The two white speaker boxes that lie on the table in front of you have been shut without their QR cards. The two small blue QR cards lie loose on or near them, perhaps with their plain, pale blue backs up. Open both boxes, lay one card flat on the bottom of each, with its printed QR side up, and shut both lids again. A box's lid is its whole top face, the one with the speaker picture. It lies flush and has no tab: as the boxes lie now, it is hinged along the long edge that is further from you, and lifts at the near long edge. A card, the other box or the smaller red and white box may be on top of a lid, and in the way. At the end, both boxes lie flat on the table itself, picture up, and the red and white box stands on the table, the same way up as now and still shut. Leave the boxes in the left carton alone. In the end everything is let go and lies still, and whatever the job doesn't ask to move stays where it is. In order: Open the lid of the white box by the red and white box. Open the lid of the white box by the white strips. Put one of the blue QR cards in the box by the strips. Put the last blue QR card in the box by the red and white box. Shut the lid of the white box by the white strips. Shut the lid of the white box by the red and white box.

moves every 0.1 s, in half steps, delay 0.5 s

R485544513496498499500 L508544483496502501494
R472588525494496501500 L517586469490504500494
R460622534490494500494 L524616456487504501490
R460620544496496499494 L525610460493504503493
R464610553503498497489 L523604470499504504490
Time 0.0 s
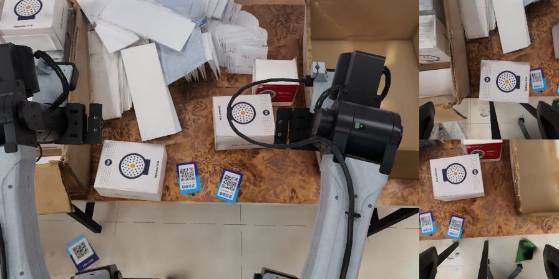C564 R546642325501588547600502495098 L439644330500588547600501498098

R465610558505500497492 L520606476499502504493
R464614562503500497491 L521608478500500502491
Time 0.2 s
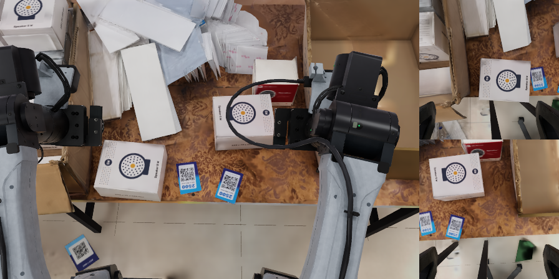C564 R544647325500589545600502496098 L439649328500590544600501497095

R463618564500500498495 L521610480500500502494
R462622563500498498493 L518612483502498500494
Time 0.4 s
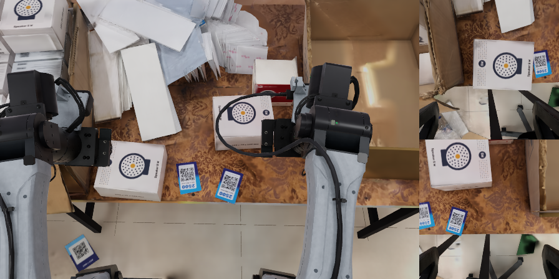C564 R540659326497593538600503499095 L442660322502593536600500495088

R462622561500498498495 L515614489506498501500
R460622559500498500493 L513616497510496500500
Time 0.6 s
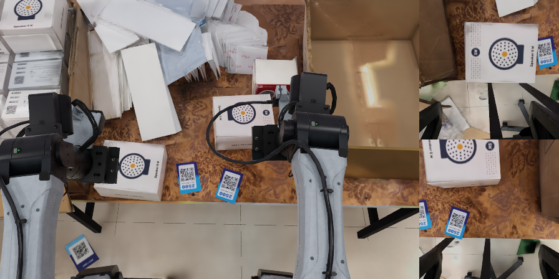C564 R537667328497593536600503501090 L443668319502594533600501493084

R458622558500498500495 L512618503512496501500
R474580545 L506572518516496500500
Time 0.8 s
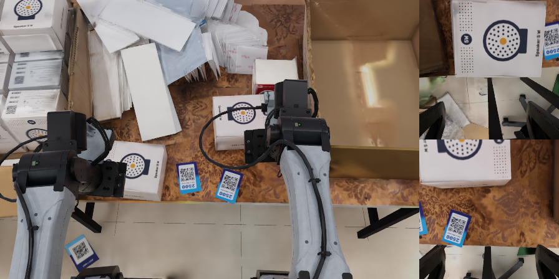C564 R533680332497594533600502503083 L446681314502596528600501491077

R485536531508502500500 L504526529518496500500
R497500522510504500500 L502492539518496500500
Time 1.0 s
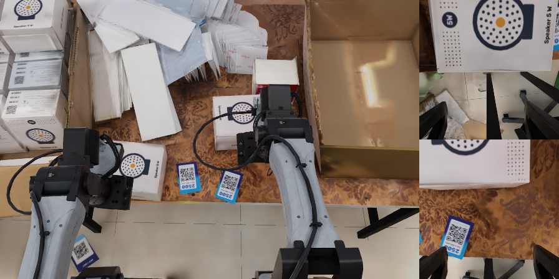C564 R530691335497595530600502505078 L448692310502597525599501490073

R499494514506502499500 L502488529513496499500
R499498504 L500492516508496500500
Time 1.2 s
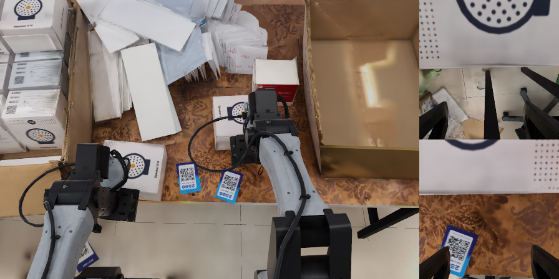C564 R526701339497596527600502507074 L449703306502597522599500489073

L499494512506496499500
L500494508
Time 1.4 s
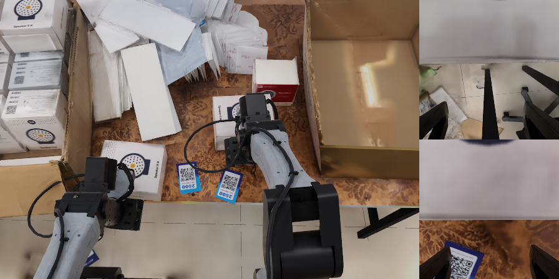C564 R524709341496597526600502507073 L450711305502597523599501490073

L501496504
L502496502
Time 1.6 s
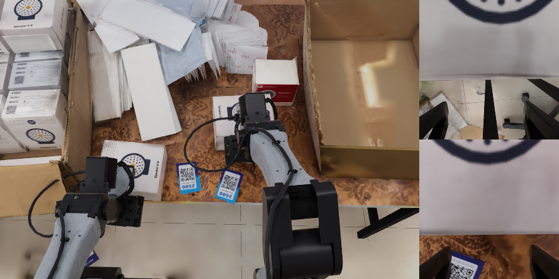C564 R524709343496596528600502507073 L450710307502596527599501490073

hold
hold
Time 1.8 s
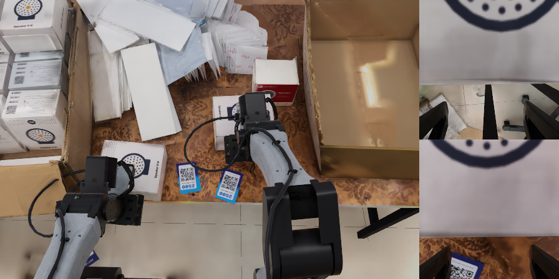C564 R524709343497596529600502507073 L450710308501596528600501491073

hold
hold
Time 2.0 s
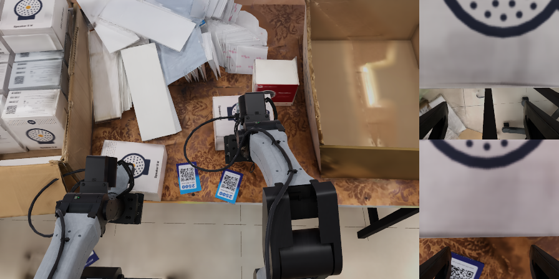C564 R524709343497596529600501507073 L450710309501596529600501491073

hold
hold
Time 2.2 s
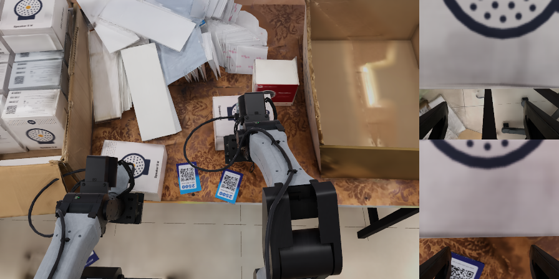C564 R524709343497596529600501506073 L450710309501596529600501492073

R500498510 L502500511
R500498520 L505500522
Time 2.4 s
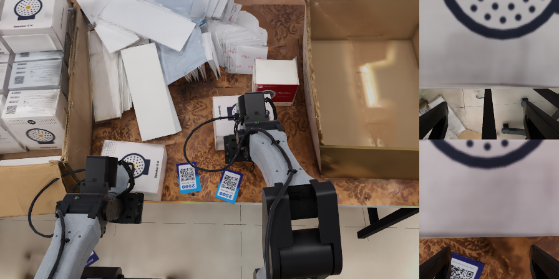C564 R524709343497596529600501506073 L450710309501596530600501492073

R499496531500502500500 L507500532
R501500535 L507496541
R501504523 L505496534
R501506513 L503496525
R502488509 L502480519
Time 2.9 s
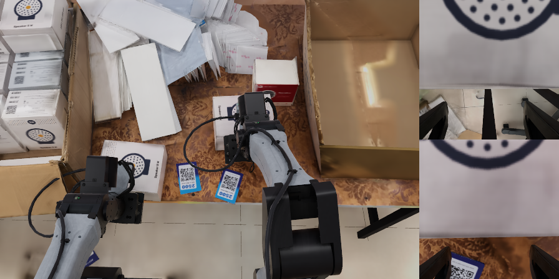C564 R524708344497596529600501506073 L450710309501596529600501492073

R501468513 L500462518
R502452519502502500500 L501448523
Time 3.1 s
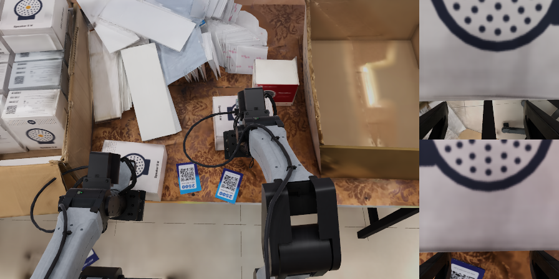C564 R524708347497595531600501506073 L451710311501596528600501491073

R501446523506502501500 L501444523504500499500
R500440527514500501500 L501444523511500498500
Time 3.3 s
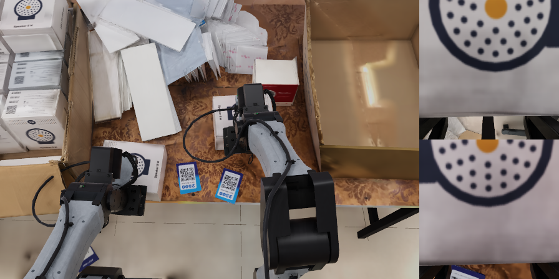C564 R524708348497595530600501506073 L451710314501596529600501491073

R501432531522500501500 L501442523516500500500
R501422541533500501500 L503436531527500498500
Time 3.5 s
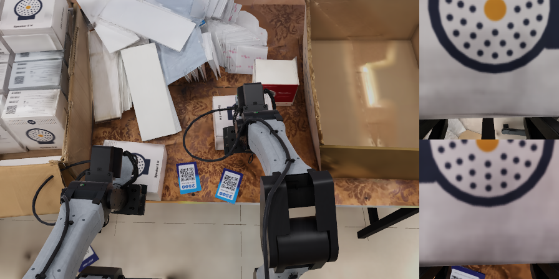C564 R524707348497596529600501506073 L451709314501596529600501491073

R501408553542500503500 L503430542535500498500
R499402569549500503500 L504426554538500496500
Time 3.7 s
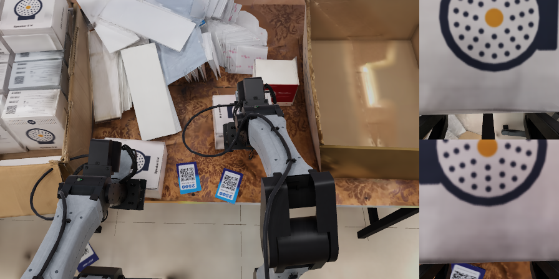C564 R523704349497596528600501506073 L451704316501595530600501491073

R498400582553500503500 L506424567542500495500
R498402600557500502500 L508422586546500496500
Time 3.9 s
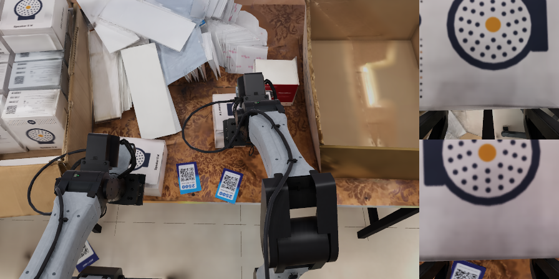C564 R523701350497596529600501506073 L451700318501595532600501492073

R497400614561500503500 L509420600552500495500
R498412610549500503500 L508428610540500496500
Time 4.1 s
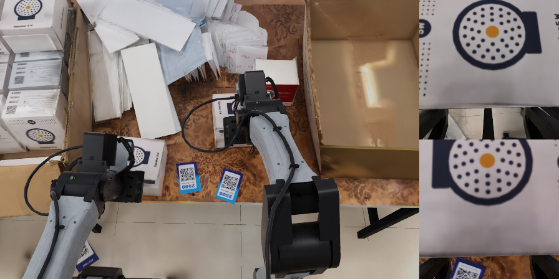C564 R523697351497594534600501506073 L451696319502592538600502492073

R498426600534500501500 L511434617528500496500
R498448600520500500500 L511450619517500498500
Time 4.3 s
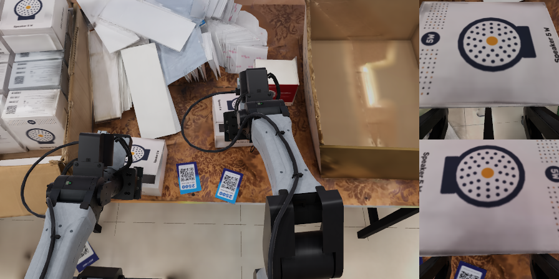C564 R523692354496591541600501506073 L452691322502589545600502492073

R499470598511500498500 L510466611513500499500
R501486590 L510482596511500498500
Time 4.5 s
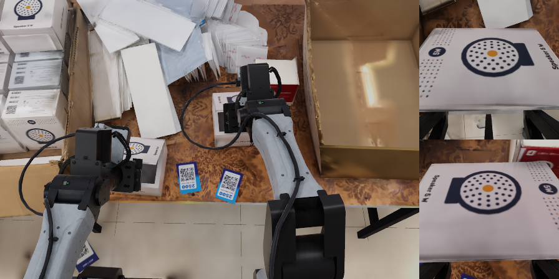C564 R523687359496586551600501506073 L452686327503584554600502492073

R503498579 L507494588509500498500
R506504548 L505496561508500500500
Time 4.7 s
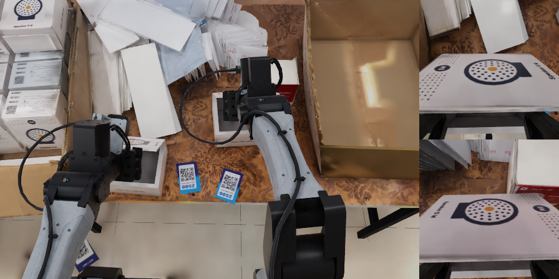C564 R522683364495581558600502506073 L452683331503580560600502492073

R505504526 L504492538508500500500
R507498479 L500484492506500499500
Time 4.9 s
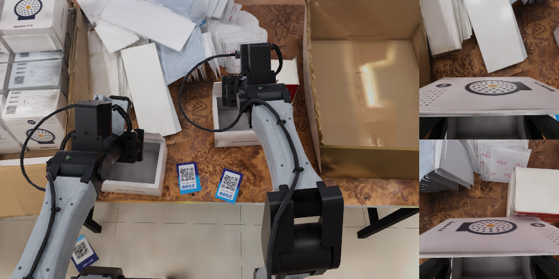C564 R521677374495577564600502506073 L453679342503578562600502492073

R507492448 L497478458506500499500
R509490451 L535488434502496498500
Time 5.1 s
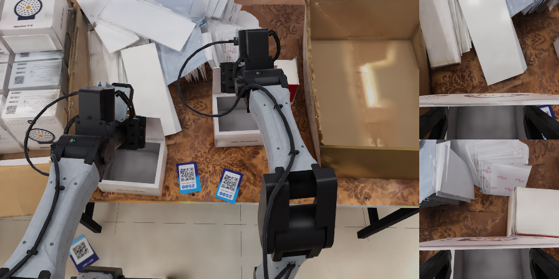C564 R521675381495576565600502506073 L454678349504578563600502492073

R508476471506500499500 L571510417494490499500
R507470497510500500500 L602536418484486499500
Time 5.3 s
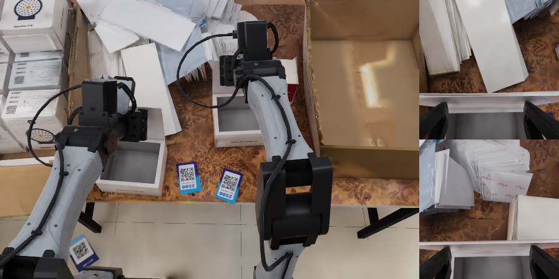C564 R521676385495576565600502506073 L454679353504578563600502492073

R506484501506500499500 L598552419478478499500
R506488501506500499500 L581554420477470501500
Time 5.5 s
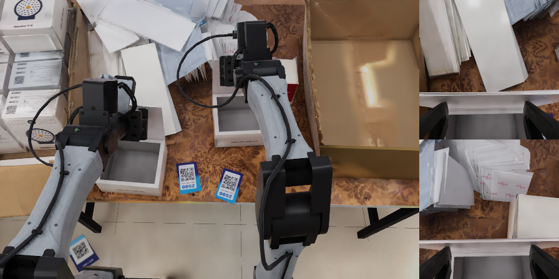C564 R521677383495577564600502506073 L454678353504577564600502492073

R506488501506500499500 L575554420479466504500
R506488501506500499500 L555582434478462505500
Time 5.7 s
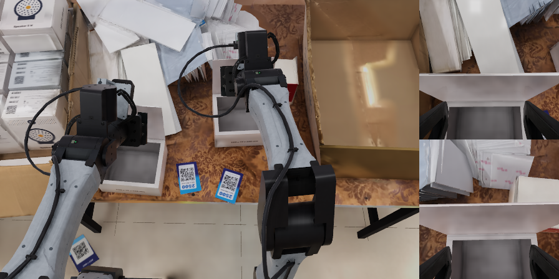C564 R521678378495578562600502506073 L458674348504574567600502492073

R503486503 L540602449480462506500
R501488504 L510624474485462505500
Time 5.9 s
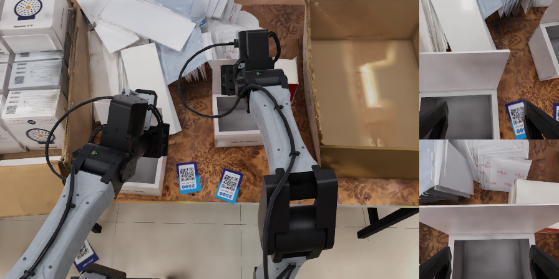C564 R521676378495577563600502506073 L470676341507576565599500489073

R502494502 L488642487487464505500
L482648498489468504500
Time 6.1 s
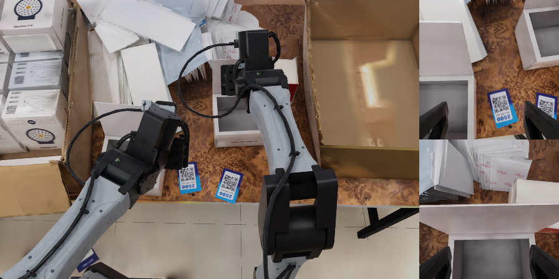C564 R521676378495577563600502506073 L480678335506579561600499491073

L490642508492474500500
L497592512499482496500
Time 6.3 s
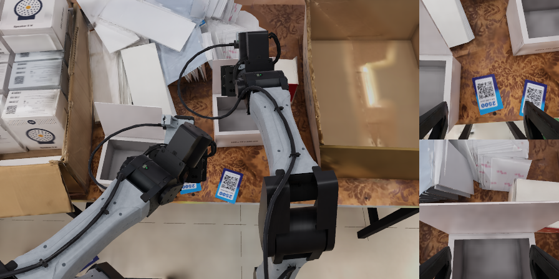C564 R521676378495577564600502506073 L487684329503583556600499496073

L499546514503488495500
L499510514505492495500
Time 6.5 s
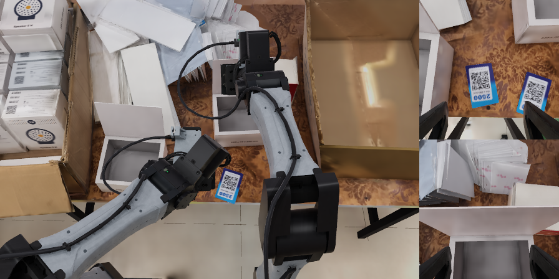C564 R521675378495575565600502506073 L489694326497586551600501503073

L496506509502494498500
L489508502
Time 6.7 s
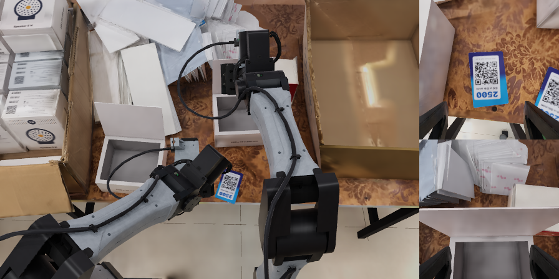C564 R521674378495575566600501506073 L487707325491588546599504510073

L488510499
L488510499
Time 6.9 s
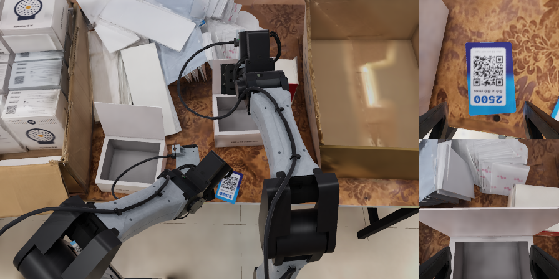C564 R521674378495575566600501506073 L487714325490589545599505514073

L490510498
L493508496
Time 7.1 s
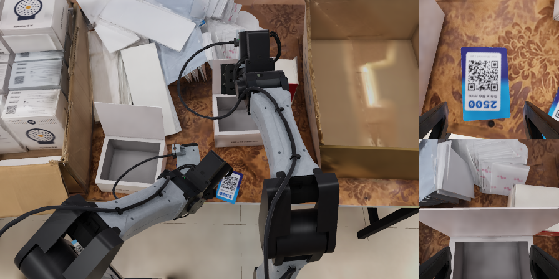C564 R521674378495575566600501506073 L488714326491588546599502515073

L495506497
L495504497
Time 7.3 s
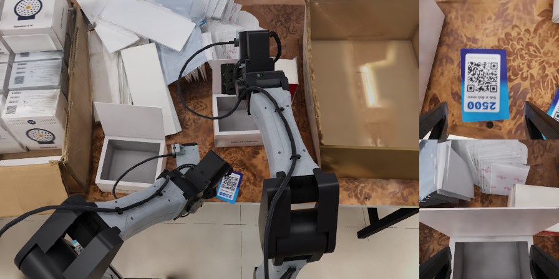C564 R521674378495575566600501506073 L488714326492588547599501516073

L495502497
L497502497
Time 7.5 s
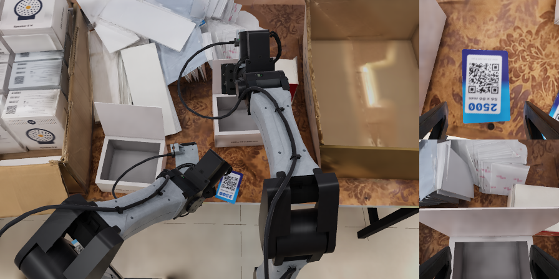C564 R521674378495575566600501506073 L488714327491588546599501517073

L497502497
hold
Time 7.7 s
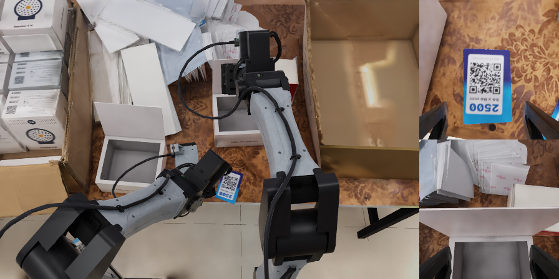C564 R521674378495575566600501506073 L487715327491588546599502517073

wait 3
L504504501500498500500
L508508502500494500500
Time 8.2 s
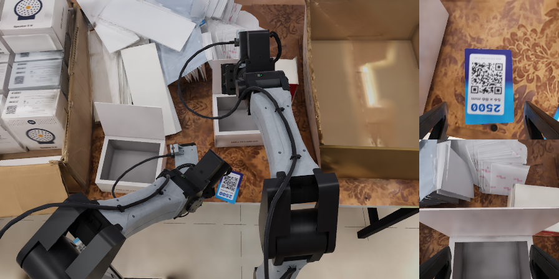C564 R521674378495575566600501506073 L487715326490588546598502517073

L509514496
L512516492
L513514495
L511520498
L508520500
L510518500
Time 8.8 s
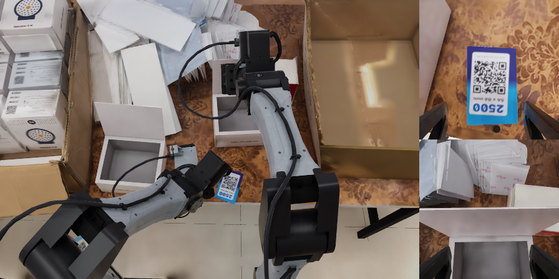C564 R521674378495575566600501506073 L486717326488589545598504519073

L509518496
L508524490
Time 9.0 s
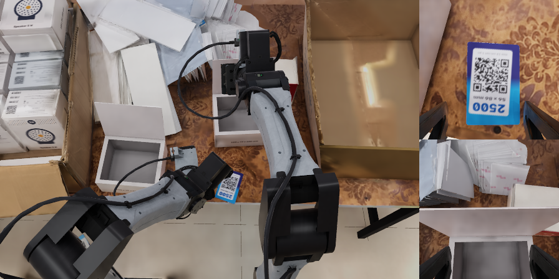C564 R521674378495575566600501506073 L486718325487589544598504520073

L505528487
L502532482
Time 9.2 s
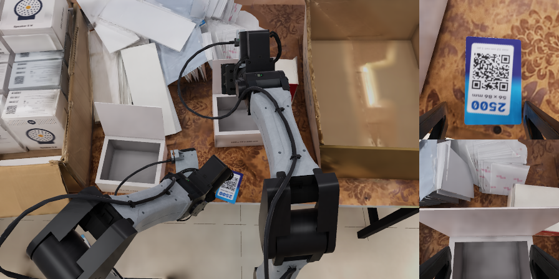C564 R521674378495575566600501506073 L486720325487589544598504520073

L500532480492504500500
L499532477490504500500
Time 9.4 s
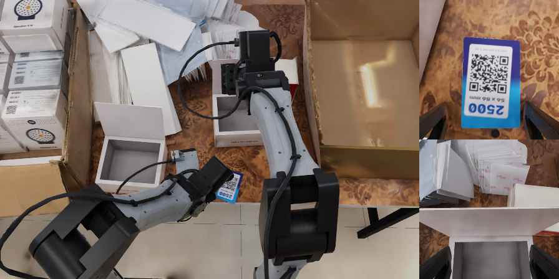C564 R521674378495575566600501506073 L487720325488588546598503521073

L499532477488504499494
L499530475485504501494
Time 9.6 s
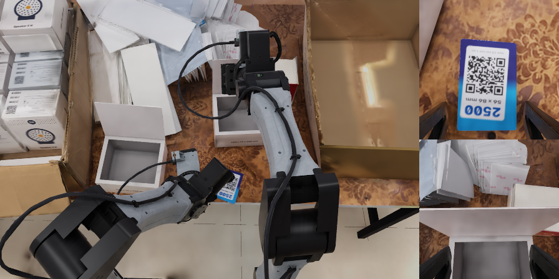C564 R521674378495575566600501506073 L488720326488587548598502521072

L500532473484504500488
L500532473484504500488
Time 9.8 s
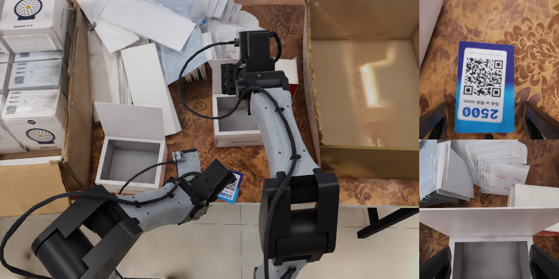C564 R521674378495575566600501506073 L488720326488585550598501522072

L500530473484504500488
L501528467480506498488
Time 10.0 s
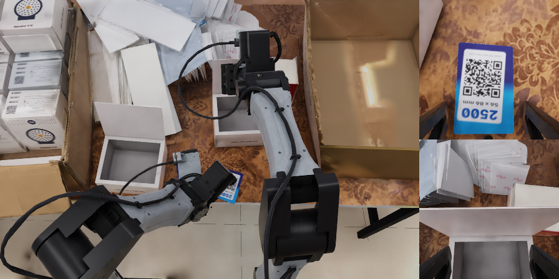C564 R521675378495575566600501506073 L488720326487585552598501521072

L501528469482506498488
L501528469480506500488
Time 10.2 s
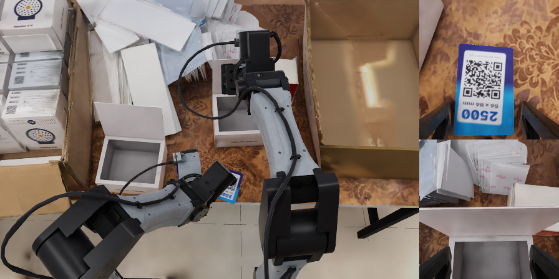C564 R521675378495575565600501506073 L488720327487584553598501522066

L498498481480506500494
L495468495480506500494
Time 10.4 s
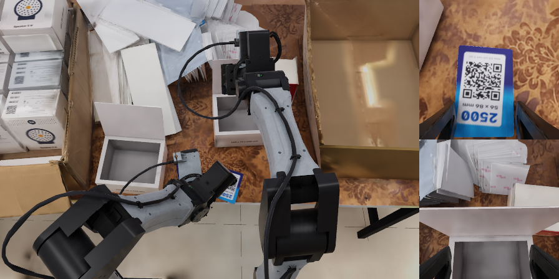C564 R521675378495575565600501506073 L488720327487584553598501522056

L497416495476512499494
L497368493476518499504
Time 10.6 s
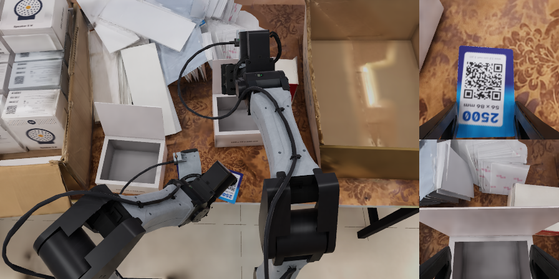C564 R521675378495575565600501506073 L488720327487583553598501522054

L501330494478524497500
L499318494478526497500
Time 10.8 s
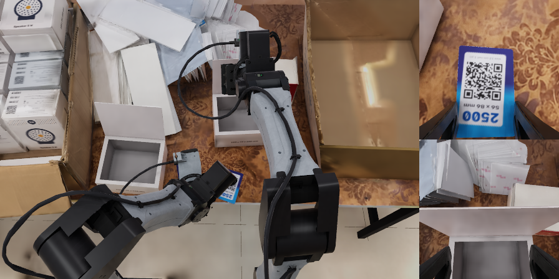C564 R521675378495575565600501506073 L488720327487584553598501522054

R493530457494508501500 L447360488471528502500
R486560415487516501500 L399400484466532505500
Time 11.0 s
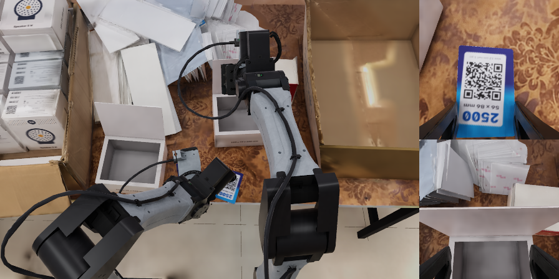C564 R521675378495575565600501506073 L488719327487586549598503522054

R482578379483524502500 L356448483466532505500
R473566381487526503500 L354466486471536502500
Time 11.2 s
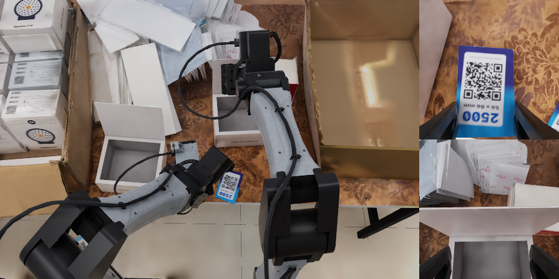C564 R521675378495575565600501506073 L488710328489589544598503519054

R475556390493530505500 L370482496476542497500
R480558393493534505500 L385492503481546494500
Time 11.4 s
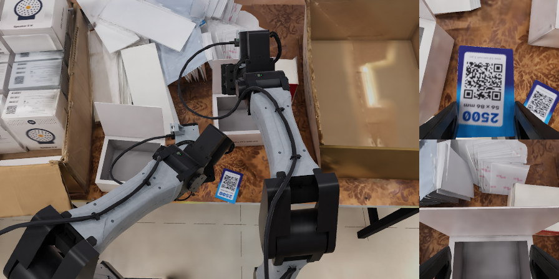C564 R522675378495576565600501506073 L489695330494590542599500515054

R481566389490534506500 L437488507491542494500
R481570389490536506500 L483484511499536494500
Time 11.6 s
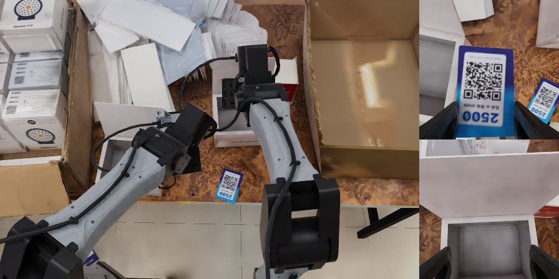C564 R522681372498579561600501503073 L482690331494593537599502513054

R483582400489536504500 L516476510505528495500
R485592411489538504500 L518472512508518493500
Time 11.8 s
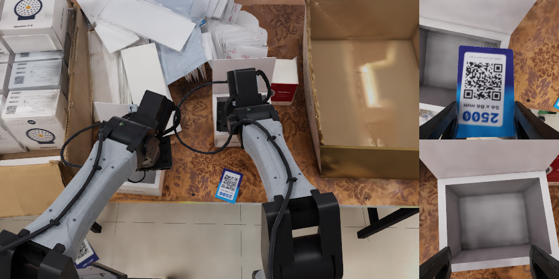C564 R519691357501585553600500497073 L464689331493597525599505510054

R490562451495530503500 L513472513509512496500
R498530483502522502500 L511474515509510496500
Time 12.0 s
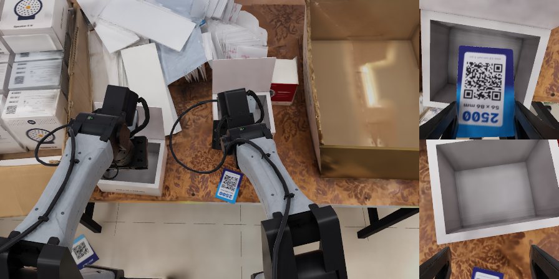C564 R518697346505587549600500491073 L452691330495598518600505505054

R498504510506514501500 L510478512509506498500
R497500512506508501500 L507484508507504497500
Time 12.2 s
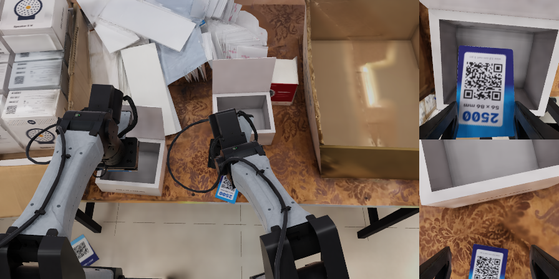C564 R516704336507590544599500484073 L450692330496599516600504499054

R498502508 L503490503
R499502506 L500492502
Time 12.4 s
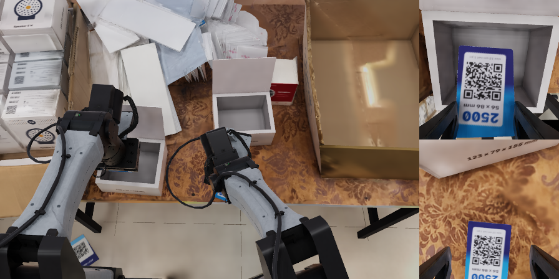C564 R515710329509591540598499479073 L451692329497599516600503496054

R499502504 L498492502
L498494502
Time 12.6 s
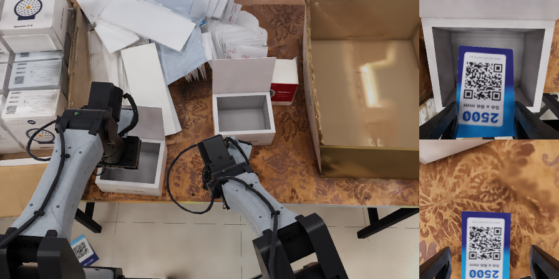C564 R515713326511592538596500472073 L452690331499598517600502493054

hold
hold
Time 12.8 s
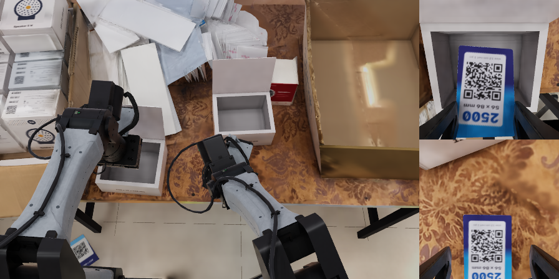C564 R515713327511591539596501471073 L452689331500598518600502491054

hold
hold
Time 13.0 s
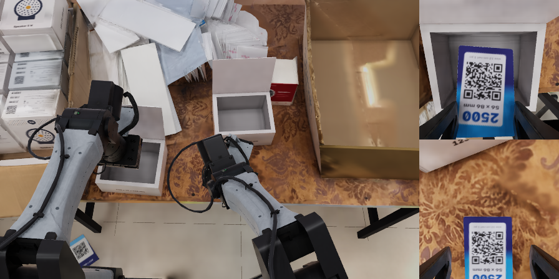C564 R515713327511591539595501470073 L453689331500598519600502491054

hold
hold
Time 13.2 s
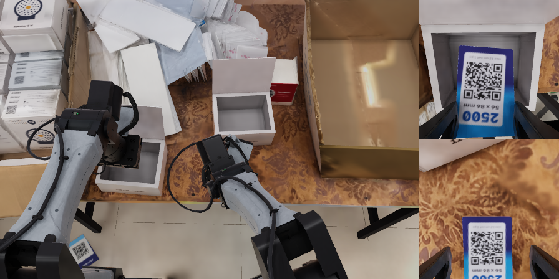C564 R515714327512591539595501469073 L453688331500598519600502491054

hold
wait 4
R497518493 L496514507504498501500
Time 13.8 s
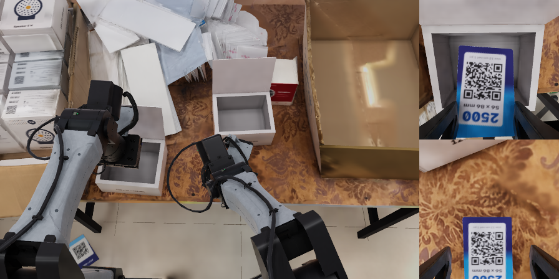C564 R515714327512591539595501469073 L453688331500598520600502491054

R493534486 L495526513506498499500
R495540487 L495564511506498499500
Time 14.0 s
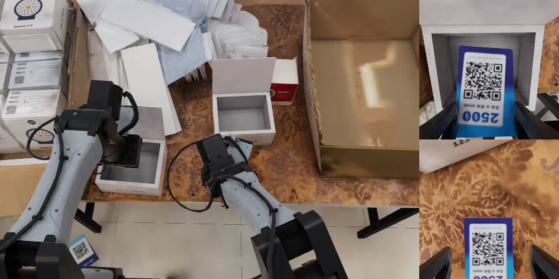C564 R515713327512591539595501469073 L453688331500598520600502491054

R501542484 L495598503
R505532489 L496618501
R503528488 L496620509
R503528486 L499598516
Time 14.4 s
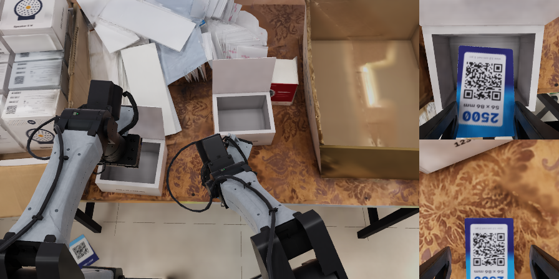C564 R514714327512591540595501470073 L453688332500598521600502491054

R503530484 L499576516
R504530480 L497544516
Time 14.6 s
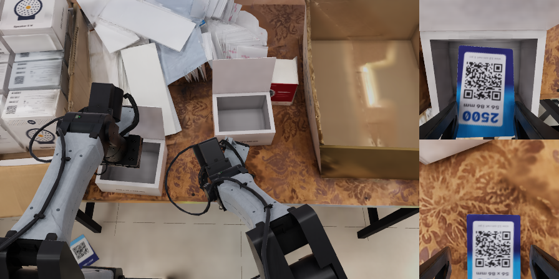C564 R513717326511591539596500471073 L453692332500598522600502491054

R506534475 L498528510
R506534471492502500500 L496524499500500500519
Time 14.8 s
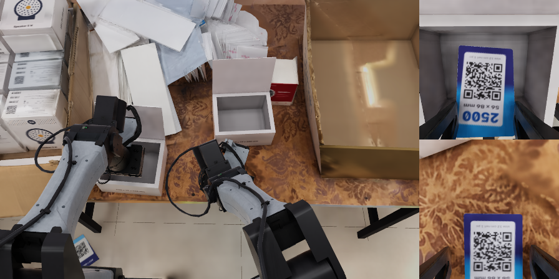C564 R513719326511591539596501471073 L452701331500598521600502491054

R507536469489502502500 L496524491496500501519
R507536467487502501494 L497526487494500501513
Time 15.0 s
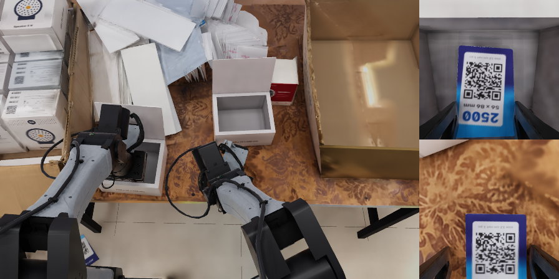C564 R513719327511591541596501471073 L452708331500598521600502491054

R505534466485502501494 L497526487492500500500
R506536464485500503488 L496482489494500501500
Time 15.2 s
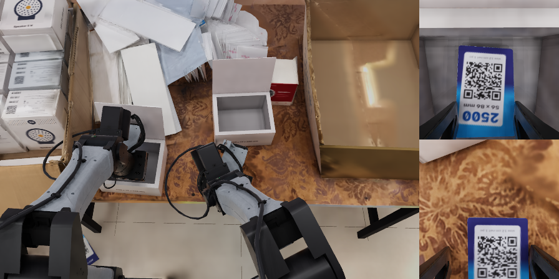C564 R512719327512589543596501471073 L453709333500597524600502491054

R506536462483500502488 L498432491
R506534462483500502488 L498386498
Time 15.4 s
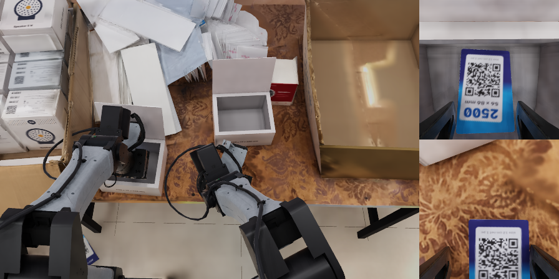C564 R512719328513589545595501470073 L453709334501597526600502491065

R503534458481498504488 L499354504
R503534458481498504488 L500352498
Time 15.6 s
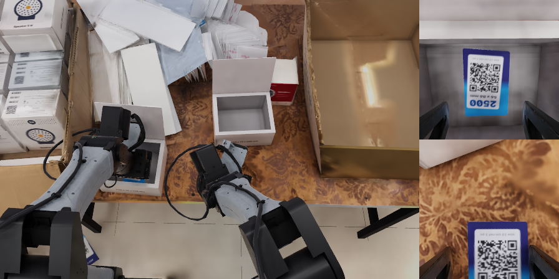C564 R512719328513588546595501470069 L453710334501597525600502491072

R505534458481498502488 L499364487492500500500
R508504471481498502494 L499414475487500501500
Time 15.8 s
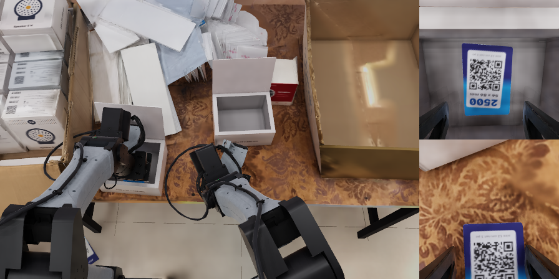C564 R513719329514588546595501469061 L452711332500597522600502492072

R514474485481498502494 L498458471487500501500
R514428501485490503494 L499498467484500500500
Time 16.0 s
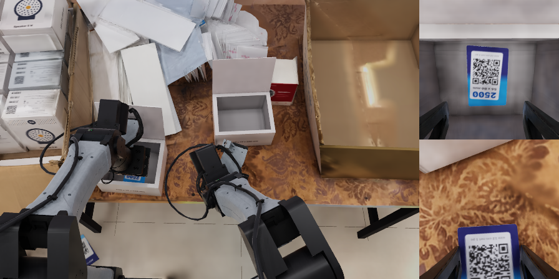C564 R513719329514587547595501469054 L452702335500597524600502492072

R515388518491482502504 L500504473487500501500
R512360539500474502500 L500500484492500500500
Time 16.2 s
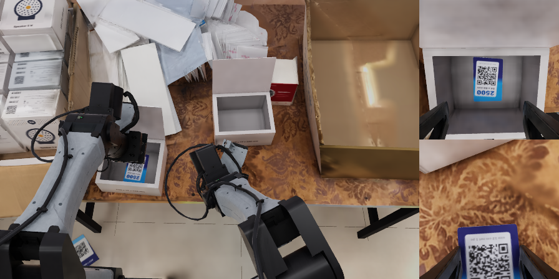C564 R513719329514587547595501469054 L452689337501596528600502492072

R512358546500468498500 L500498490
R521396564497464495500 L499498494
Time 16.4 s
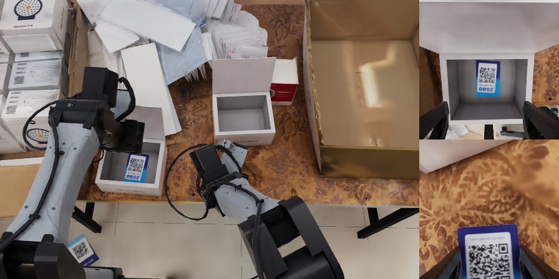C564 R513719329514588545595501469054 L452681338501596529600502492072

R527430582495462495500 L500496498
R530468605495462495500 L500494502
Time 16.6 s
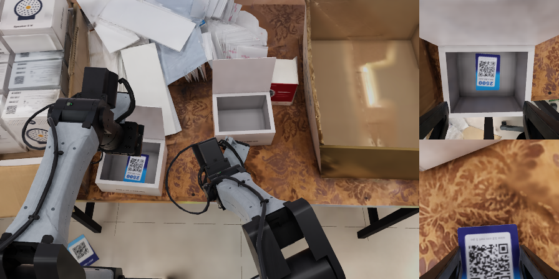C564 R514715329513590541595501470054 L452681336500597525600502492072

R526492616497462497500 L501494504
R522498626500462498500 L501496504
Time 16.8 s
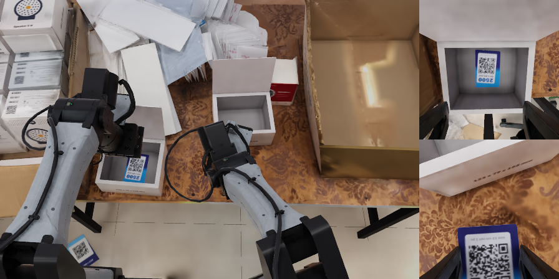C564 R514703335509589545597503474054 L452682335500597523600502492072

R520490633506462499500
R510482594508470502500
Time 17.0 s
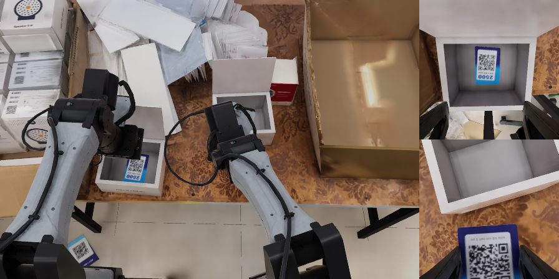C564 R516694341507588547598503480054 L452682334500598522600502492072

R501480549508478502500
R494482511506484501500
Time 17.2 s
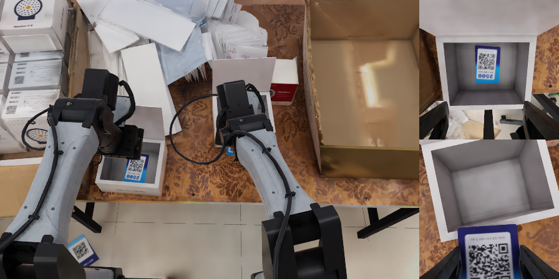C564 R519692351505589545599501487054 L452682334500598522600502492072

R494482507506490501500
R496482507506494501500
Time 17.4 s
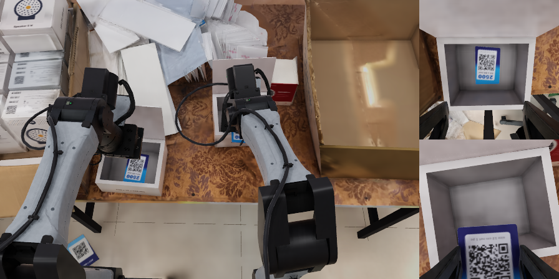C564 R522694361503590544600500493054 L452681334500598522600502492072

R497482505505494503500
R497482505505496503500
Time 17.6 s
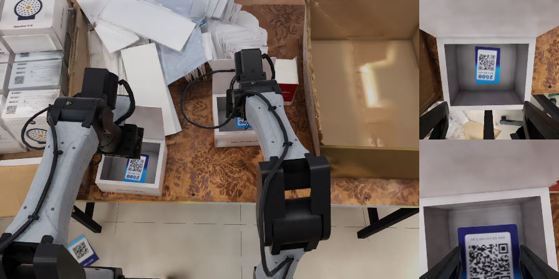C564 R524694369501589545600500499054 L452681334500598522600502492072

R497482505506498501500
R501482506
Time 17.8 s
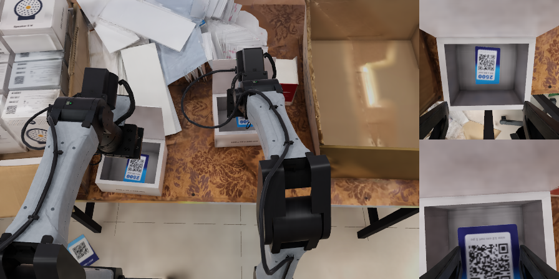C564 R523694369500589545600500501054 L452681334500598522600502492072

R501482506
R501482506
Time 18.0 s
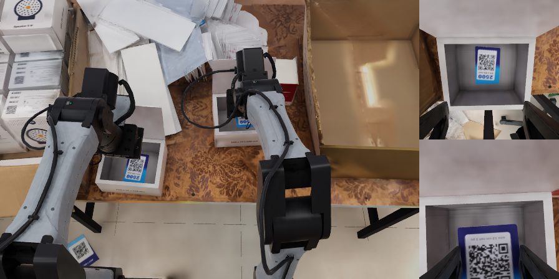C564 R523694369499589545600500503054 L452681334500598522600502492072

R501484506
R501488504
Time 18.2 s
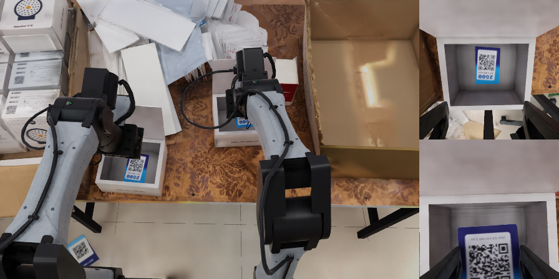C564 R522694369497589545600501505054 L452681334500598522600502492072

R502494502
hold
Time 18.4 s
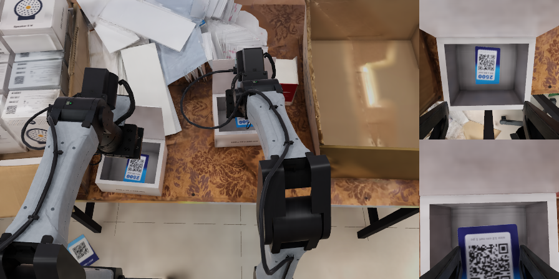C564 R522694369497589545600501505054 L452681334500598522600502492072

hold
hold
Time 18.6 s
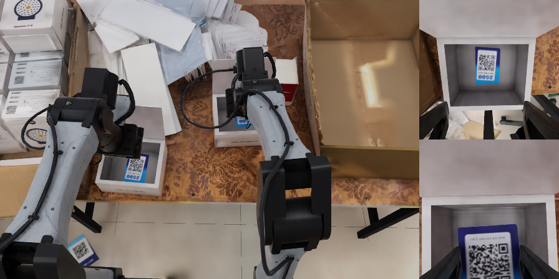C564 R522693370497589546600501505054 L452681334500597522600502492072

R501508504502500500500 L501462531510500500500
R500514510506500501500 L504424564521500498500
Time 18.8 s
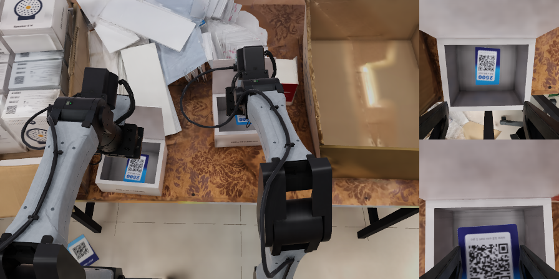C564 R522692370497588547600501505054 L452681334500597522600502492072

R500546510506500501500 L506404602525500499500
R500582502 L507406616523498499500
R501612494 L508454621510498500500
R501622496 L508496621
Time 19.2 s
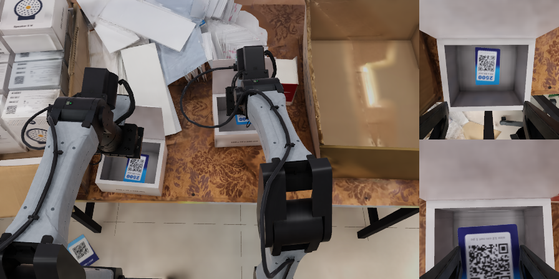C564 R522692370497588547600501505054 L452681335500597523600502492072

R500610500 L504546564494498501500
R500594500 L500574510494498501500
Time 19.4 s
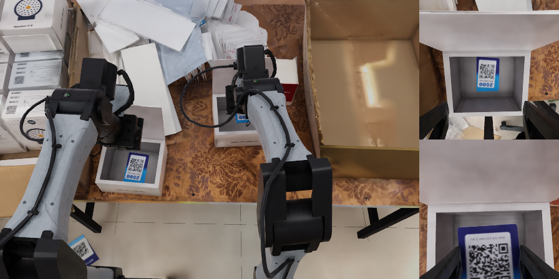C564 R522691372497587550600501505054 L453675341501596529600502492072

R500564498 L494554435
R500546498 L492516404
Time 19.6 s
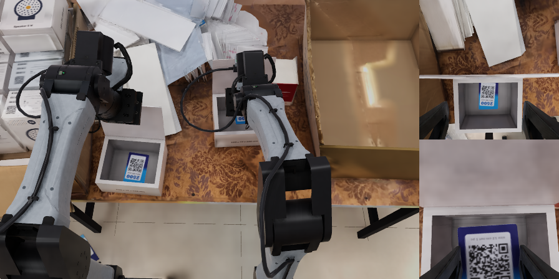C564 R522695371497586551600501505054 L453666353501593537600502492072

R502540492494500499519 L490482389515498499500
R501544486492500500519 L490474389516498500500
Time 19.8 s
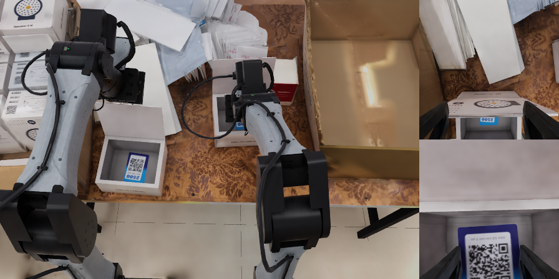C564 R522702371497586551600501505054 L454667363501593538600502492072

R502546482490500500513 L491508394513498499500
R502548480488500499500 L492542398506498499500
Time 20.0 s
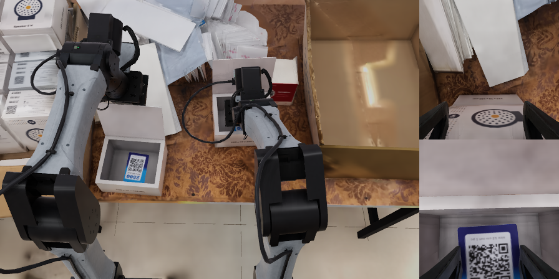C564 R522707372497586552600501505054 L454676362501595532600502492072

R502502482488500499500 L493574410
R501446488492500498500 L494584427
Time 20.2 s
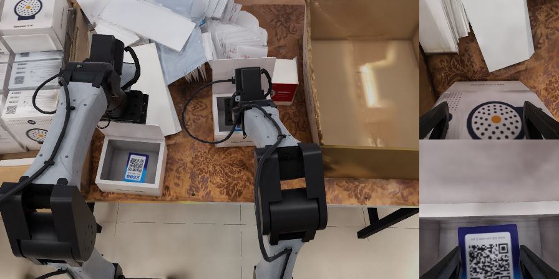C564 R522707373496584554600501505056 L453680353501596529600502492072

R501392494 L496584454508500500500
R499352504 L495582476510500500500
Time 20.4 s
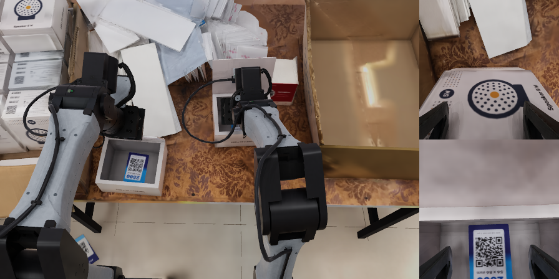C564 R522706373496584554600501505071 L453678343501594534600502492072

R499334504 L498568500513500499500
R500338500 L497556512513500499500
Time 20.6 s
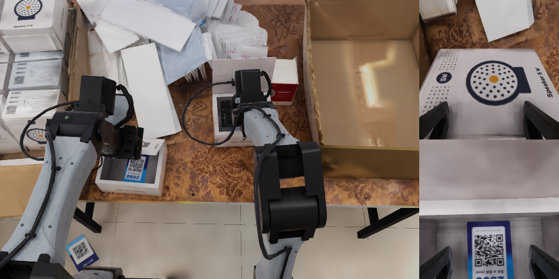C564 R522709372497585552600501505071 L452683334501594533600502492072

R501394486 L498526520515498499500
R502446474492500500500 L499524514508500500500
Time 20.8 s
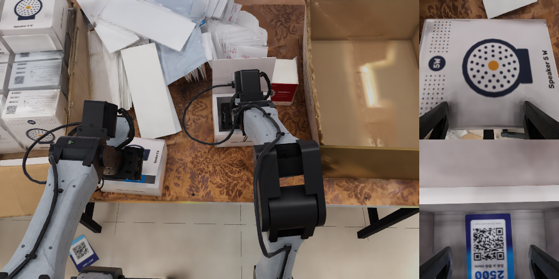C564 R522709371497587549600501505071 L452691326501595531600502492072

R503484468488500499500 L499526504
R504488474492500500500 L500526498
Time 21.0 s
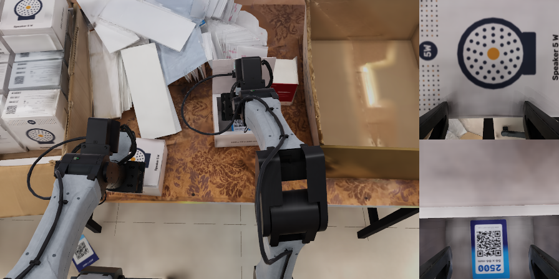C564 R522698374497586551600501505071 L452699322501595530600502492072

R501482484 L500490492
R502478490 L500454490494500499500
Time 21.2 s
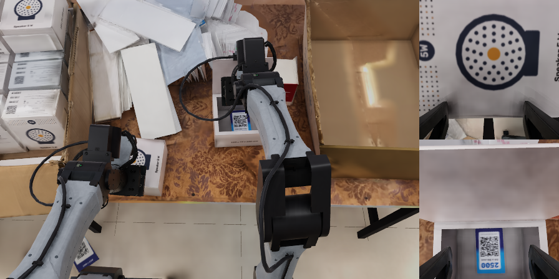C564 R522686376496584554600501505071 L451701323501594534600502492072

R501476494 L499410467494500499500
R500474498 L499372451
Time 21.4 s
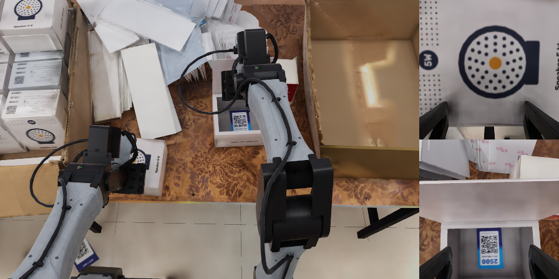C564 R522683376497585552600501505071 L451701325500593537600503492072

R500476502 L496358423
R499486504 L496362405492500500500
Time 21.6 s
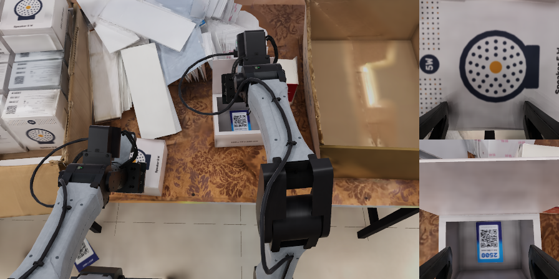C564 R522684374497587549600501505071 L451701326500592539600503492072

R500496502 L495418419485500501500
R500504502 L497470440484500500500
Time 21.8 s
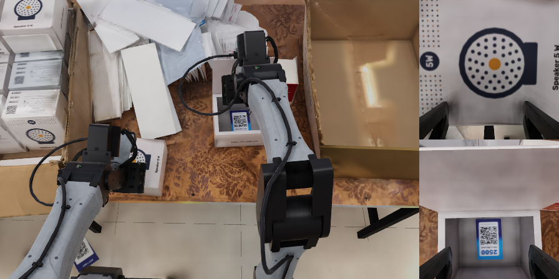C564 R522684373497588548600501505071 L451698325501593537600502492072

R500504502 L497508456482500500500
R500504502 L499510469488500499500
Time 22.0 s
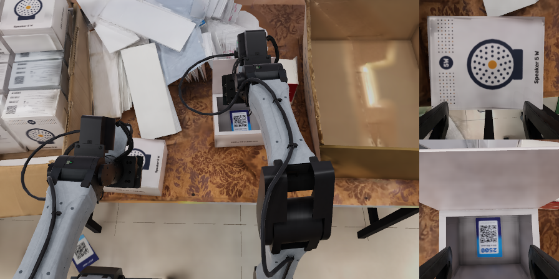C564 R522682373497587549600501505071 L451686324501592540600502492072

R500504502 L500506482494500501500
R500504502 L499502487
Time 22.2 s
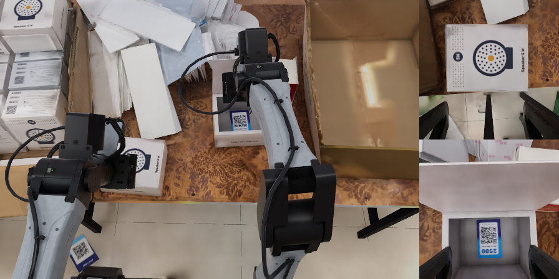C564 R522681373497587550600501505071 L451674320501590543600502492072

R500504502 L498502491
R500504502 L497500493
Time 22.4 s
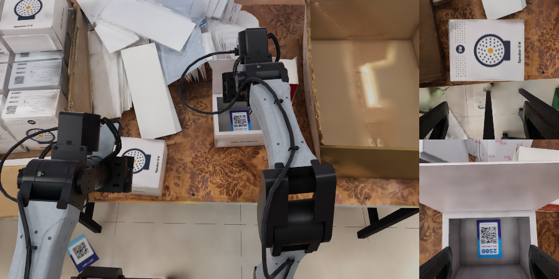C564 R522681373497587550600501505071 L451671316501592540600502492072

R500504502
R500504502
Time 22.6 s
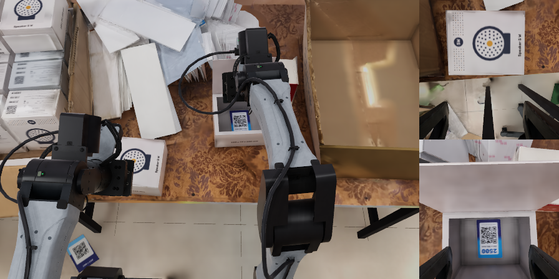C564 R522681373497587550600501505071 L451672315501593537600502492072

R500504502
hold
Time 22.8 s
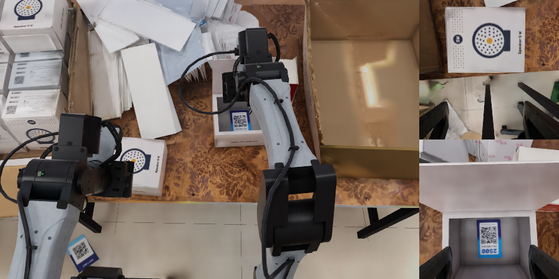C564 R522681373497587550600501505071 L451672314501593536600502492072

hold
hold
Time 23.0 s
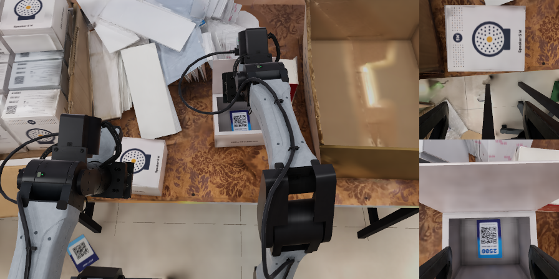C564 R522681373497587550600501505071 L451672314501593536600502492072

R500504502
hold
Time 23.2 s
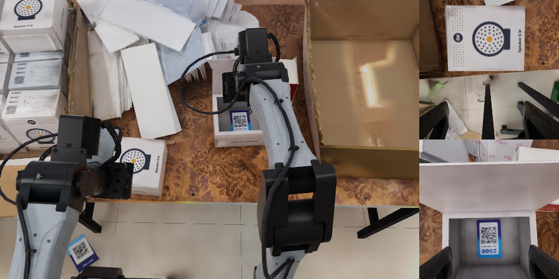C564 R522681373497587550600501505071 L451672313501593536600502492072

hold
hold
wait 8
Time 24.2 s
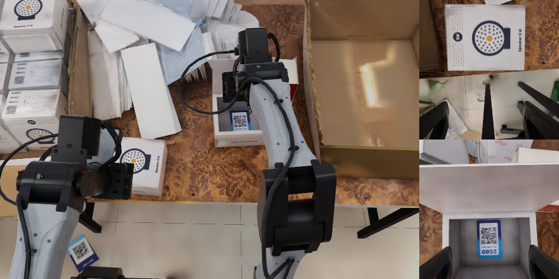C564 R522681373497586550600501505071 L451672313501593536600502492072

R500456510504500499500
R501412523508500500500
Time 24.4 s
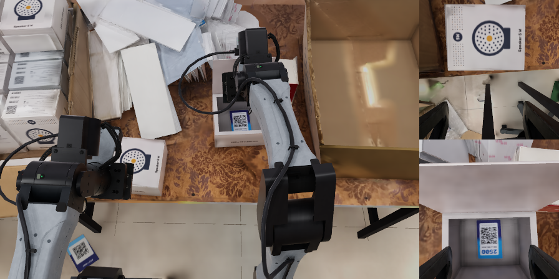C564 R522681373497587550600501505071 L451672313501593536600502492072

R500388545510500500500
R501396553506500501500
R499454567
R501508578484500499500
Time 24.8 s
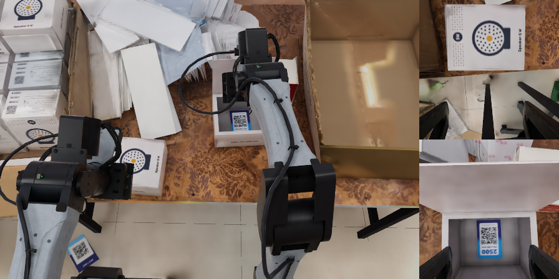C564 R522681373497587550600501505071 L451672313501593536600502492072

R502564558478498497500
R503596531478498497500
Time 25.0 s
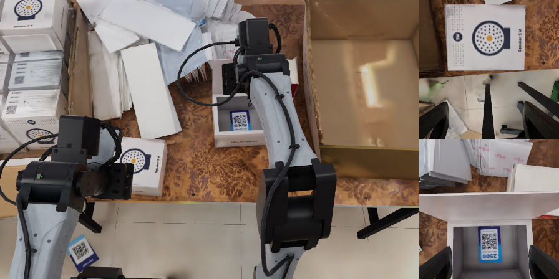C564 R522672377496584555600501505071 L451672313501593536600502492072

R506598475464498496500
R505576450458500497500
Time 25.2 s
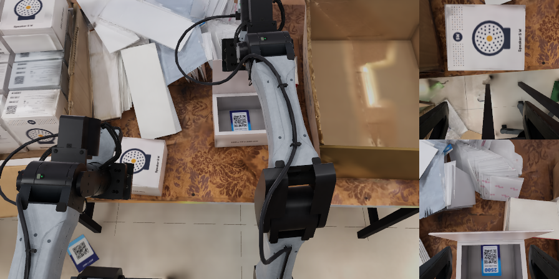C564 R521660385495579561600502505071 L451672313501593536600502492072

R506550415458500497500
R507532383460498497500
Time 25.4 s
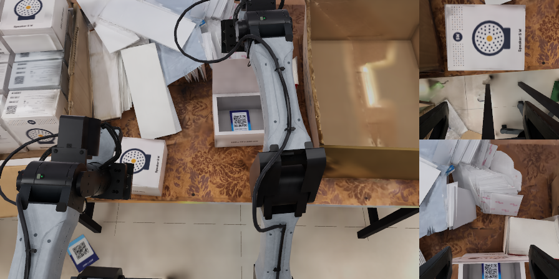C564 R521658395495578562600502505071 L451672313501593536600502492072

R509528359468500497500
R508510352482500498500
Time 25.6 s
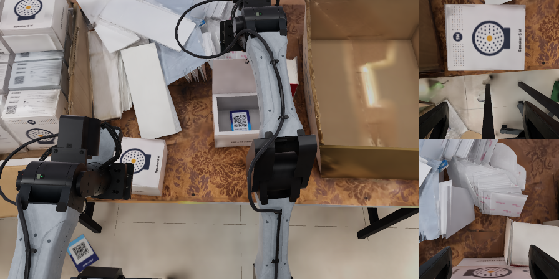C564 R521666397496582557600502505071 L451672313501593536600502492072

R506508372
R504514398510500500500
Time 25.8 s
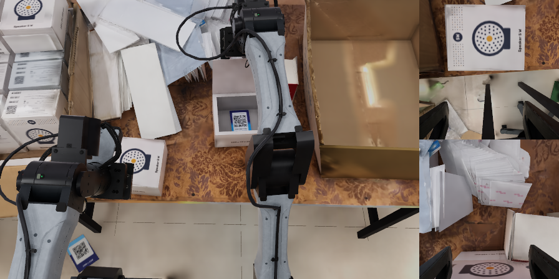C564 R521671395496587550600501505071 L451672313501593536600502492072

R502542425514500501500
R503564439512500501500
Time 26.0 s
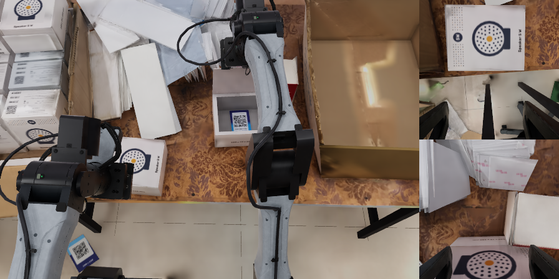C564 R522678388497592539600501505071 L451672313501593536600502492072

R502574462512500501500
R501572478512500501500
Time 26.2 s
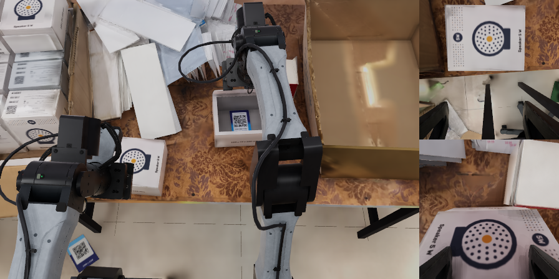C564 R523681374498595531600501505071 L451672313501593536600502492072

R499556496514500501500
R497544503514500501500
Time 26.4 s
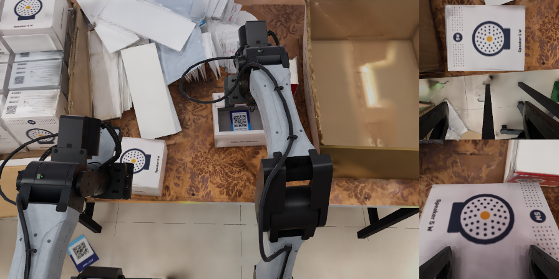C564 R523684365498595531600501505071 L451672313501593536600502492072

R497528505510500500500
R498528500
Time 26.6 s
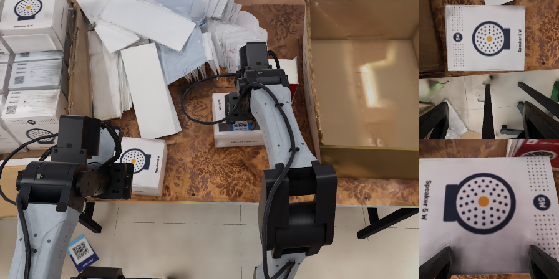C564 R524691359498595531600501505071 L451672313501593536600502492072

R500528492
R499530485494500499500
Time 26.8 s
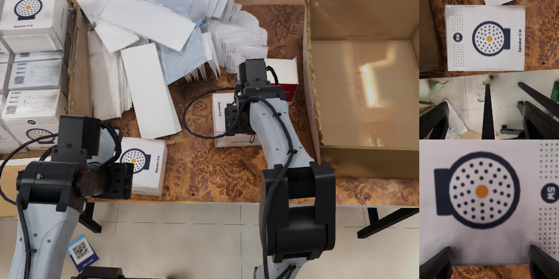C564 R524698356498595531600501505071 L451672313501593536600502492072

R500494482492500498500
R500458482490500498500
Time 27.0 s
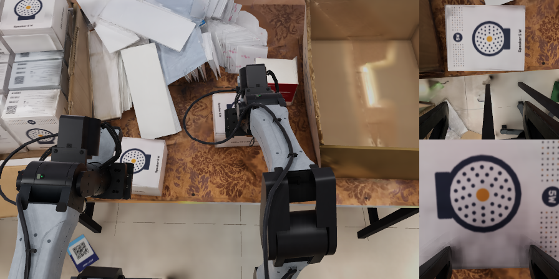C564 R524699357497593536600501505071 L451672313501593536600502492072

R499412459490500498500
R499372440494500499500
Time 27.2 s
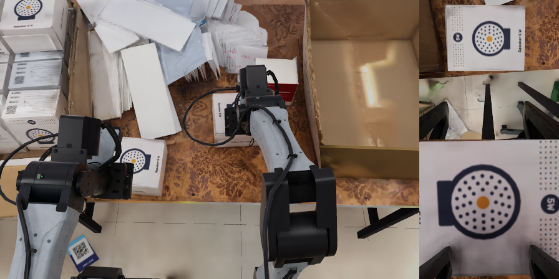C564 R524699359497592539600501505071 L451672313501593536600502492072

R498350418
R497338403
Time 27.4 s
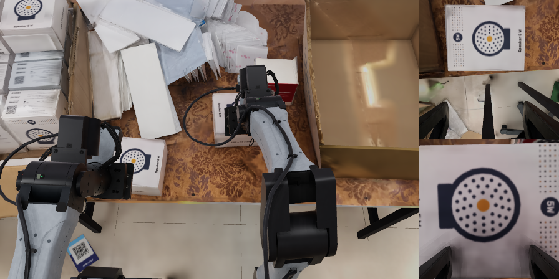C564 R524699359497592540600501505071 L451672313501593536600502492072

R498386424
R501442441490502498500
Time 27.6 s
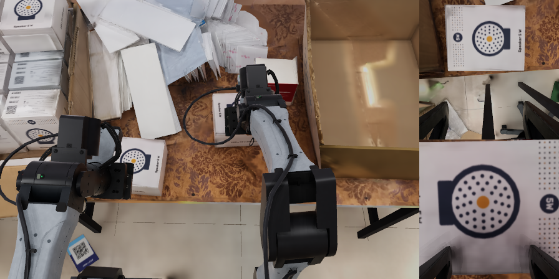C564 R524697359497593538600501505071 L451672313501593536600502492072

R504490454486502499500
R503502466488502497500
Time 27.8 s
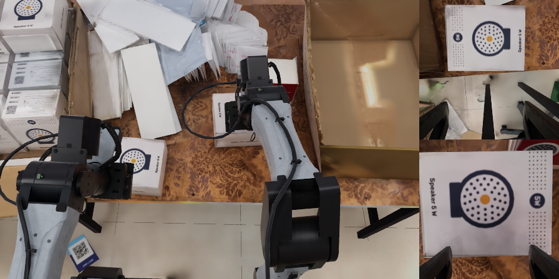C564 R524689356497593537600501505071 L451672313501593536600502492072

R501496476494500499500
R500494482
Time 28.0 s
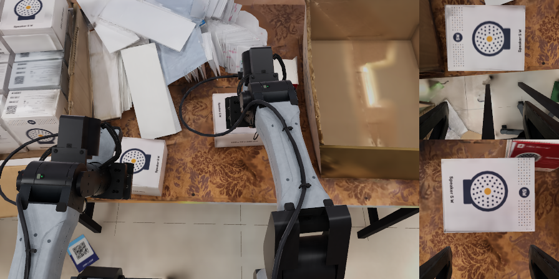C564 R523676352496591540600502505071 L451672313501593536600502492072

R501492484
R500492490
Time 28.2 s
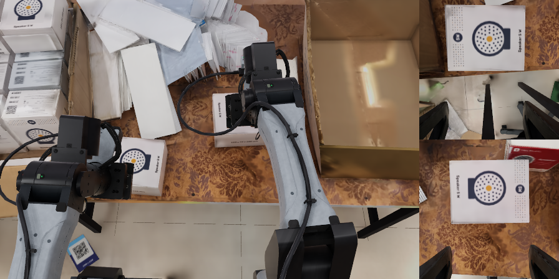C564 R523672349496592540600502505071 L451672313501593536600502492072

R501490494
R501490496
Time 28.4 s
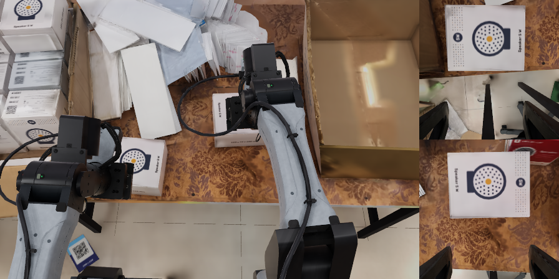C564 R523672348496593537600502505071 L451672313501593536600502492072

R502492498
R502498500
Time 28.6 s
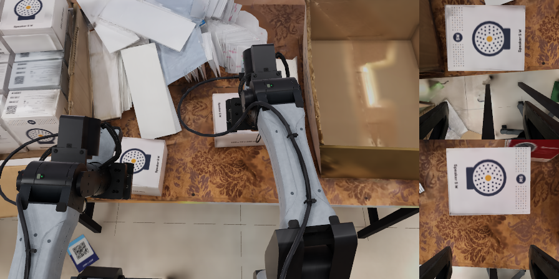C564 R523673347497593536600502505071 L451672313501593536600502492072

hold
hold
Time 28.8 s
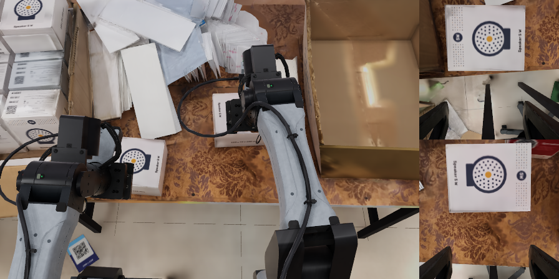C564 R523673346497594535600502505071 L451672313501593536600502492072

hold
hold
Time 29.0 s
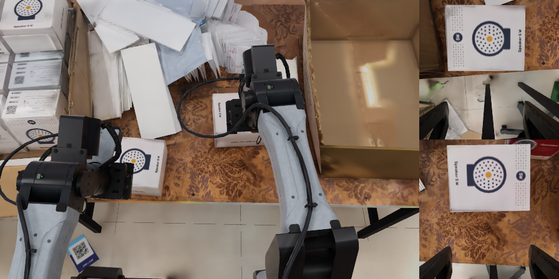C564 R523671346497593536600502505071 L451672313501593536600502492072

hold
hold
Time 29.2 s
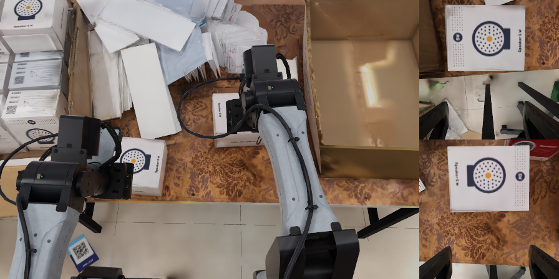C564 R523671346497593536600502505071 L451672313501593536600502492072

hold
hold
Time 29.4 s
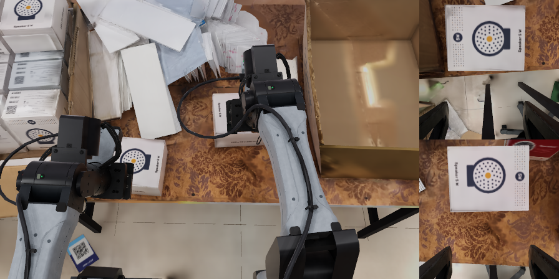C564 R523671346497593536600501505071 L451672313501593536600502492072

hold
hold
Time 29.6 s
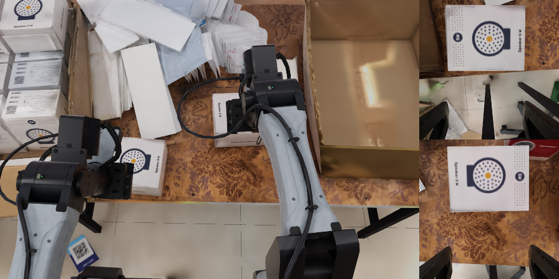C564 R523671346497593536600501505071 L451672313501593536600502492072

hold
hold
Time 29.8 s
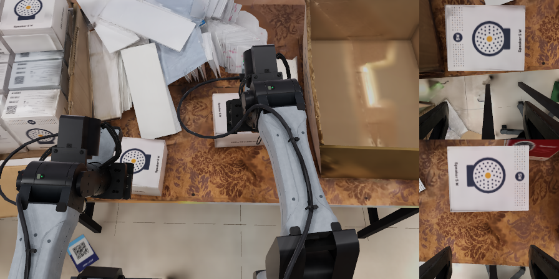C564 R523671346497593536600501505071 L451672313501593536600502492072

hold
hold
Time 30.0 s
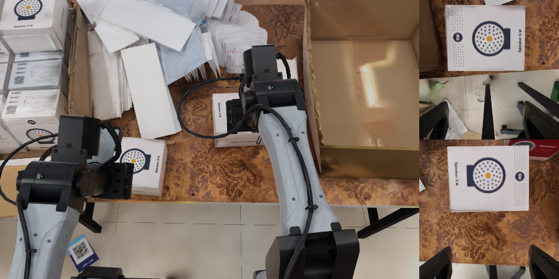C564 R523671346497593536600501505071 L451672313501593536600502492072

hold
hold
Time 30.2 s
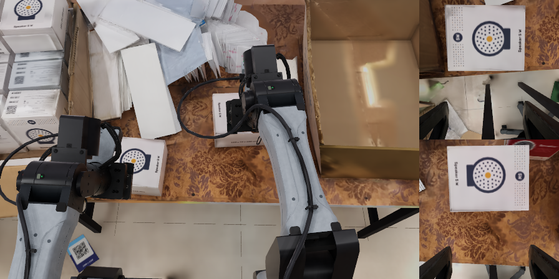C564 R523671346497593536600501505071 L451672313501593536600502492072

done
